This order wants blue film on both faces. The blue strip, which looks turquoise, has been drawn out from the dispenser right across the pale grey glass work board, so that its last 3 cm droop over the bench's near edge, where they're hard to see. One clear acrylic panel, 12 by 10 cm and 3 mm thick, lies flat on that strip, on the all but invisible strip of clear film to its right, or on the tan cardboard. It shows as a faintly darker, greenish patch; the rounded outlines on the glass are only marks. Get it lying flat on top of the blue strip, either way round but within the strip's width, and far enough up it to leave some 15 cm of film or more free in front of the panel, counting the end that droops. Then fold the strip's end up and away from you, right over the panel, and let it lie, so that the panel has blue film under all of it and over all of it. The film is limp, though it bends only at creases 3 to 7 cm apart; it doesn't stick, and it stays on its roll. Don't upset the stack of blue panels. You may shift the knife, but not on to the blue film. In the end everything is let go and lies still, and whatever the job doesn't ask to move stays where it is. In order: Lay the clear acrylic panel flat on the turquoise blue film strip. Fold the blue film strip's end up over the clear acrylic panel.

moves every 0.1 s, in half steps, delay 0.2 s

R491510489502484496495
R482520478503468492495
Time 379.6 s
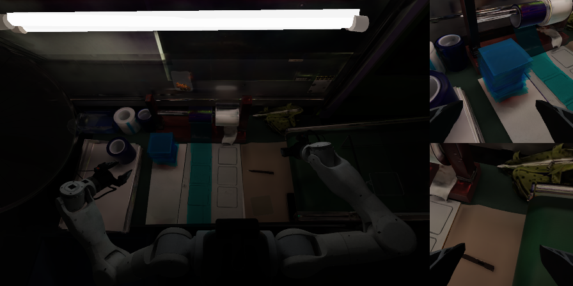C564 R588743362485583553597502525080e632682258 L389743338541561568587497450080e402730233

R477526470501464490500
R477524470501464490500
R479522470501464492500
R479522470501466492500
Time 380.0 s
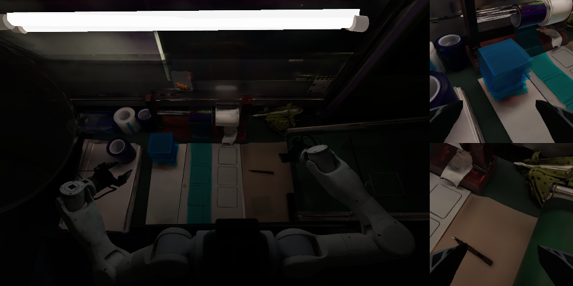C564 R585747357479584550589495546075e633686256 L389743338541561568587497450080e402730233

R479522472503466490500e501496490
R475520473503464490500e499486494
R480506480507462489500
R480510480507462489500
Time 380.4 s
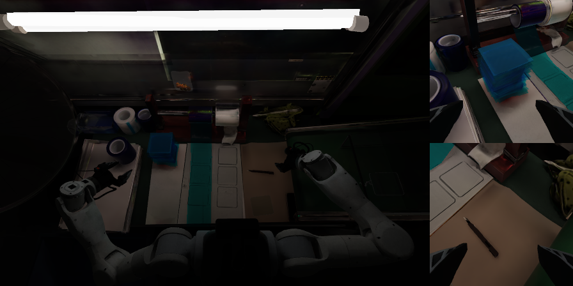C564 R580754350473586543573489568075e633688254 L389743338541561568587497450080e402730233

R477520474503464490500e496470502
R477518474503464490500e493458507
R483520472503464488500
R481522472503464488500
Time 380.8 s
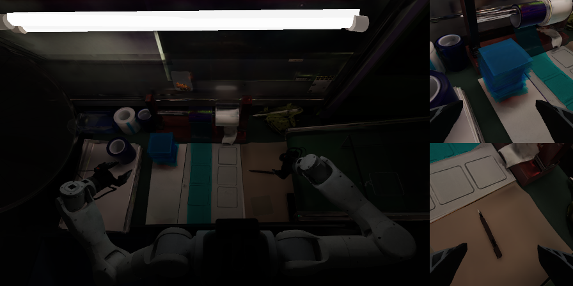C564 R575757346467586538550482584075e633685254 L389743338541561568587497450080e402730233

R481524470501462488500
R480526468501462488500
R482528468501464488500
R480528466501464488500
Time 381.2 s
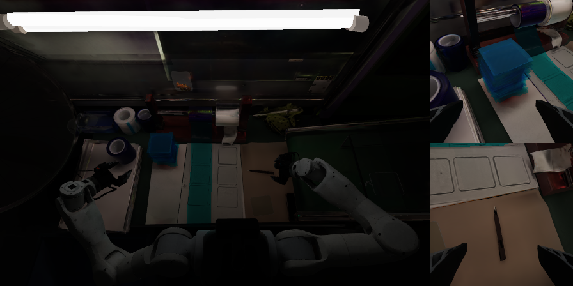C564 R571761340465588531524476594075e631679256 L389743338541561568587497450080e402730233

R480528468501462488500
R480528468501462488500
R480530466498464486500
R480528464498462486500e480468534
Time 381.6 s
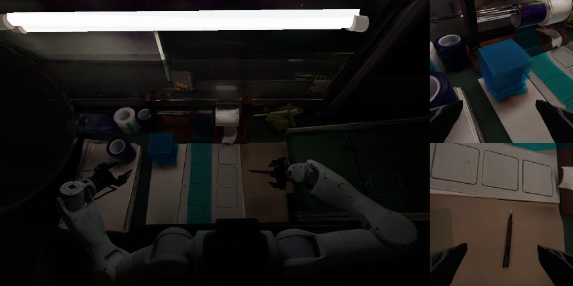C564 R567766335465590524496473596075e629674260 L389743338541561568587497450080e402730233

R480530466501462488500
R480528468501462488500
R480528468501462488500
R483530470501462488500
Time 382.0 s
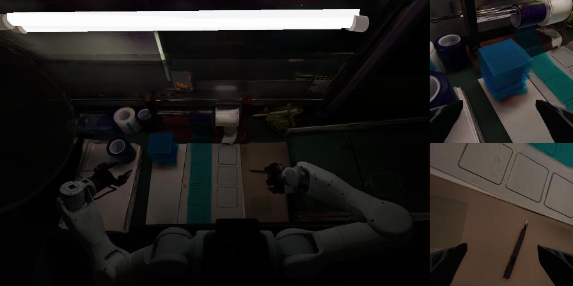C564 R562771329467593516468473591075e626669267 L389743338541561568587497450080e402730233

R485532471501462488500
R487534473501462488500
R491534475501464488500
R494536479501464488500
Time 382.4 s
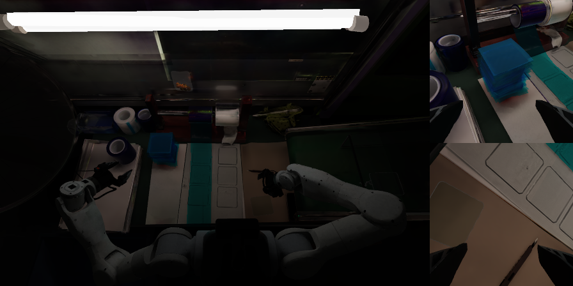C564 R559776324471595510445475580075e622666273 L389743338541561568587497450080e402730233

R494536483501462488500
R496536484499462488500
R501538488501462488500
R503538490501462488500
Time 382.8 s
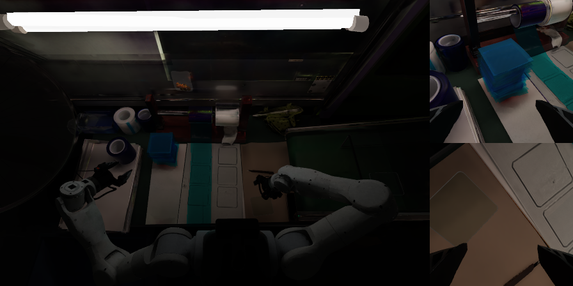C564 R557783320478597504422480559075e616665283 L389743338541561568587497450080e402730233

R505540489501462488500
R505540493501462488500
R507542493501462488500e455504547
R508542497501462488500
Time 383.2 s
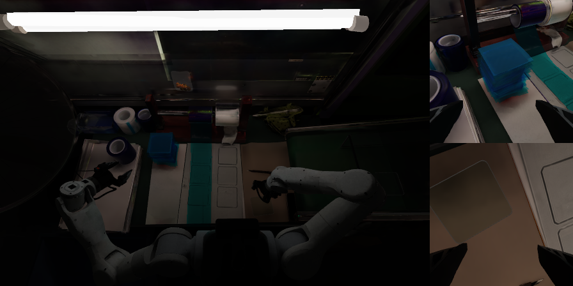C564 R558790319485599501407486534075e609665291 L389743338541561568587497450080e402730233

R510538495501466488500
R506532495501472490500
R504526496499476492500
R502516498500486496500
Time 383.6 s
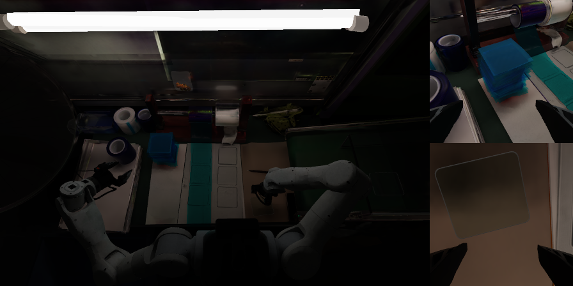C564 R559798319493600500401493510075e602666299 L389743338541561568587497450080e402730233

R502514498500490498500
R502514500500488496500
R504514500500488496500
R502512500502488496500
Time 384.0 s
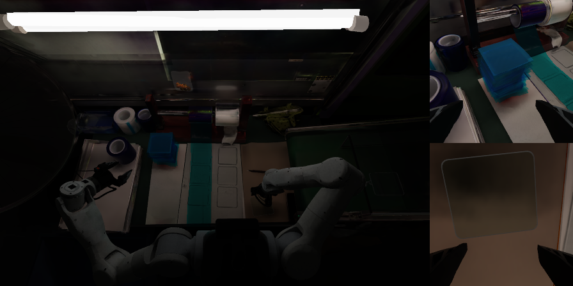C564 R560801319496600499400496499075e598668302 L389743338541561568587497450080e402730233

R502512498502490496500
R504514498500490496500
R504510500500492498500
R502506500
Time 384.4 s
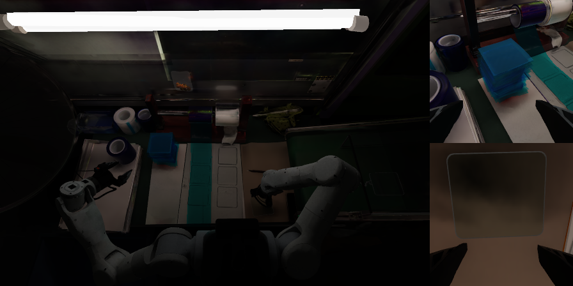C564 R560803318499600500400499491075e596669304 L389743338541561568587497450080e402730233

hold
hold
hold
hold
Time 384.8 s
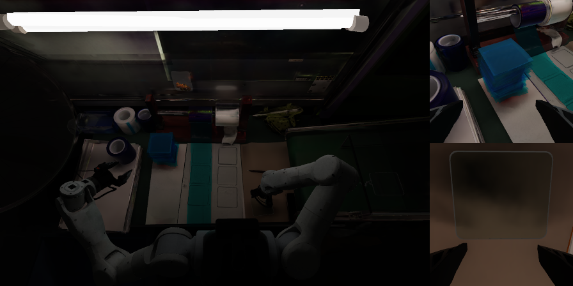C564 R560804318500600500401500488075e595670305 L389743338541561568587497450080e402730233

R500514504
R501524506
R498526504
R498522502
R498518502
R498514502
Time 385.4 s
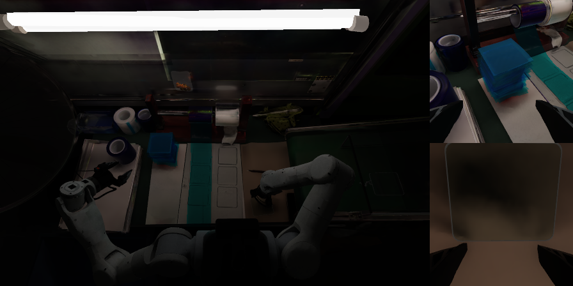C564 R561808319500600500401500488075e594673307 L389743338541561568587497450080e402730233

R498508500
R498508500
R498510502
R498508502
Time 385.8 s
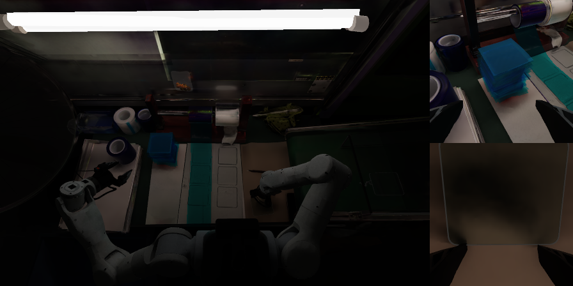C564 R561811320500600500401500488075e594675308 L389743338541561568587497450080e402730233

R498506500
R498508500
R498506500
R498506500e490500505
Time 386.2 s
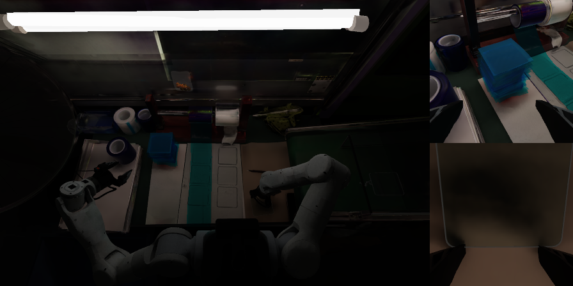C564 R561812320500600500401500488075e593676308 L389743338541561568587497450080e402730233

R498506500e490500505
R498506502
R498504502
R498504500
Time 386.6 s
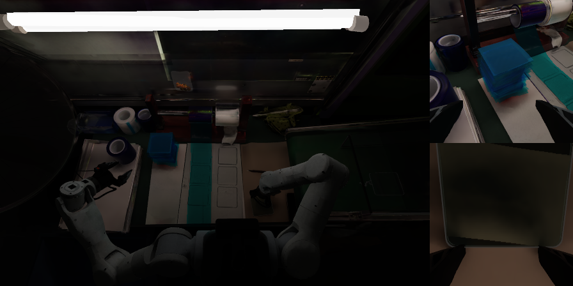C564 R561812320500600500401500488075e592676309 L389743338541561568587497450080e402730233

R498504500
R498504502
R498504502
R498504500
R498504500
R498504502
R498504502
R498500500
R498496498
R499498492
R499500488
R506500477500512500500
R512500466500524500500
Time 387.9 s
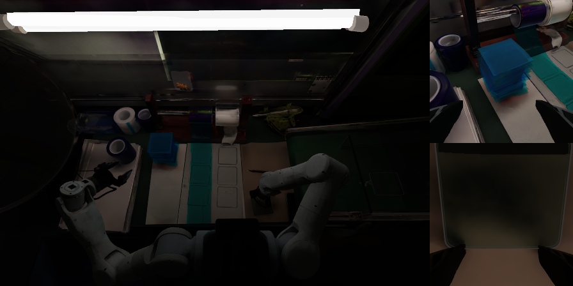C564 R561812319500600500401500488075e593676309 L389743338541561568587497450080e402730233

R514500458498532500500
R514500458498534500500
R505500453498522500500e511502495
R499500450496508500500e500500500
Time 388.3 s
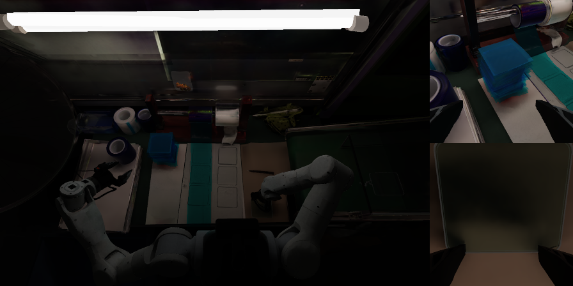C564 R562812314500600501400500505075e596676307 L389743338541561568587497450080e402730233

R500500500500500500500
R500500500
R501498508
hold
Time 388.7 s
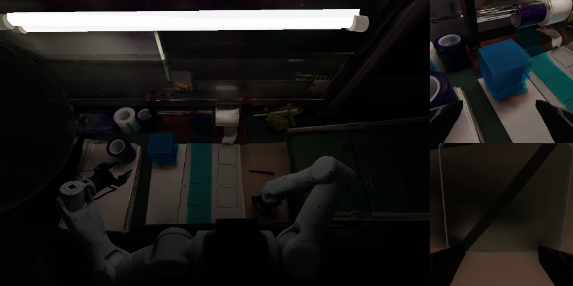C564 R563812308500600499401500511075e597676306 L389743338541561568587497450080e402730233

hold
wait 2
R498498496500502500500
R495498492
R494498483
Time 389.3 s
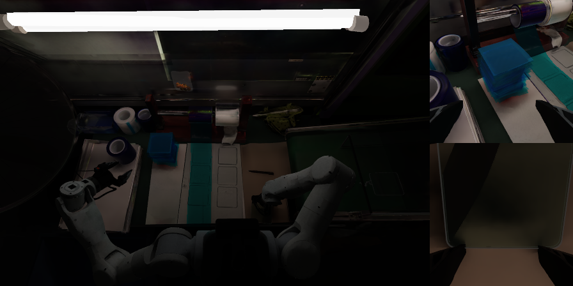C564 R563812309500600501401500512075e597676306 L389743338541561568587497450080e402730233

R493500475500498500500
R495500470498494500500
R495502470498492500500
R495502476498494500500
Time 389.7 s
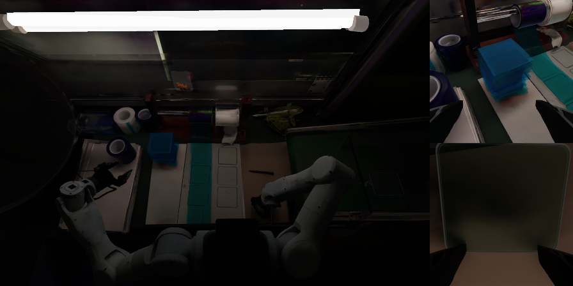C564 R562811306500600501401500511075e597676306 L389743338541561568587497450080e402730233

R498502482
R498502482498496500500
R498502480e487498507
R498502480498496500500e485498508
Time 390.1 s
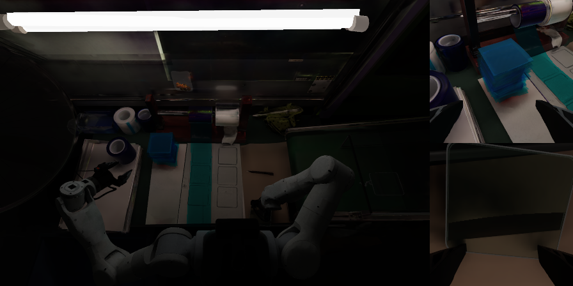C564 R561811304500600502400500507075e596676307 L389743338541561568587497450080e402730233

R498502480496494498500
R495502476496494500500
R498502478
R498502482
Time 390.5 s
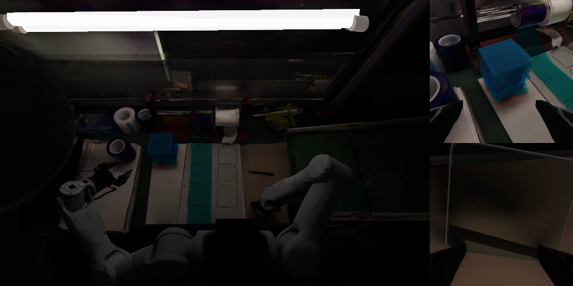C564 R561812302500600502400500505075e594676308 L389743338541561568587497450080e402730233

R499502490
R499502492
R499502492
R499502492
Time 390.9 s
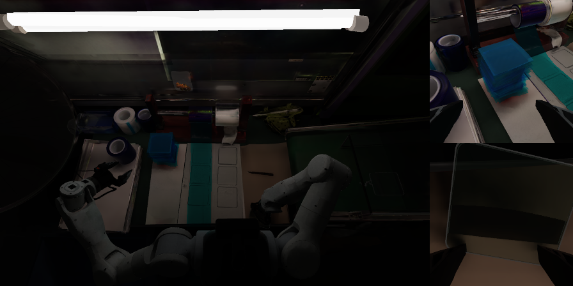C564 R561812301500600502400499504075e594676308 L389743338541561568587497450080e402730233

R499500492
R499500492
R499500492
R499500494
R499502494
R500502496
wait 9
R498484500511508507460
R494468503522518514460
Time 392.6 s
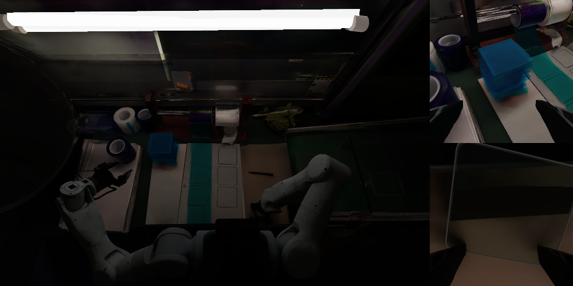C564 R560812300499600501400499503075e595676308 L389743338541561568587497450080e402730233

R493474491526524519464
R494488481528524519483
R500496464520524520494
R502496460517524522500
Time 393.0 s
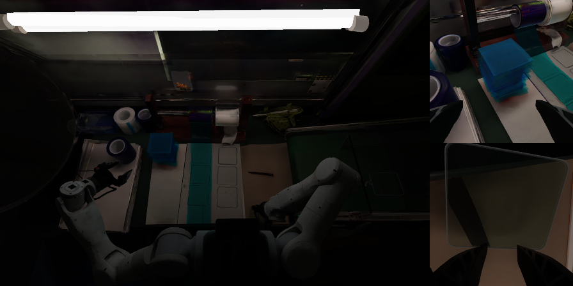C564 R560808299492599514401490512032e600675304 L389743338541561568587497450080e402730233

R506492467517526524500
R508492465515526525500
R515490470513528525500
R515490470511530527500e580526405
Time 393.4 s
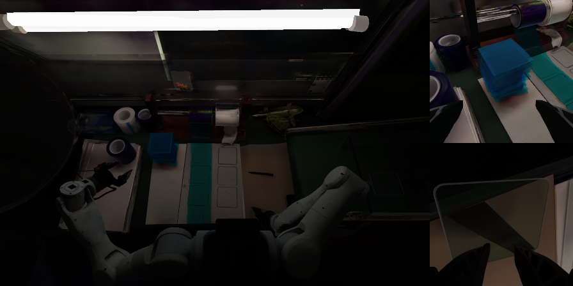C564 R559806292479592533409469527026e612684297 L389743338541561568587497450080e402730233

R518488476511530527500e578520387
R522486482511532527500
R521488488513532527500
R521490488515530525500
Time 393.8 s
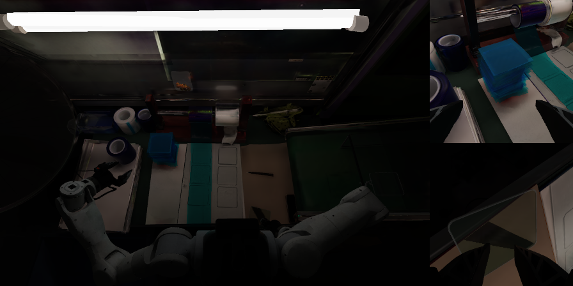C564 R561803284468584543423450540026e625690280 L389743338541561568587497450080e402730233

R518496484515528523500e532526402
R518498482517528522500e525532401
R515500488521528524500
R514506482520528522500
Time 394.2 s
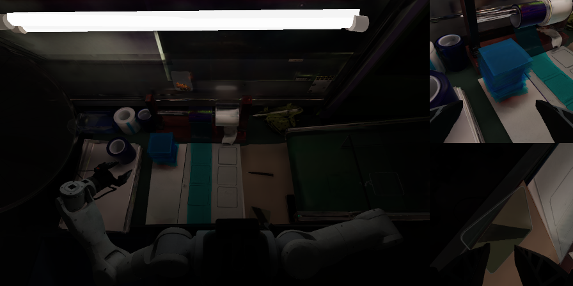C564 R564801279462573557443433548026e632694262 L389743338541561568587497450080e402730233

R512512477522528520500
R509512473524526518500
R509514473526526515500
R507514475528526515500
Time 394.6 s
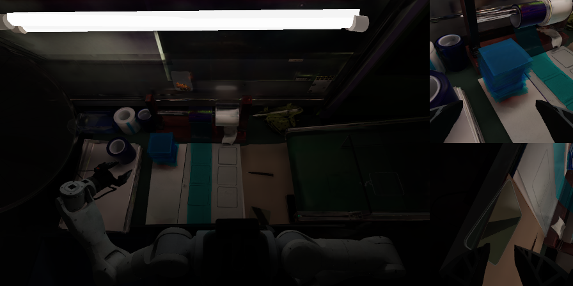C564 R566801275463556574464418544026e633703240 L389743338541561568587497450080e402730233

R504518479528528515500
R502520484528528513500
R501524488530526513500
R497526492530526513500
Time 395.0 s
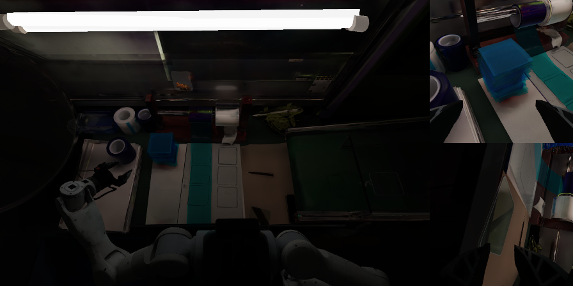C564 R567804270472536589480407531026e624714218 L389743338541561568587497450080e402730233

R496528496529528511500
R494528499527528511500
R494528501527526511500
R494526503525524509500
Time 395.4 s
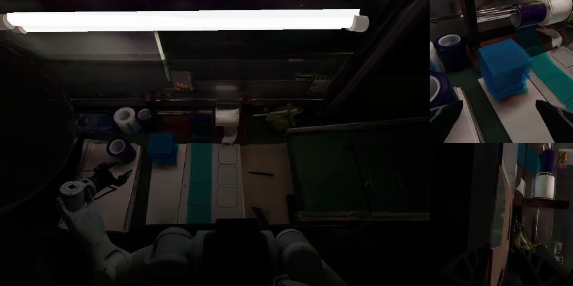C564 R567808267485514598494401514026e609728203 L389743338541561568587497450080e402730233

R495520507515516504500e423542478
R496510515506508501500e454516483
R499504512
R497502512
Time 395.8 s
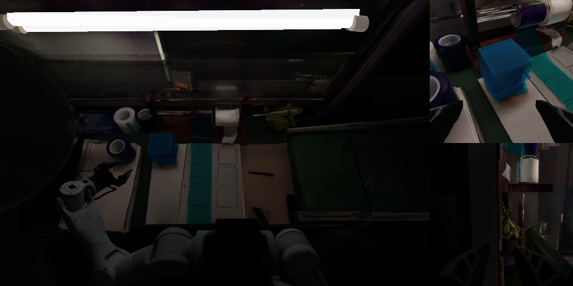C564 R566811267497500600501400500026e594739199 L389743338541561568587497450080e402730233

R500500514
R502500514e487498491
R502502516e483498490
R501502510
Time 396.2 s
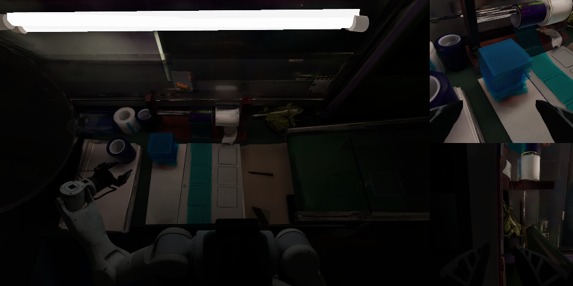C564 R565812269499500600501400500026e592739198 L389743338541561568587497450080e402730233

R499502506
hold
hold
hold
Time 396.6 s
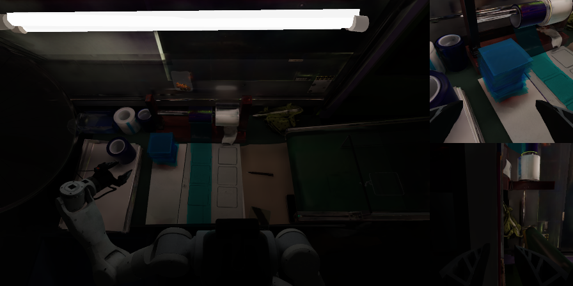C564 R566812271499500600501400500026e590739197 L389743338541561568587497450080e402730233

R497502508
R493500513
R492498515
R491500513
R491500511e483502492
R493500513e481500490
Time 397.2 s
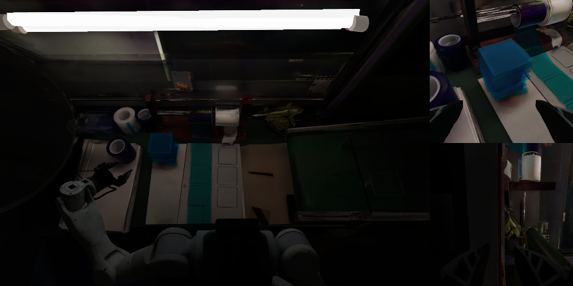C564 R565812273499500600501400500026e590739197 L389743338541561568587497450080e402730233

R495500509
R494500505
hold
hold
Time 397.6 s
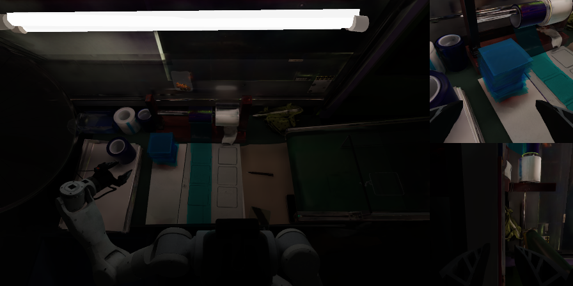C564 R563812275499500600501400500026e587740196 L389743338541561568587497450080e402730233

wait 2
R500500500500502500475
R500500500500502500475
R500500500500500500488
hold
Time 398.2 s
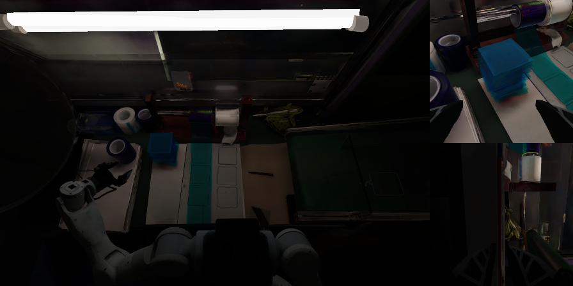C564 R563812275499500600500400500012e587740196 L389743338541561568587497450080e402730233

hold
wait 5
R497456506
R491412511
R477422525496490498498
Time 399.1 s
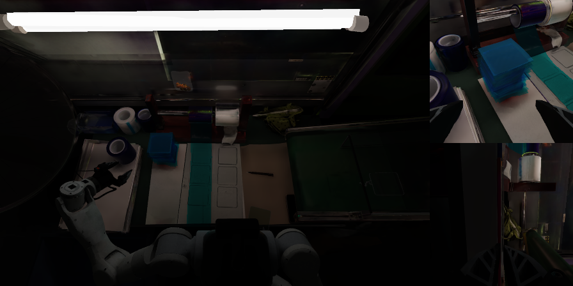C564 R563811276499500600500400500003e588739196 L389743338541561568587497450080e402730233

R466456536489482495498
R463464548491482495498
R455466549493480495498
R451470550491478495498
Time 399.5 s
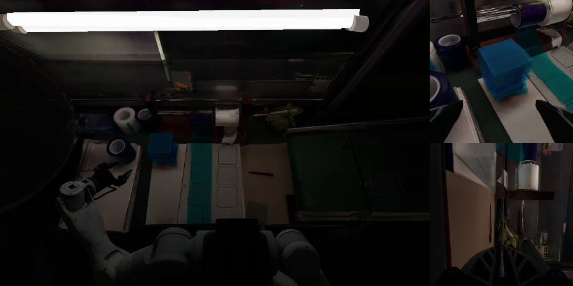C564 R558799283492505600498400505003e597731195 L389743338541561568587497450080e402730233

R457476545493480495498
R452476543493478495498
R444478544489476495498e550502551
R452476539493480495498e543504548
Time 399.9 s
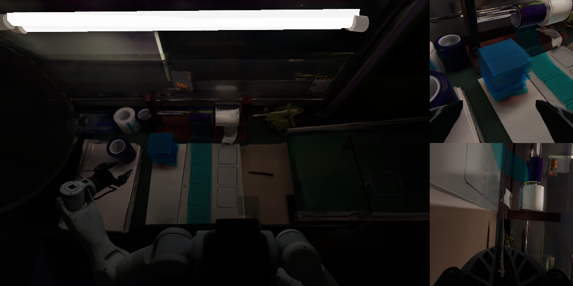C564 R548795292479514597493401512003e605729200 L389743338541561568587497450080e402730233

R452478537493474493498
R444482536487470491498
R437478533487466491498
R437476529487466493498
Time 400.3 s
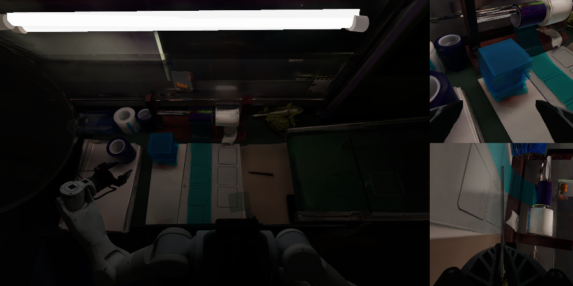C564 R538793299464525590485403521003e613729209 L389743338541561568587497450080e402730233

R446478524487468493498
R452478519489468491498
R453482513487468491498
R455480511487468491498
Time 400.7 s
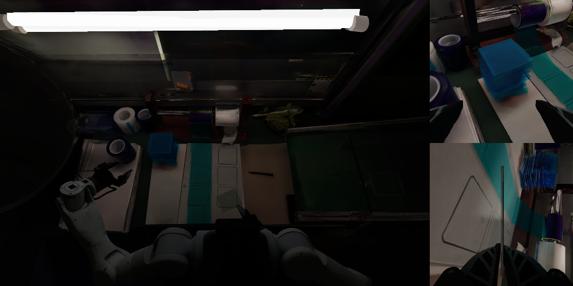C564 R527791302447537577475407527003e619729218 L389743338541561568587497450080e402730233

R460478506489468493498
R468476503489468493498
R474478499487468491498
R476476499487468491498
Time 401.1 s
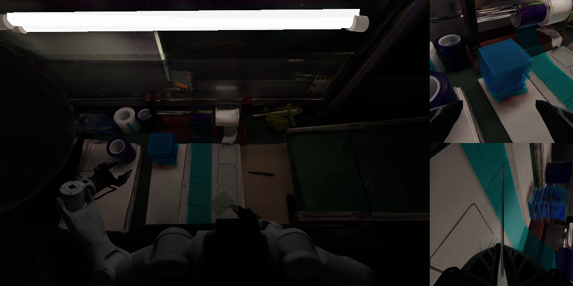C564 R517789302433551554461414532003e623730228 L389743338541561568587497450080e402730233

R479476496489470493498
R483474496489470493498
R489474489487468491498
R493468493489470493498
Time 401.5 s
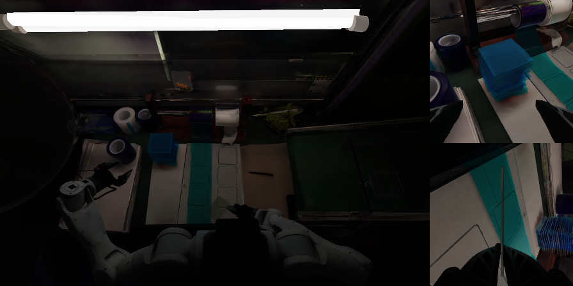C564 R512787298426561530448421532003e624731236 L389743338541561568587497450080e402730233

R493468493489470493498
R495470489489470493498
R494478503496482498498
R495488513
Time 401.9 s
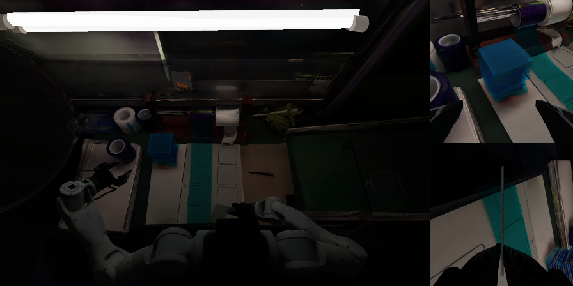C564 R511783293427568504435429528003e623734244 L389743338541561568587497450080e402730233

R497496506
R496496500
R496498500
hold
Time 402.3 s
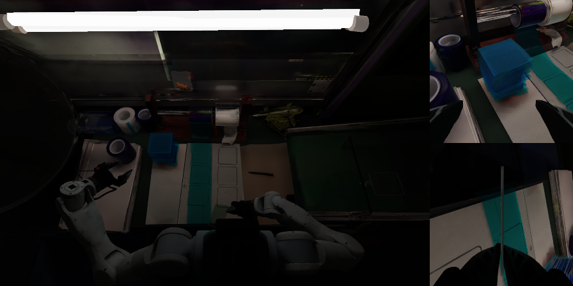C564 R511781294427568500434429525003e622735247 L389743338541561568587497450080e402730233

hold
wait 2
Re512480519
Re524458538
R507500505e527446547
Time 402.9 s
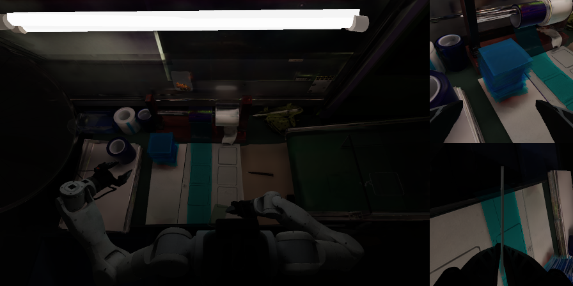C564 R510780293426568499434429525003e623735248 L389743338541561568587497450080e402730233

R507498507e525442550
R507498509e522436554
R507498513e520430556
R510498517504506498498e516424559
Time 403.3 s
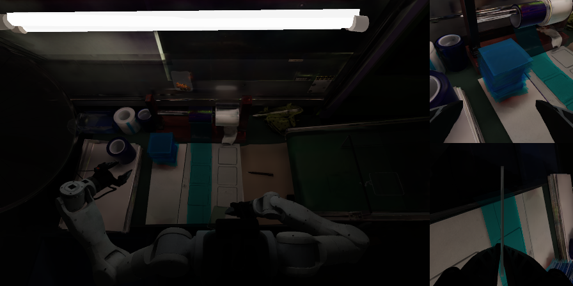C564 R509781291426568498434429525003e626728255 L389743338541561568587497450080e402730233

R509500511502506498498e515416565
R509502507e510404573
R509502505e507398580
R511504509e506406570
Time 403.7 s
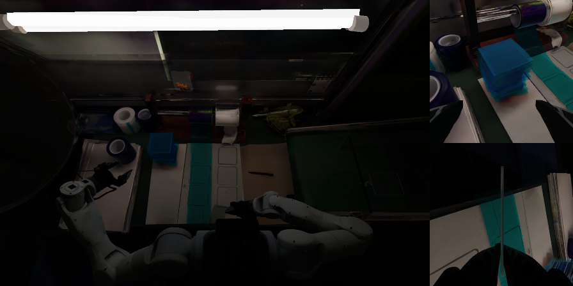C564 R509780293427568499434429524003e628721261 L389743338541561568587497450080e402730233

R515504510500506498498e506412560
R519506512500508498498e505420550
R522506514500508496498e507426542
R522508516502508496498e506434534
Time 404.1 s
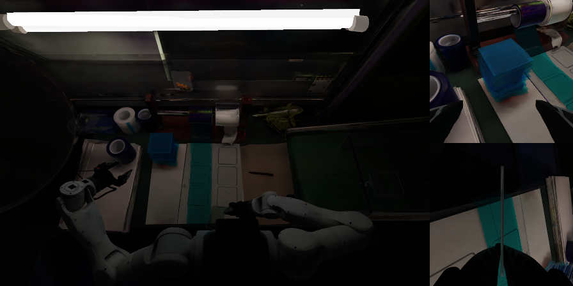C564 R508779292426567497434428523003e628718266 L389743338541561568587497450080e402730233

R522508518502510496498
R518504516502508498498
R513506505e503464514
R510508499e502468516
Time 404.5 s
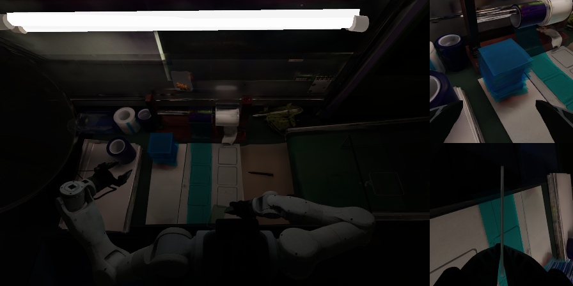C564 R509780293427568499434429523003e628714269 L389743338541561568587497450080e402730233

R511502509
R511502507
R510506501
R508504503
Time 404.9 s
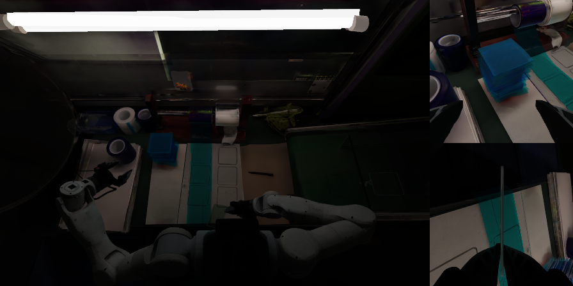C564 R509780293427568499434429523003e628711270 L389743338541561568587497450080e402730233

R506504499
R504504500
hold
hold
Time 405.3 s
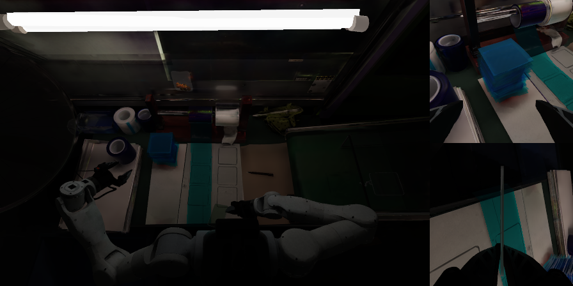C564 R510780294427568500434429525003e629709270 L389743338541561568587497450080e402730233

hold
R484502524500494498498
R467502550500490498498
R457500563502486500498
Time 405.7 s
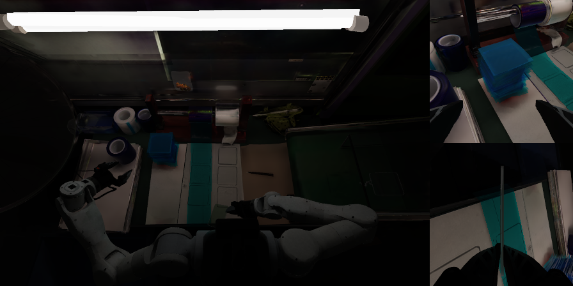C564 R510781294427568500434429525003e628709272 L389743338541561568587497450080e402730233

R470500535502488500498
R470500537502490498498
R463502548500488498498
R455502563502486500498
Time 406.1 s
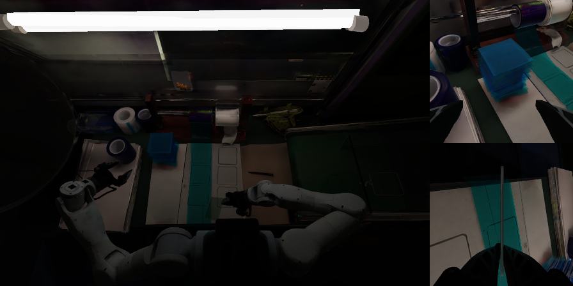C564 R505781304428569495432430521003e622712283 L389743338541561568587497450080e402730233

R470500535500490500498
R470500535500490498498
R465502548500488498498
R455500563502486498498
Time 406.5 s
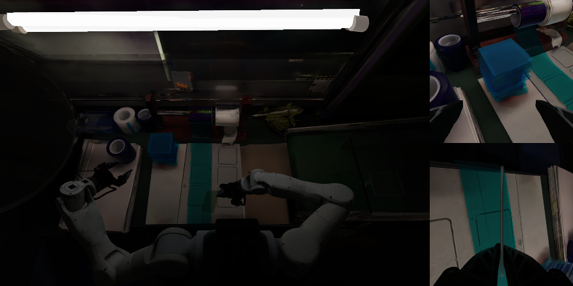C564 R498782314429570490430431516003e614713293 L389743338541561568587497450080e402730233

R470500535502490498498
R468500536502492500498
R463504546500488500498
R456502561500486498498
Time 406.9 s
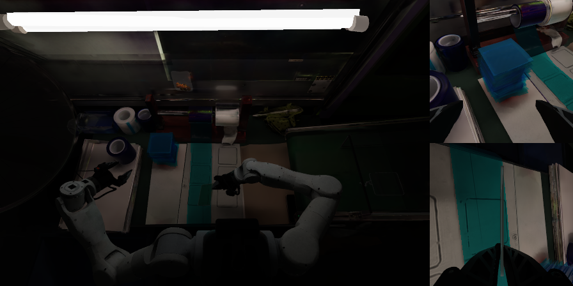C564 R492782323431571485428432511003e606714301 L389743338541561568587497450080e402730233

R468500536500490498498
R466500536502492500498
R466506542500490498498
R465504544500490498498
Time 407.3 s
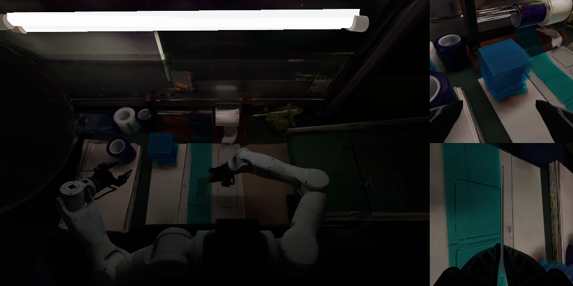C564 R486783333433571480427432506003e595714308 L389743338541561568587497450080e402730233

R467502534500490500498
R478500520500494500498
R483510508
R486518502
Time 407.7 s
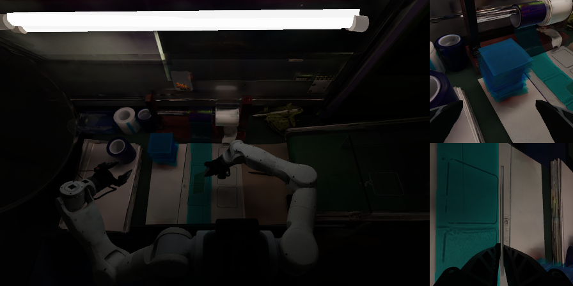C564 R481784341434572476426433502003e586715312 L389743338541561568587497450080e402730233

R488522497
R489518495
R491516495
R491514495
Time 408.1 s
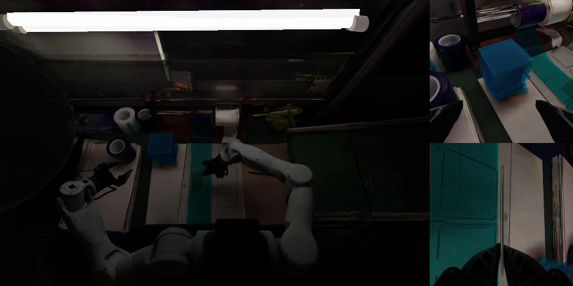C564 R479786343434572476426433502003e582716313 L389743338541561568587497450080e402730233

R493514495
R494514497
R494514497e487496505
R493510495e489494505
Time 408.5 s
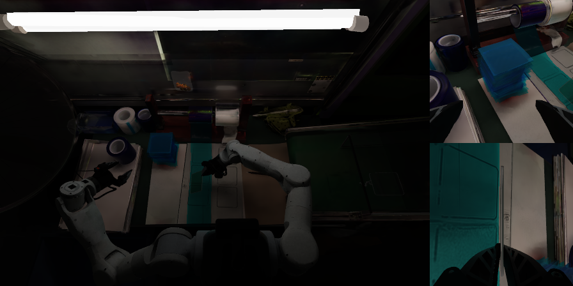C564 R478788343434572476426433502003e580717313 L389743338541561568587497450080e402730233

hold
hold
hold
hold
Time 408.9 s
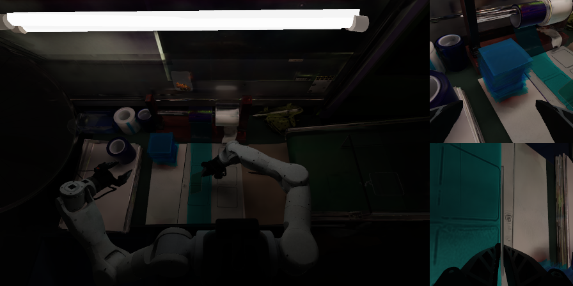C564 R477790343435572475426433502003e579717313 L389743338541561568587497450080e402730233

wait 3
R500504500
R500508500
R502514498
R502516496
R502514496
R500508496
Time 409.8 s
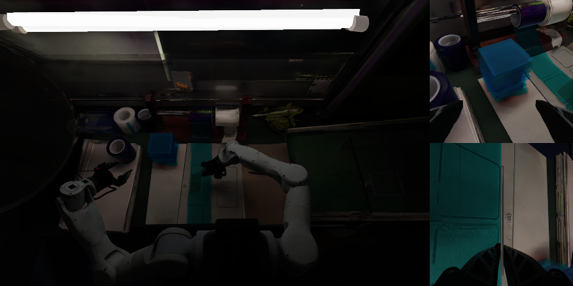C564 R477791343434572476426433502003e579717313 L389743338541561568587497450080e402730233

R500506496
R502504496
R502502496
R502502496
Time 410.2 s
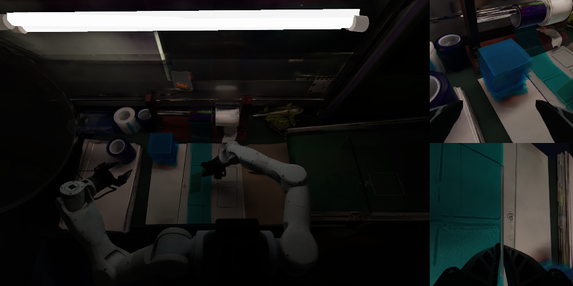C564 R477792343434572476426433502003e578718313 L389743338541561568587497450080e402730233

R502502496
R502502496
hold
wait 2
R508512499500498500528
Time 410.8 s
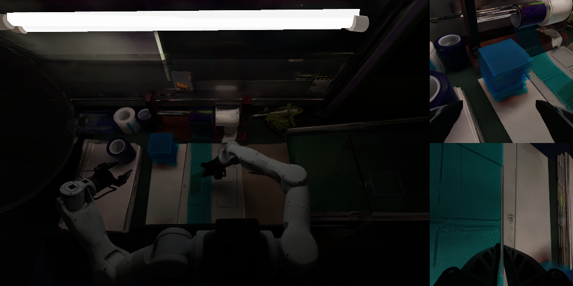C564 R477792343434571476426433502003e578718313 L389743338541561568587497450080e402730233

R516522500500498500528
R516528502500500498519
R514528500
R514532500
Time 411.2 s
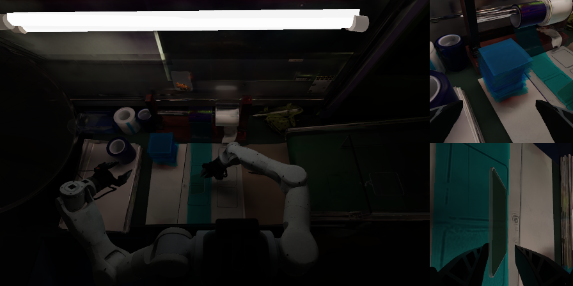C564 R479795342435572475426433500028e579719313 L389743338541561568587497450080e402730233

R516540498
R514544498
R512546499
R510528497
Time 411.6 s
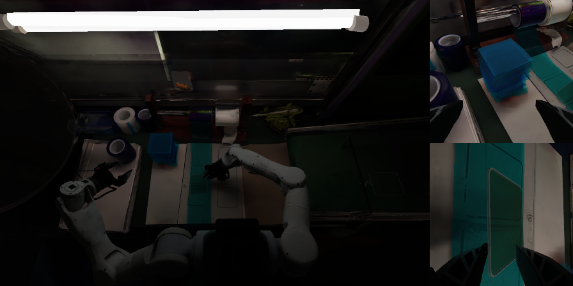C564 R481801343435572475426433500029e579722312 L389743338541561568587497450080e402730233

R512510497e504488504
R518498500e513480505
R527494509
R535486508
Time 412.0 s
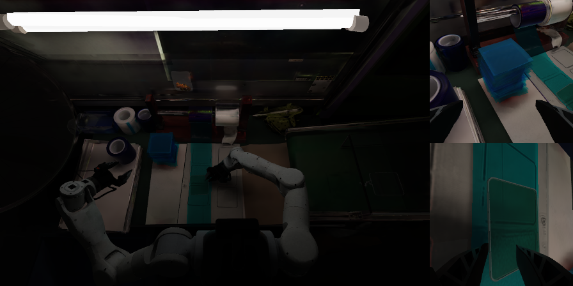C564 R484807341435572474426433501029e579724311 L389743338541561568587497450080e402730233

R541478504
R543444507
R543414507
R525436511e536448502
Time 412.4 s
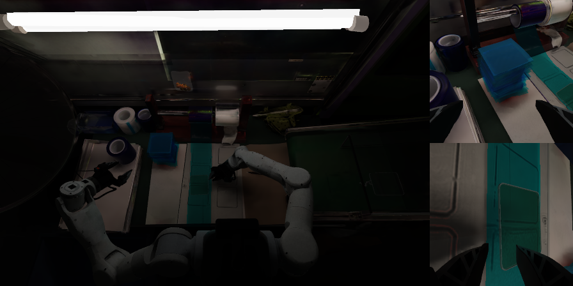C564 R491804341435572474425433501029e584720311 L389743338541561568587497450080e402730233

R511474513e512472503
R503494506
R498496504
R498498504
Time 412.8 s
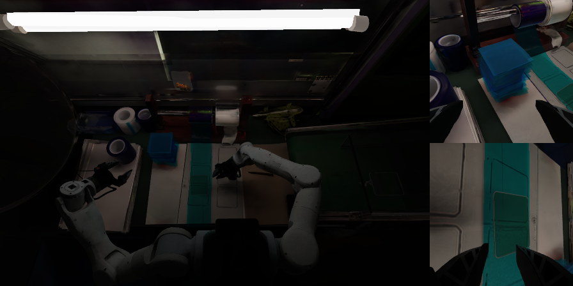C564 R495795342436572474425434501029e590713311 L389743338541561568587497450080e402730233

R498498504
R498498504
hold
hold
hold
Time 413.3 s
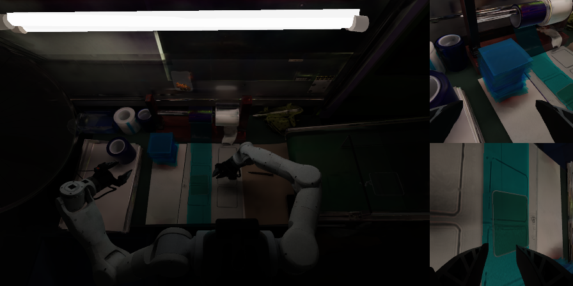C564 R495794342435572475425433501029e591713311 L389743338541561568587497450080e403730233

hold
R522484500500500498500 L517514492503514506495
R544468501500500496500 L534530484503530514495
R559462506501502492500 L544542481502534516500
R561462507501502492500 L544540481503534514500e491472477
R559460506501500492500 L544540479503534514500e487464475
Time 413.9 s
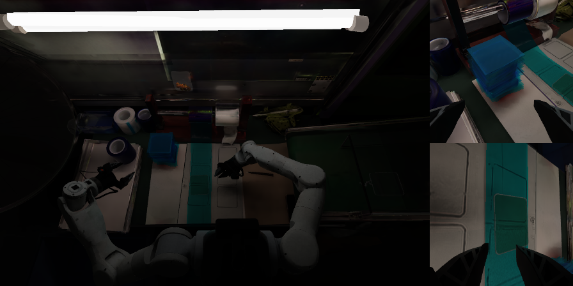C564 R500791342437573474424435501029e594710310 L393746337546562564579504439076e402730232

R559462508501500492500 L542546477500534518500
R557460506501500494500 L544542479502536516500
R559460506501500492500 L544538479502536516500
R539476504e517466490 L544538481504534516500e487462491
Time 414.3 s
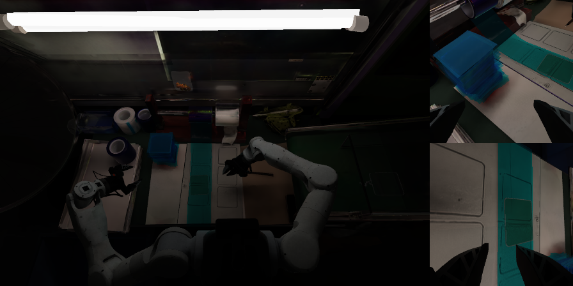C564 R511783343441576474421439501029e601703307 L402754333554565553560514422076e401725229

R515490504 L546538481504536516500e483454490
L544544475500536516500
L542542477502534516500
L542540479504534516500
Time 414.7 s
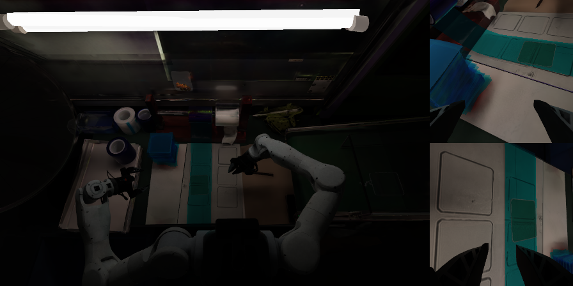C564 R517779343443578475419441501029e604698305 L411761329558570541536523410076e399720228

L544538481504536516500e487464507
L544536481504536516500e483458510
L544540475502536516500
L544540477502534516500
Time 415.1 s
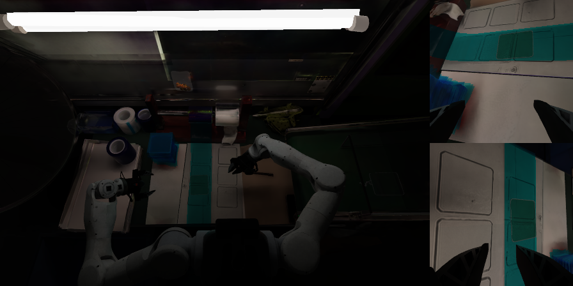C564 R517779343443578475419441501029e604697305 L419769326558576529509529405076e397716229

L546538479503534514500
Re496488502 L546536479503536514500
Re496486502 L544538479504536516500e488474523
R498496504 L546536479504536516500
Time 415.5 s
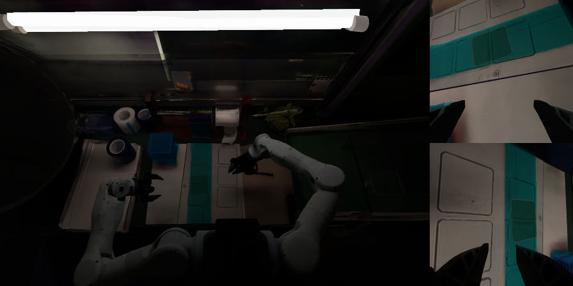C564 R517779343443578475419441501029e604697305 L426776322555581519486531406076e396713231

L546536475502536516500
L548534477502536516500
L548532477503536514500
L548530477503536514500
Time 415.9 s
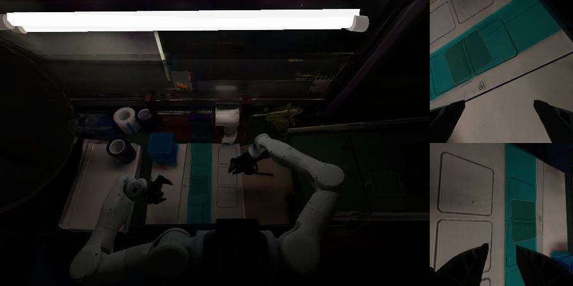C564 R517779343443578475419441501029e603696306 L436784318547588507456531416076e393707237

L548530475504536516500
L548526477504536516500
L550526475502536514500
L548524475502536516500
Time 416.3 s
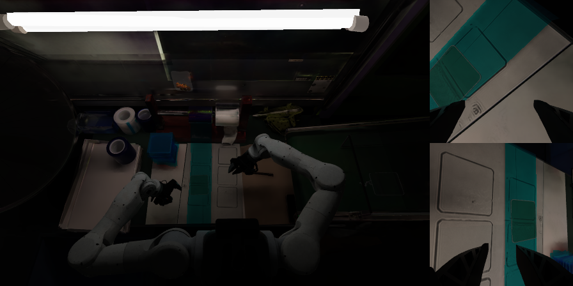C564 R517779343443578475419442501029e603696306 L444789315539592500435528429076e392703244

Re496488502 L547524473502536516500
Re496486502 L549522473504538516500
L547522473504538516500
L549522473502536514500
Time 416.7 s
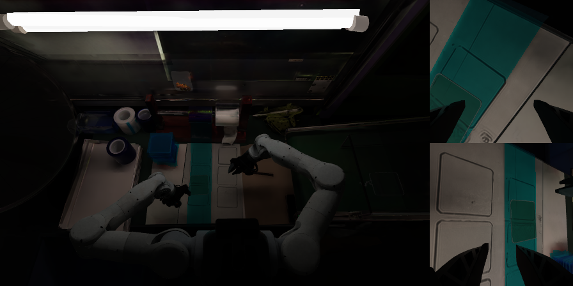C564 R517779343443578474419441501029e603695306 L453794311528596494417521448076e392695259

L550522475502536516500
L546518477503534514500
L540514480503530510500
L533512484501522510500e546482567
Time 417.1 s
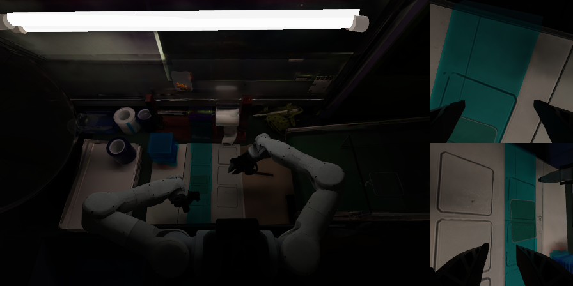C564 R517779343443578475419441501029e603694306 L462798307514599492405511472076e398688278

L519506490501512506500e535482546
L513506491500512504500
L513506493500512504500
Re496486502 L517506492500512504500
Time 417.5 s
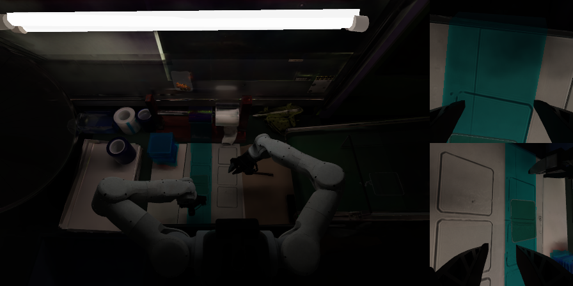C564 R517779343443578475419441501029e602694306 L469801304506599492401505488076e407685291

Re494486503 L513504495502510504500e532486533
L511504495502508504500e533484531
L507504493500508504500
L509504493500508504500
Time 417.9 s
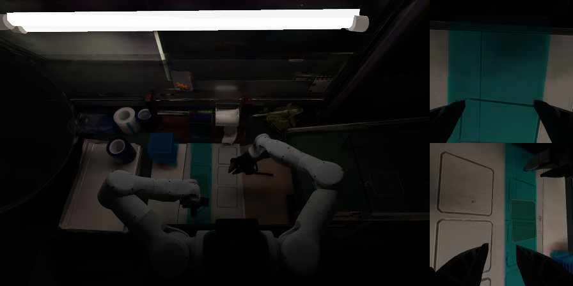C564 R517779343443578475419441501029e602693307 L472802303503600493400503495076e412684297

L511504493500508504500
L508502495e524488519
L504500498e517486510
hold
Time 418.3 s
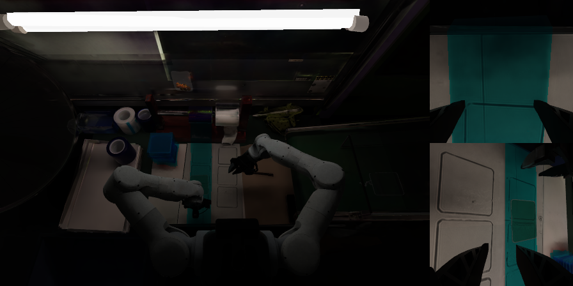C564 R517779343443578475419442501029e602693307 L474803302500600493400500500076e416683301

hold
hold
L497500486507490489467
L495500474514480476467
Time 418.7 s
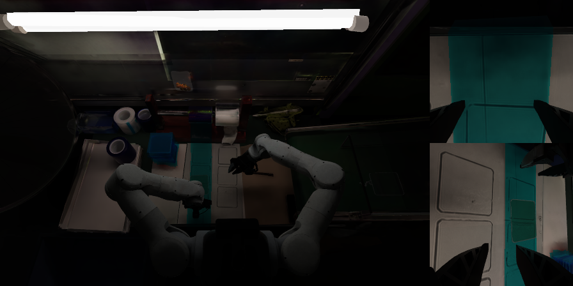C564 R517779343443578475419441501029e602692307 L474803302500600493400500501076e417682301

L490500463513476472479
L490500465513476474495
L492500465513476474500
L492500463515476472500
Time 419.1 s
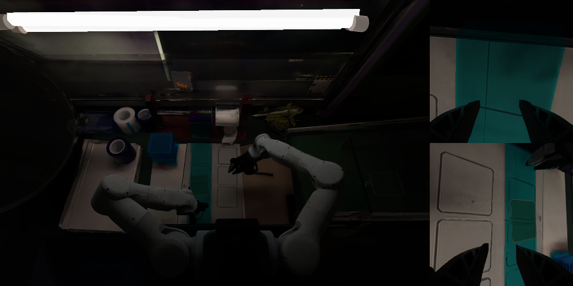C564 R517779343443578475419441501029e602692307 L473803298516599505402516489043e406684289

L492500465515474472500
L492500465513474472500e474500424
L490498467513476474500e492486465
L486500467514476476500
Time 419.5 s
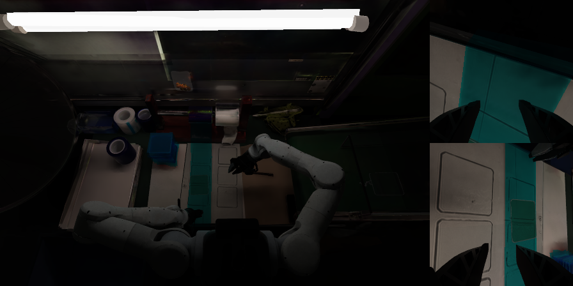C564 R517779343443578475419441501029e602692307 L472802292533592521410538477043e395687270

L486502465514476476500
L484506464514476476500
L486506461513478474500
L486506459513478474500
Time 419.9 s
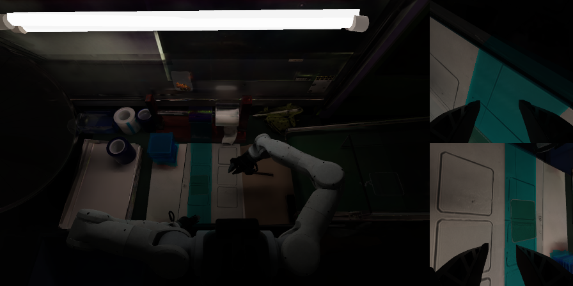C564 R517779343443578475419441501029e602692307 L471801286545580538425558468043e394687264

L486506461514476476500
L488508461511476475500
L488508463511476475500
L486510465514476476500
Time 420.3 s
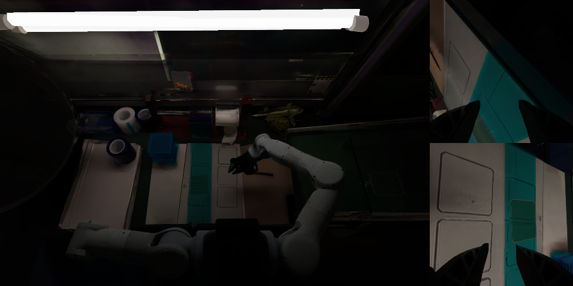C564 R517779343443578475419441501029e602692307 L469801281552567553441573466043e392694256

L489512469515476474500
L489516471513476474500
L489528473514476476500
L491538473516476476500
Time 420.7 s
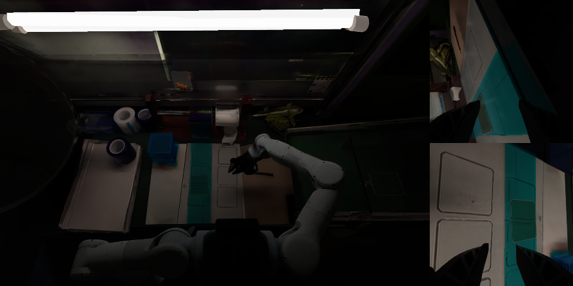C564 R517779343443578475419441501029e602692307 L467801275553547571466588467043e393706239

L494550481515476474500
L495554487514478476500
L495538494509486487500
L497530506507490491500
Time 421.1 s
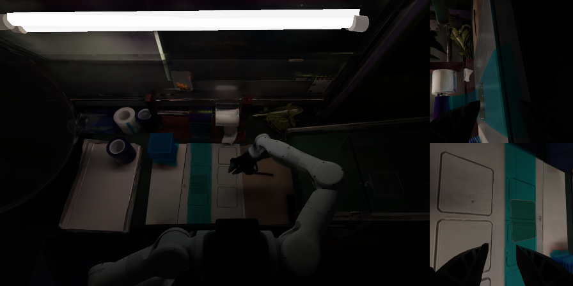C564 R517779343443578475419441501029e602692307 L466808270547528583490596474043e401720222

L498524516507490489500
L500520516505490491500
L500510516504496498500
L500502518
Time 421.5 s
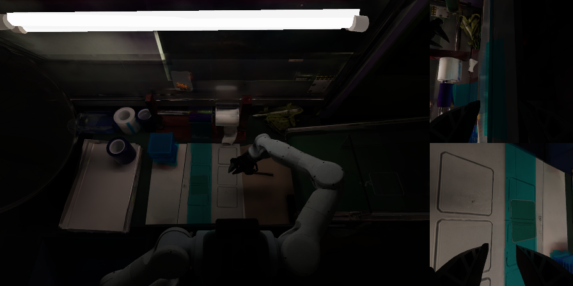C564 R517779343443578475419441501029e602692307 L466814271543520588500598478043e409729216

L498500516
L500498514
L500500514
L500500514e503500494
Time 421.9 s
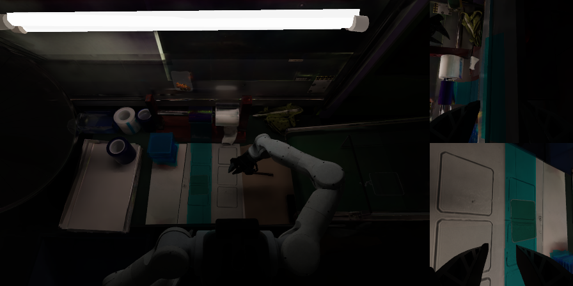C564 R517779343443578475419441501029e602692307 L466815274542519589500598479043e410731216

L498500514e501498494
L499498508
hold
hold
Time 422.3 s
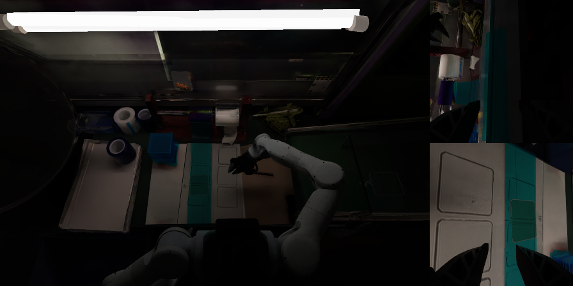C564 R517779343443578475419441501029e602692307 L466815277542519589500598480043e410731216

hold
hold
L499494494500500500463
L501486488500500498463
L500482484500500500477
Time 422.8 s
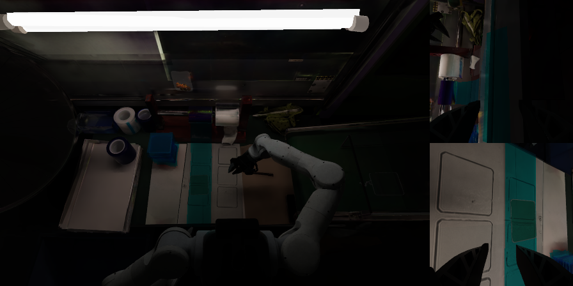C564 R517779343443578475419441501029e602692307 L466814277542519589500598480043e410731216

L498480484500498500495
L499488490
L500498496
hold
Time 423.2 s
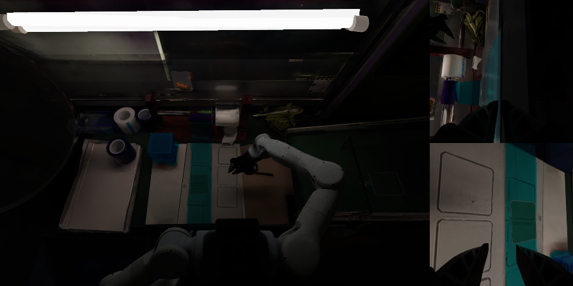C564 R517779343443578475419441501029e602692307 L466811274541518589501598479004e409728215

hold
hold
hold
L498478504492500501496
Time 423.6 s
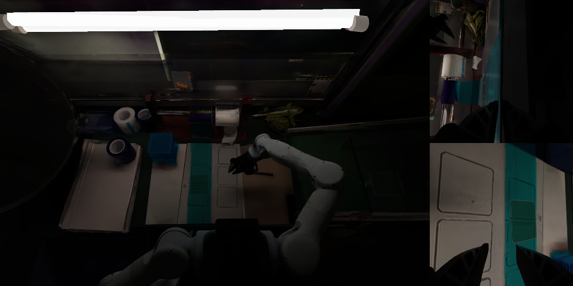C564 R517779343443578475419441501029e602692307 L466811274541519589501598479003e408727215

L499456508482502502500
L502440520478502500500
L505436530476502501500
L505438546474502499500
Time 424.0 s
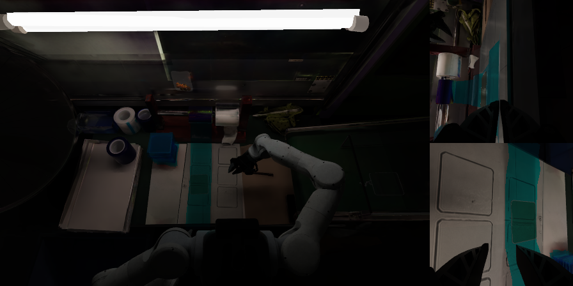C564 R517779343443578475419441501029e602692307 L465807275541525588500596473001e404722218

L506440556472502499509
L507450562476502501500
L509458561478504498500
L507472544486504500500
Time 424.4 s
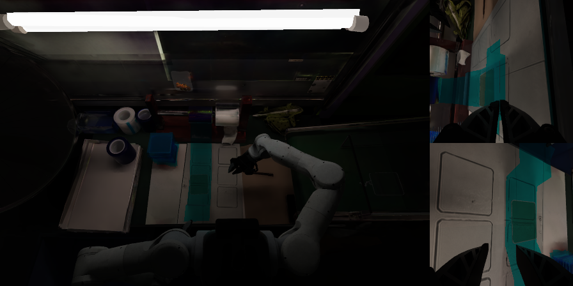C564 R517779343443578475419441501029e602692307 L465795285540543581499588453001e393705239

L509476549488504499500
L504480560482502500500
L508478553488504499500
L506482554488504499500
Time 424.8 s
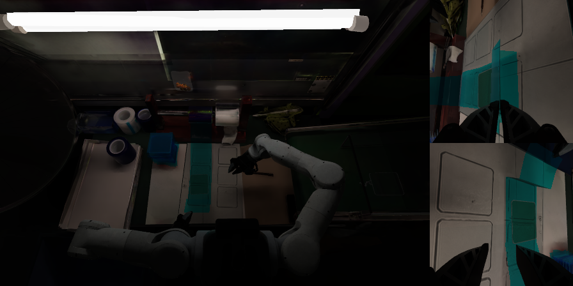C564 R517779343443578475419441501029e602692307 L465790296541555573499580441001e393694259

L503488564482502500500
L504484558492502501500
L504488558490502499500
L503498564480502498500e521454524
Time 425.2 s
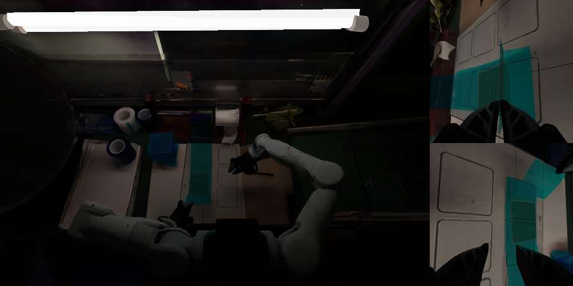C564 R517779343443578475419441501029e602692307 L465788305542563566498573432001e396683270

L503490562490504501500e518464518
L501496560486504502500
L501506564474502501500
L501496560486502502500
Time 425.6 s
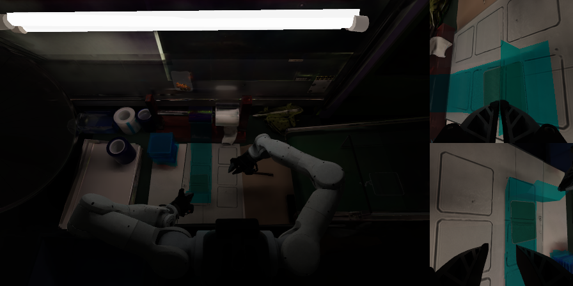C564 R517779343443578475419441501029e602692307 L466788317543570557498564423001e400675274

L500500554482500500500
L500512552468500499500
L499510564468502499500
L500512558466502500500e525506548
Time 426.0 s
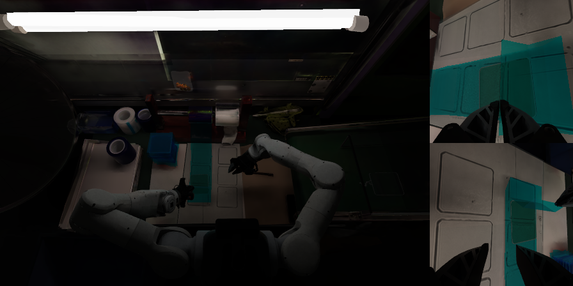C564 R517779343443578475419441501029e602692307 L466790327543580542498547412001e403672278

L500518554466502502500e532512557
L500522554466500502500
L499528548464500502500
L499528542466502500500
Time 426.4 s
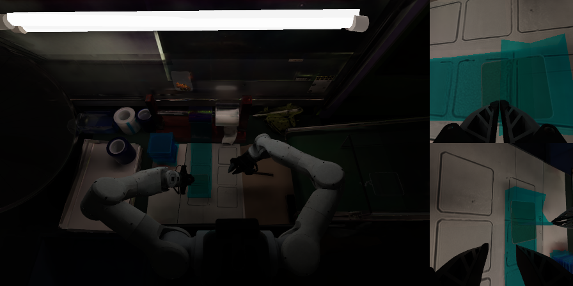C564 R517779343443578475419441501029e602692307 L466793338543588519498522403001e408673288

L499520526482502500500
L498520520484500502500
L498522516476500501500
L498520522480500500500
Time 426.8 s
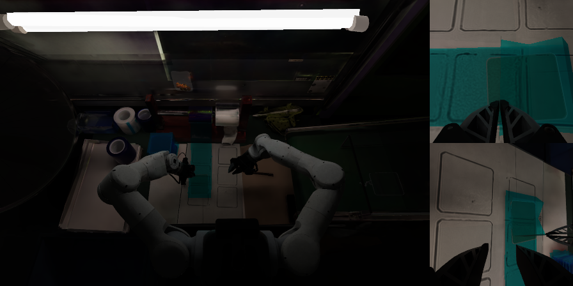C564 R517779343443578475419441501029e602692307 L466797344543590501497502400001e417677299

L498516514488500501500
L497514508488500501500
L499512508488500501500
L499514508490500501500
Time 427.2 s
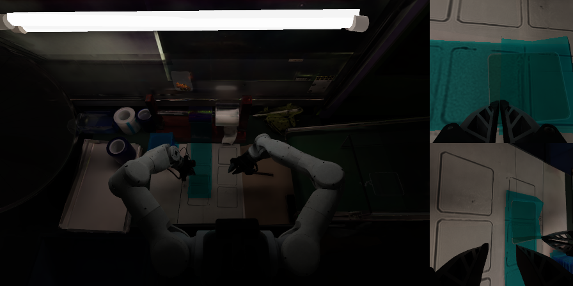C564 R517779343443578475419441501029e602692307 L466800347543589489497489401001e422682305

L499512506490500499500
L499512506488500499500
L499512506490500501500e532516521
L499512506492500501500e532512519
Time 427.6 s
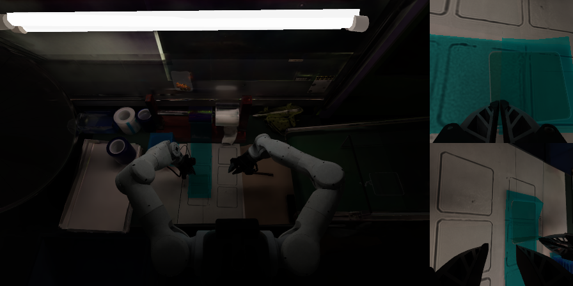C564 R517779343443578475419441501029e602692307 L466802348544588481497480402001e426686308

L494508501
L494506499
L496506496
L496506496
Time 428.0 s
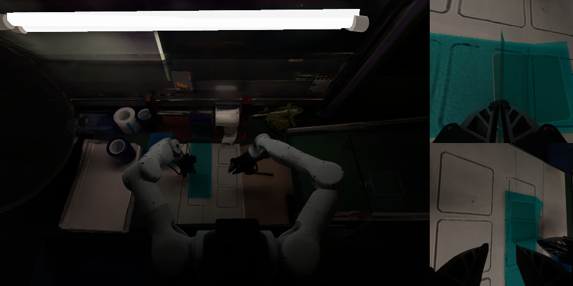C564 R517779343443578475419441501029e602692307 L467803350544587477497476403001e430688311

L496504496
L495504494
L496504496
L496504496
L496504496
L496504496
L496504496
L496504496
L496504496
L496504500
L497504506
L497504508
L497502510
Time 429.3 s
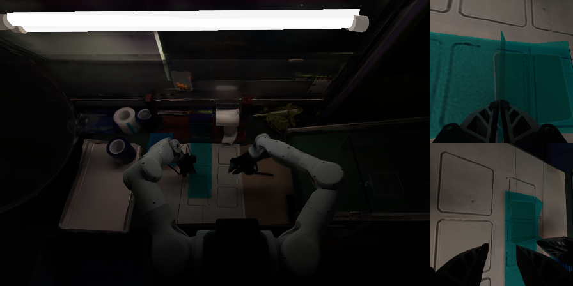C564 R517779343443578475419441501029e602692307 L466803350544587477497476403002e431689311

L497502512e517500508
L498502514e521500510
L495500513502500502509
L497498508
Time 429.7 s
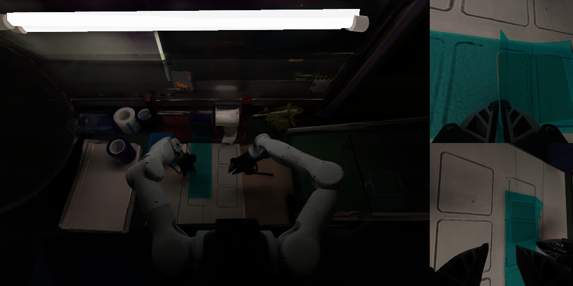C564 R517779343443578475419441501029e602692307 L466804351544587476497475403002e433690313

L497498506
L497498506
L497498506
L497498506
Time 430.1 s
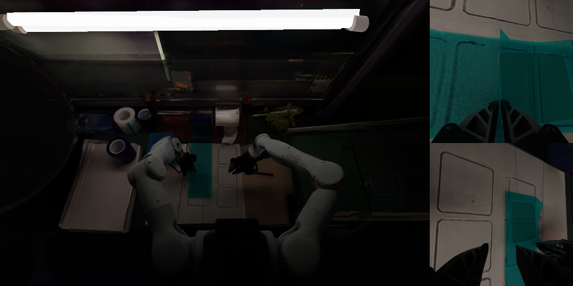C564 R517779343443578475419441501029e602692307 L466804352544587476497475403003e434690313

L498498504
L498498504
hold
hold
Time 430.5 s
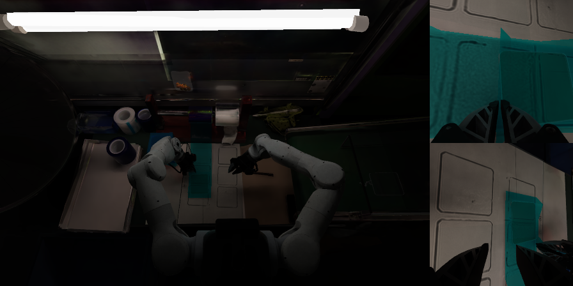C564 R517779343443578475419441501029e602692307 L466804352544587477497476403003e434690313

hold
hold
L501508508500500500522
L502518514500500500522
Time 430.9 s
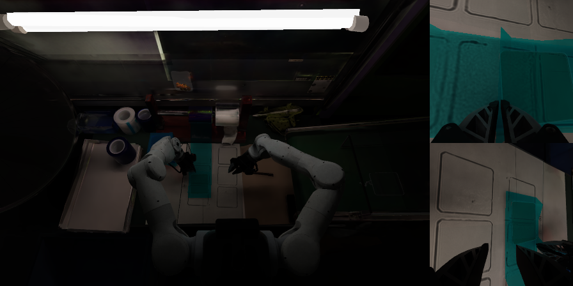C564 R517779343443578475419441501029e602692307 L466804353543587477497476403003e434690313

L507524513498502498513
L510524515
L509518513
L509514507e523518508
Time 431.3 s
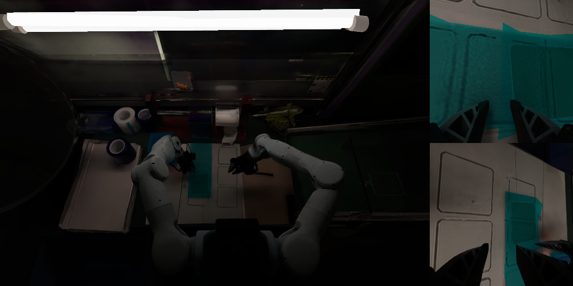C564 R517779343443578475419441501029e602692307 L465807356542588477497476403024e436694314

L506478503e511480505
L498448498
L478422482508500501500
L457418460514498500500
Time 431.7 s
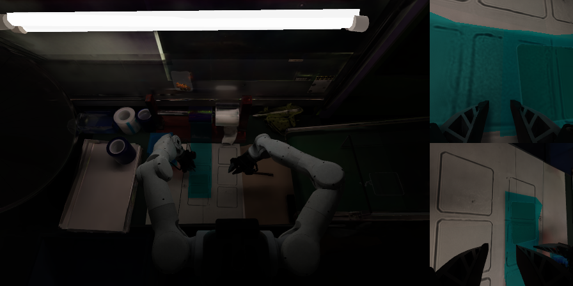C564 R517779343443578475419441501029e602692307 L465808358543587477497476403024e439696315

L449414441516498500500
L449414437518498500500
L449414437520498500500
L449414439520498500500
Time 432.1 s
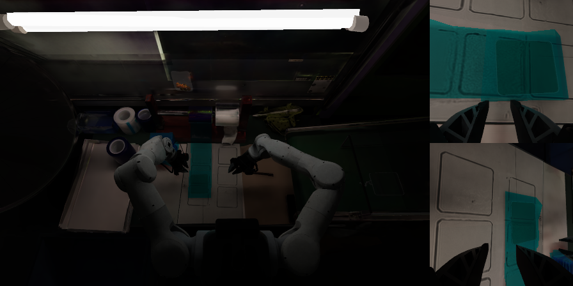C564 R517779343443578475419441501029e602692307 L455791350541590487498486401024e428674306

L476448462510500499500e456458430
L501480488e479492472
L512496497
L510498497
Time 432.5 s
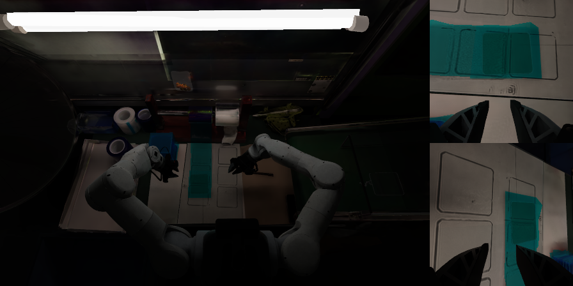C564 R517779343443578475419441501029e602692307 L446779341539592497499497400024e418660291

L508498497
L508498497
L506498497
L506498499
hold
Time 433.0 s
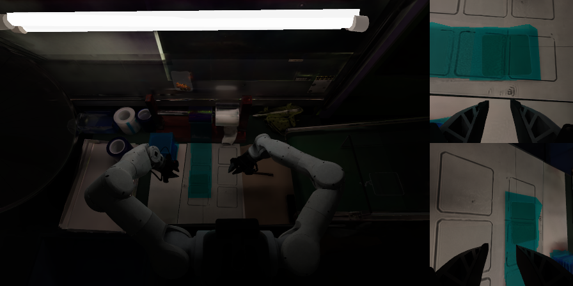C564 R517779343443578475419441501029e602692307 L446778341540592496499496400024e418660290

hold
hold
hold
L518518484500500500476
L539536470500500500476
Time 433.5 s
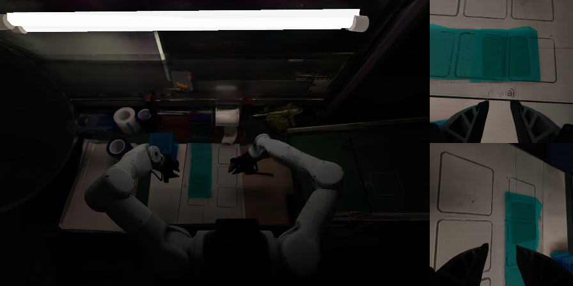C564 R517779343443578475419441501029e602692307 L447778341540592496499496400024e418660290

L546544461498500500489
L544542461
L544542459
L544542459e497522512
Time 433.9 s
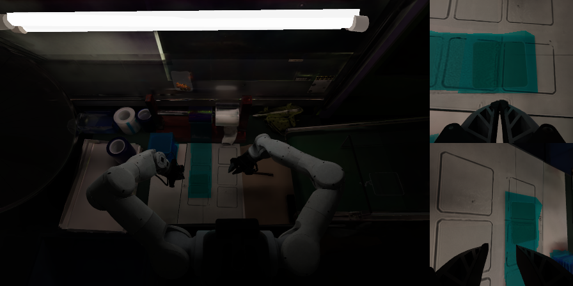C564 R517779343443578475419441501029e602692307 L454784336541591497500497400000e418661292

L546544461e498526514
L548544461
L546542459
L539542468
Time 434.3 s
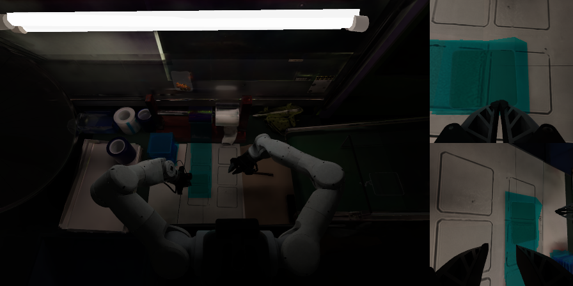C564 R517779343443578475419441501029e602692307 L462792329540592497500497400000e418665294

L530538477
L522534482
L519528486
L513518491
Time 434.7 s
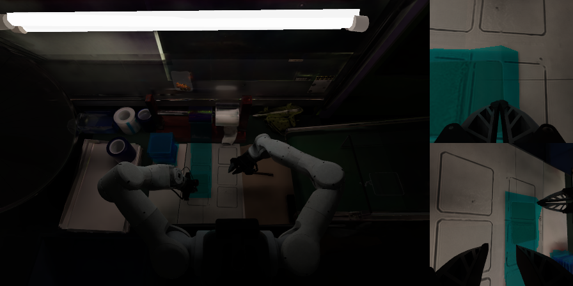C564 R517779343443578475419441501029e602692307 L470800323540591497499497400000e420670299

L504516498
L500518502
L499518506
L500510504e496512500
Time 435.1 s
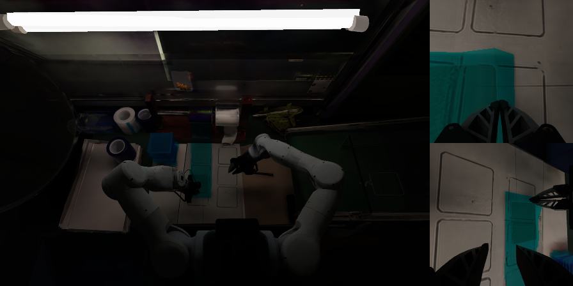C564 R517779343443578475419441501029e602692307 L473804321540591496499496400000e421673302

L499508506e494510501
L499510506
L496512504
L498514504
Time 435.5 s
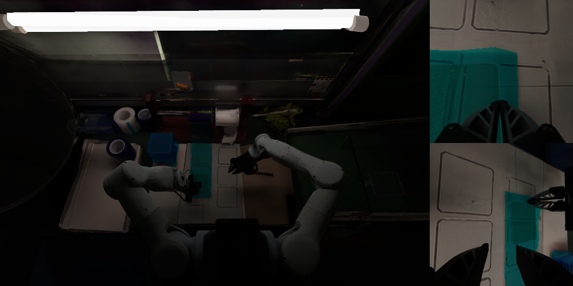C564 R517779343443578475419441501029e602692307 L473806322540591496499496400000e421676302

L498510504
L498506504
L498502504
hold
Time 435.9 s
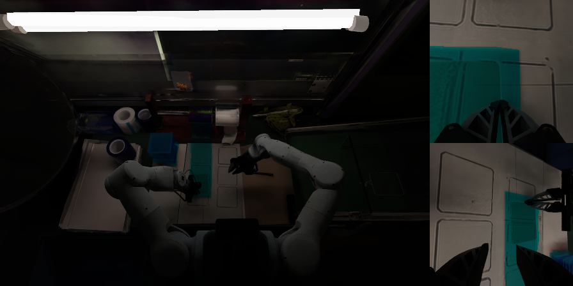C564 R517779343443578475419441501029e602692307 L473808322540591496500496400000e422677303

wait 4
L496474502502500500540
L492446501502500500540
L470432505500500500540
L453434509500500500530
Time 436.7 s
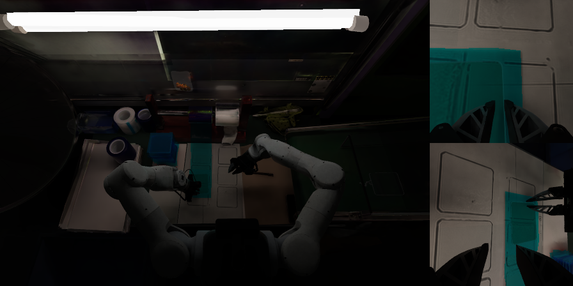C564 R517779343443578475419441501029e602692307 L472807323540591497499497400010e421676303

L437436517500498500517
L433438517500498498507e461470438
L428440522e461476438
L430442522
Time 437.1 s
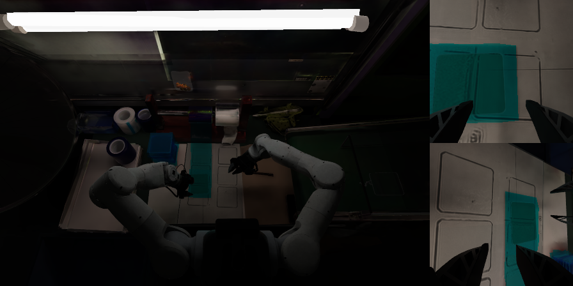C564 R517779343443578475419441501029e602692307 L464794324540591496498496400058e417666294

L457466515
L487488505
L502498496
L501500494
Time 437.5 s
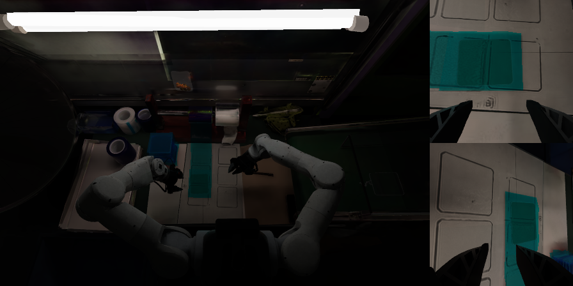C564 R517779343443578475419441501029e602692307 L452783329541591497499497400060e411661284

L501500494
L501500494
hold
hold
hold
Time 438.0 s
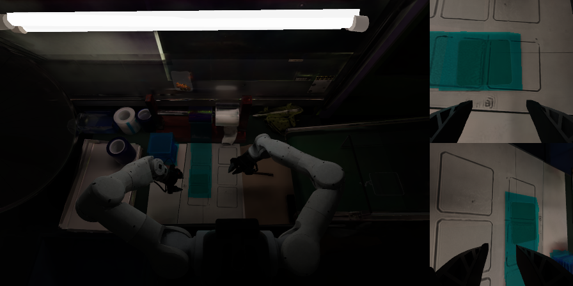C564 R517779343443578475419441501029e602692307 L452783328541591497499497400060e411661284

hold
hold
hold
hold
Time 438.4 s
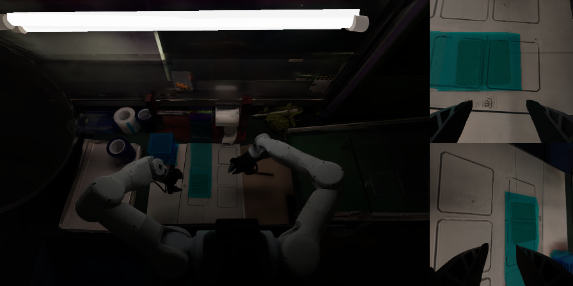C564 R517779343443578475419441501029e602692307 L452783328541591497499497400060e411661284

hold
hold
hold
hold
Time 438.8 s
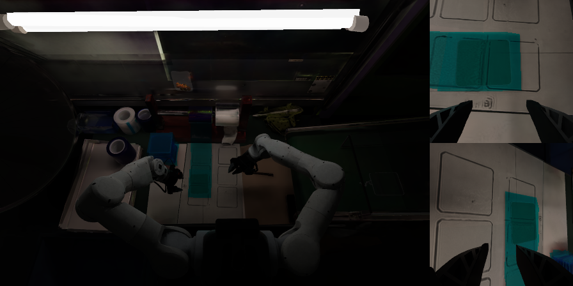C564 R517779343443578475419441501029e602692307 L452783328541591497499497400060e411661284

hold
hold
hold
hold
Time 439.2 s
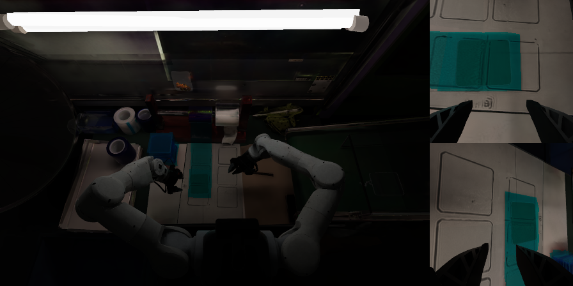C564 R517779343443578475419441501029e602692307 L452783328541591497499497400060e411661284

done
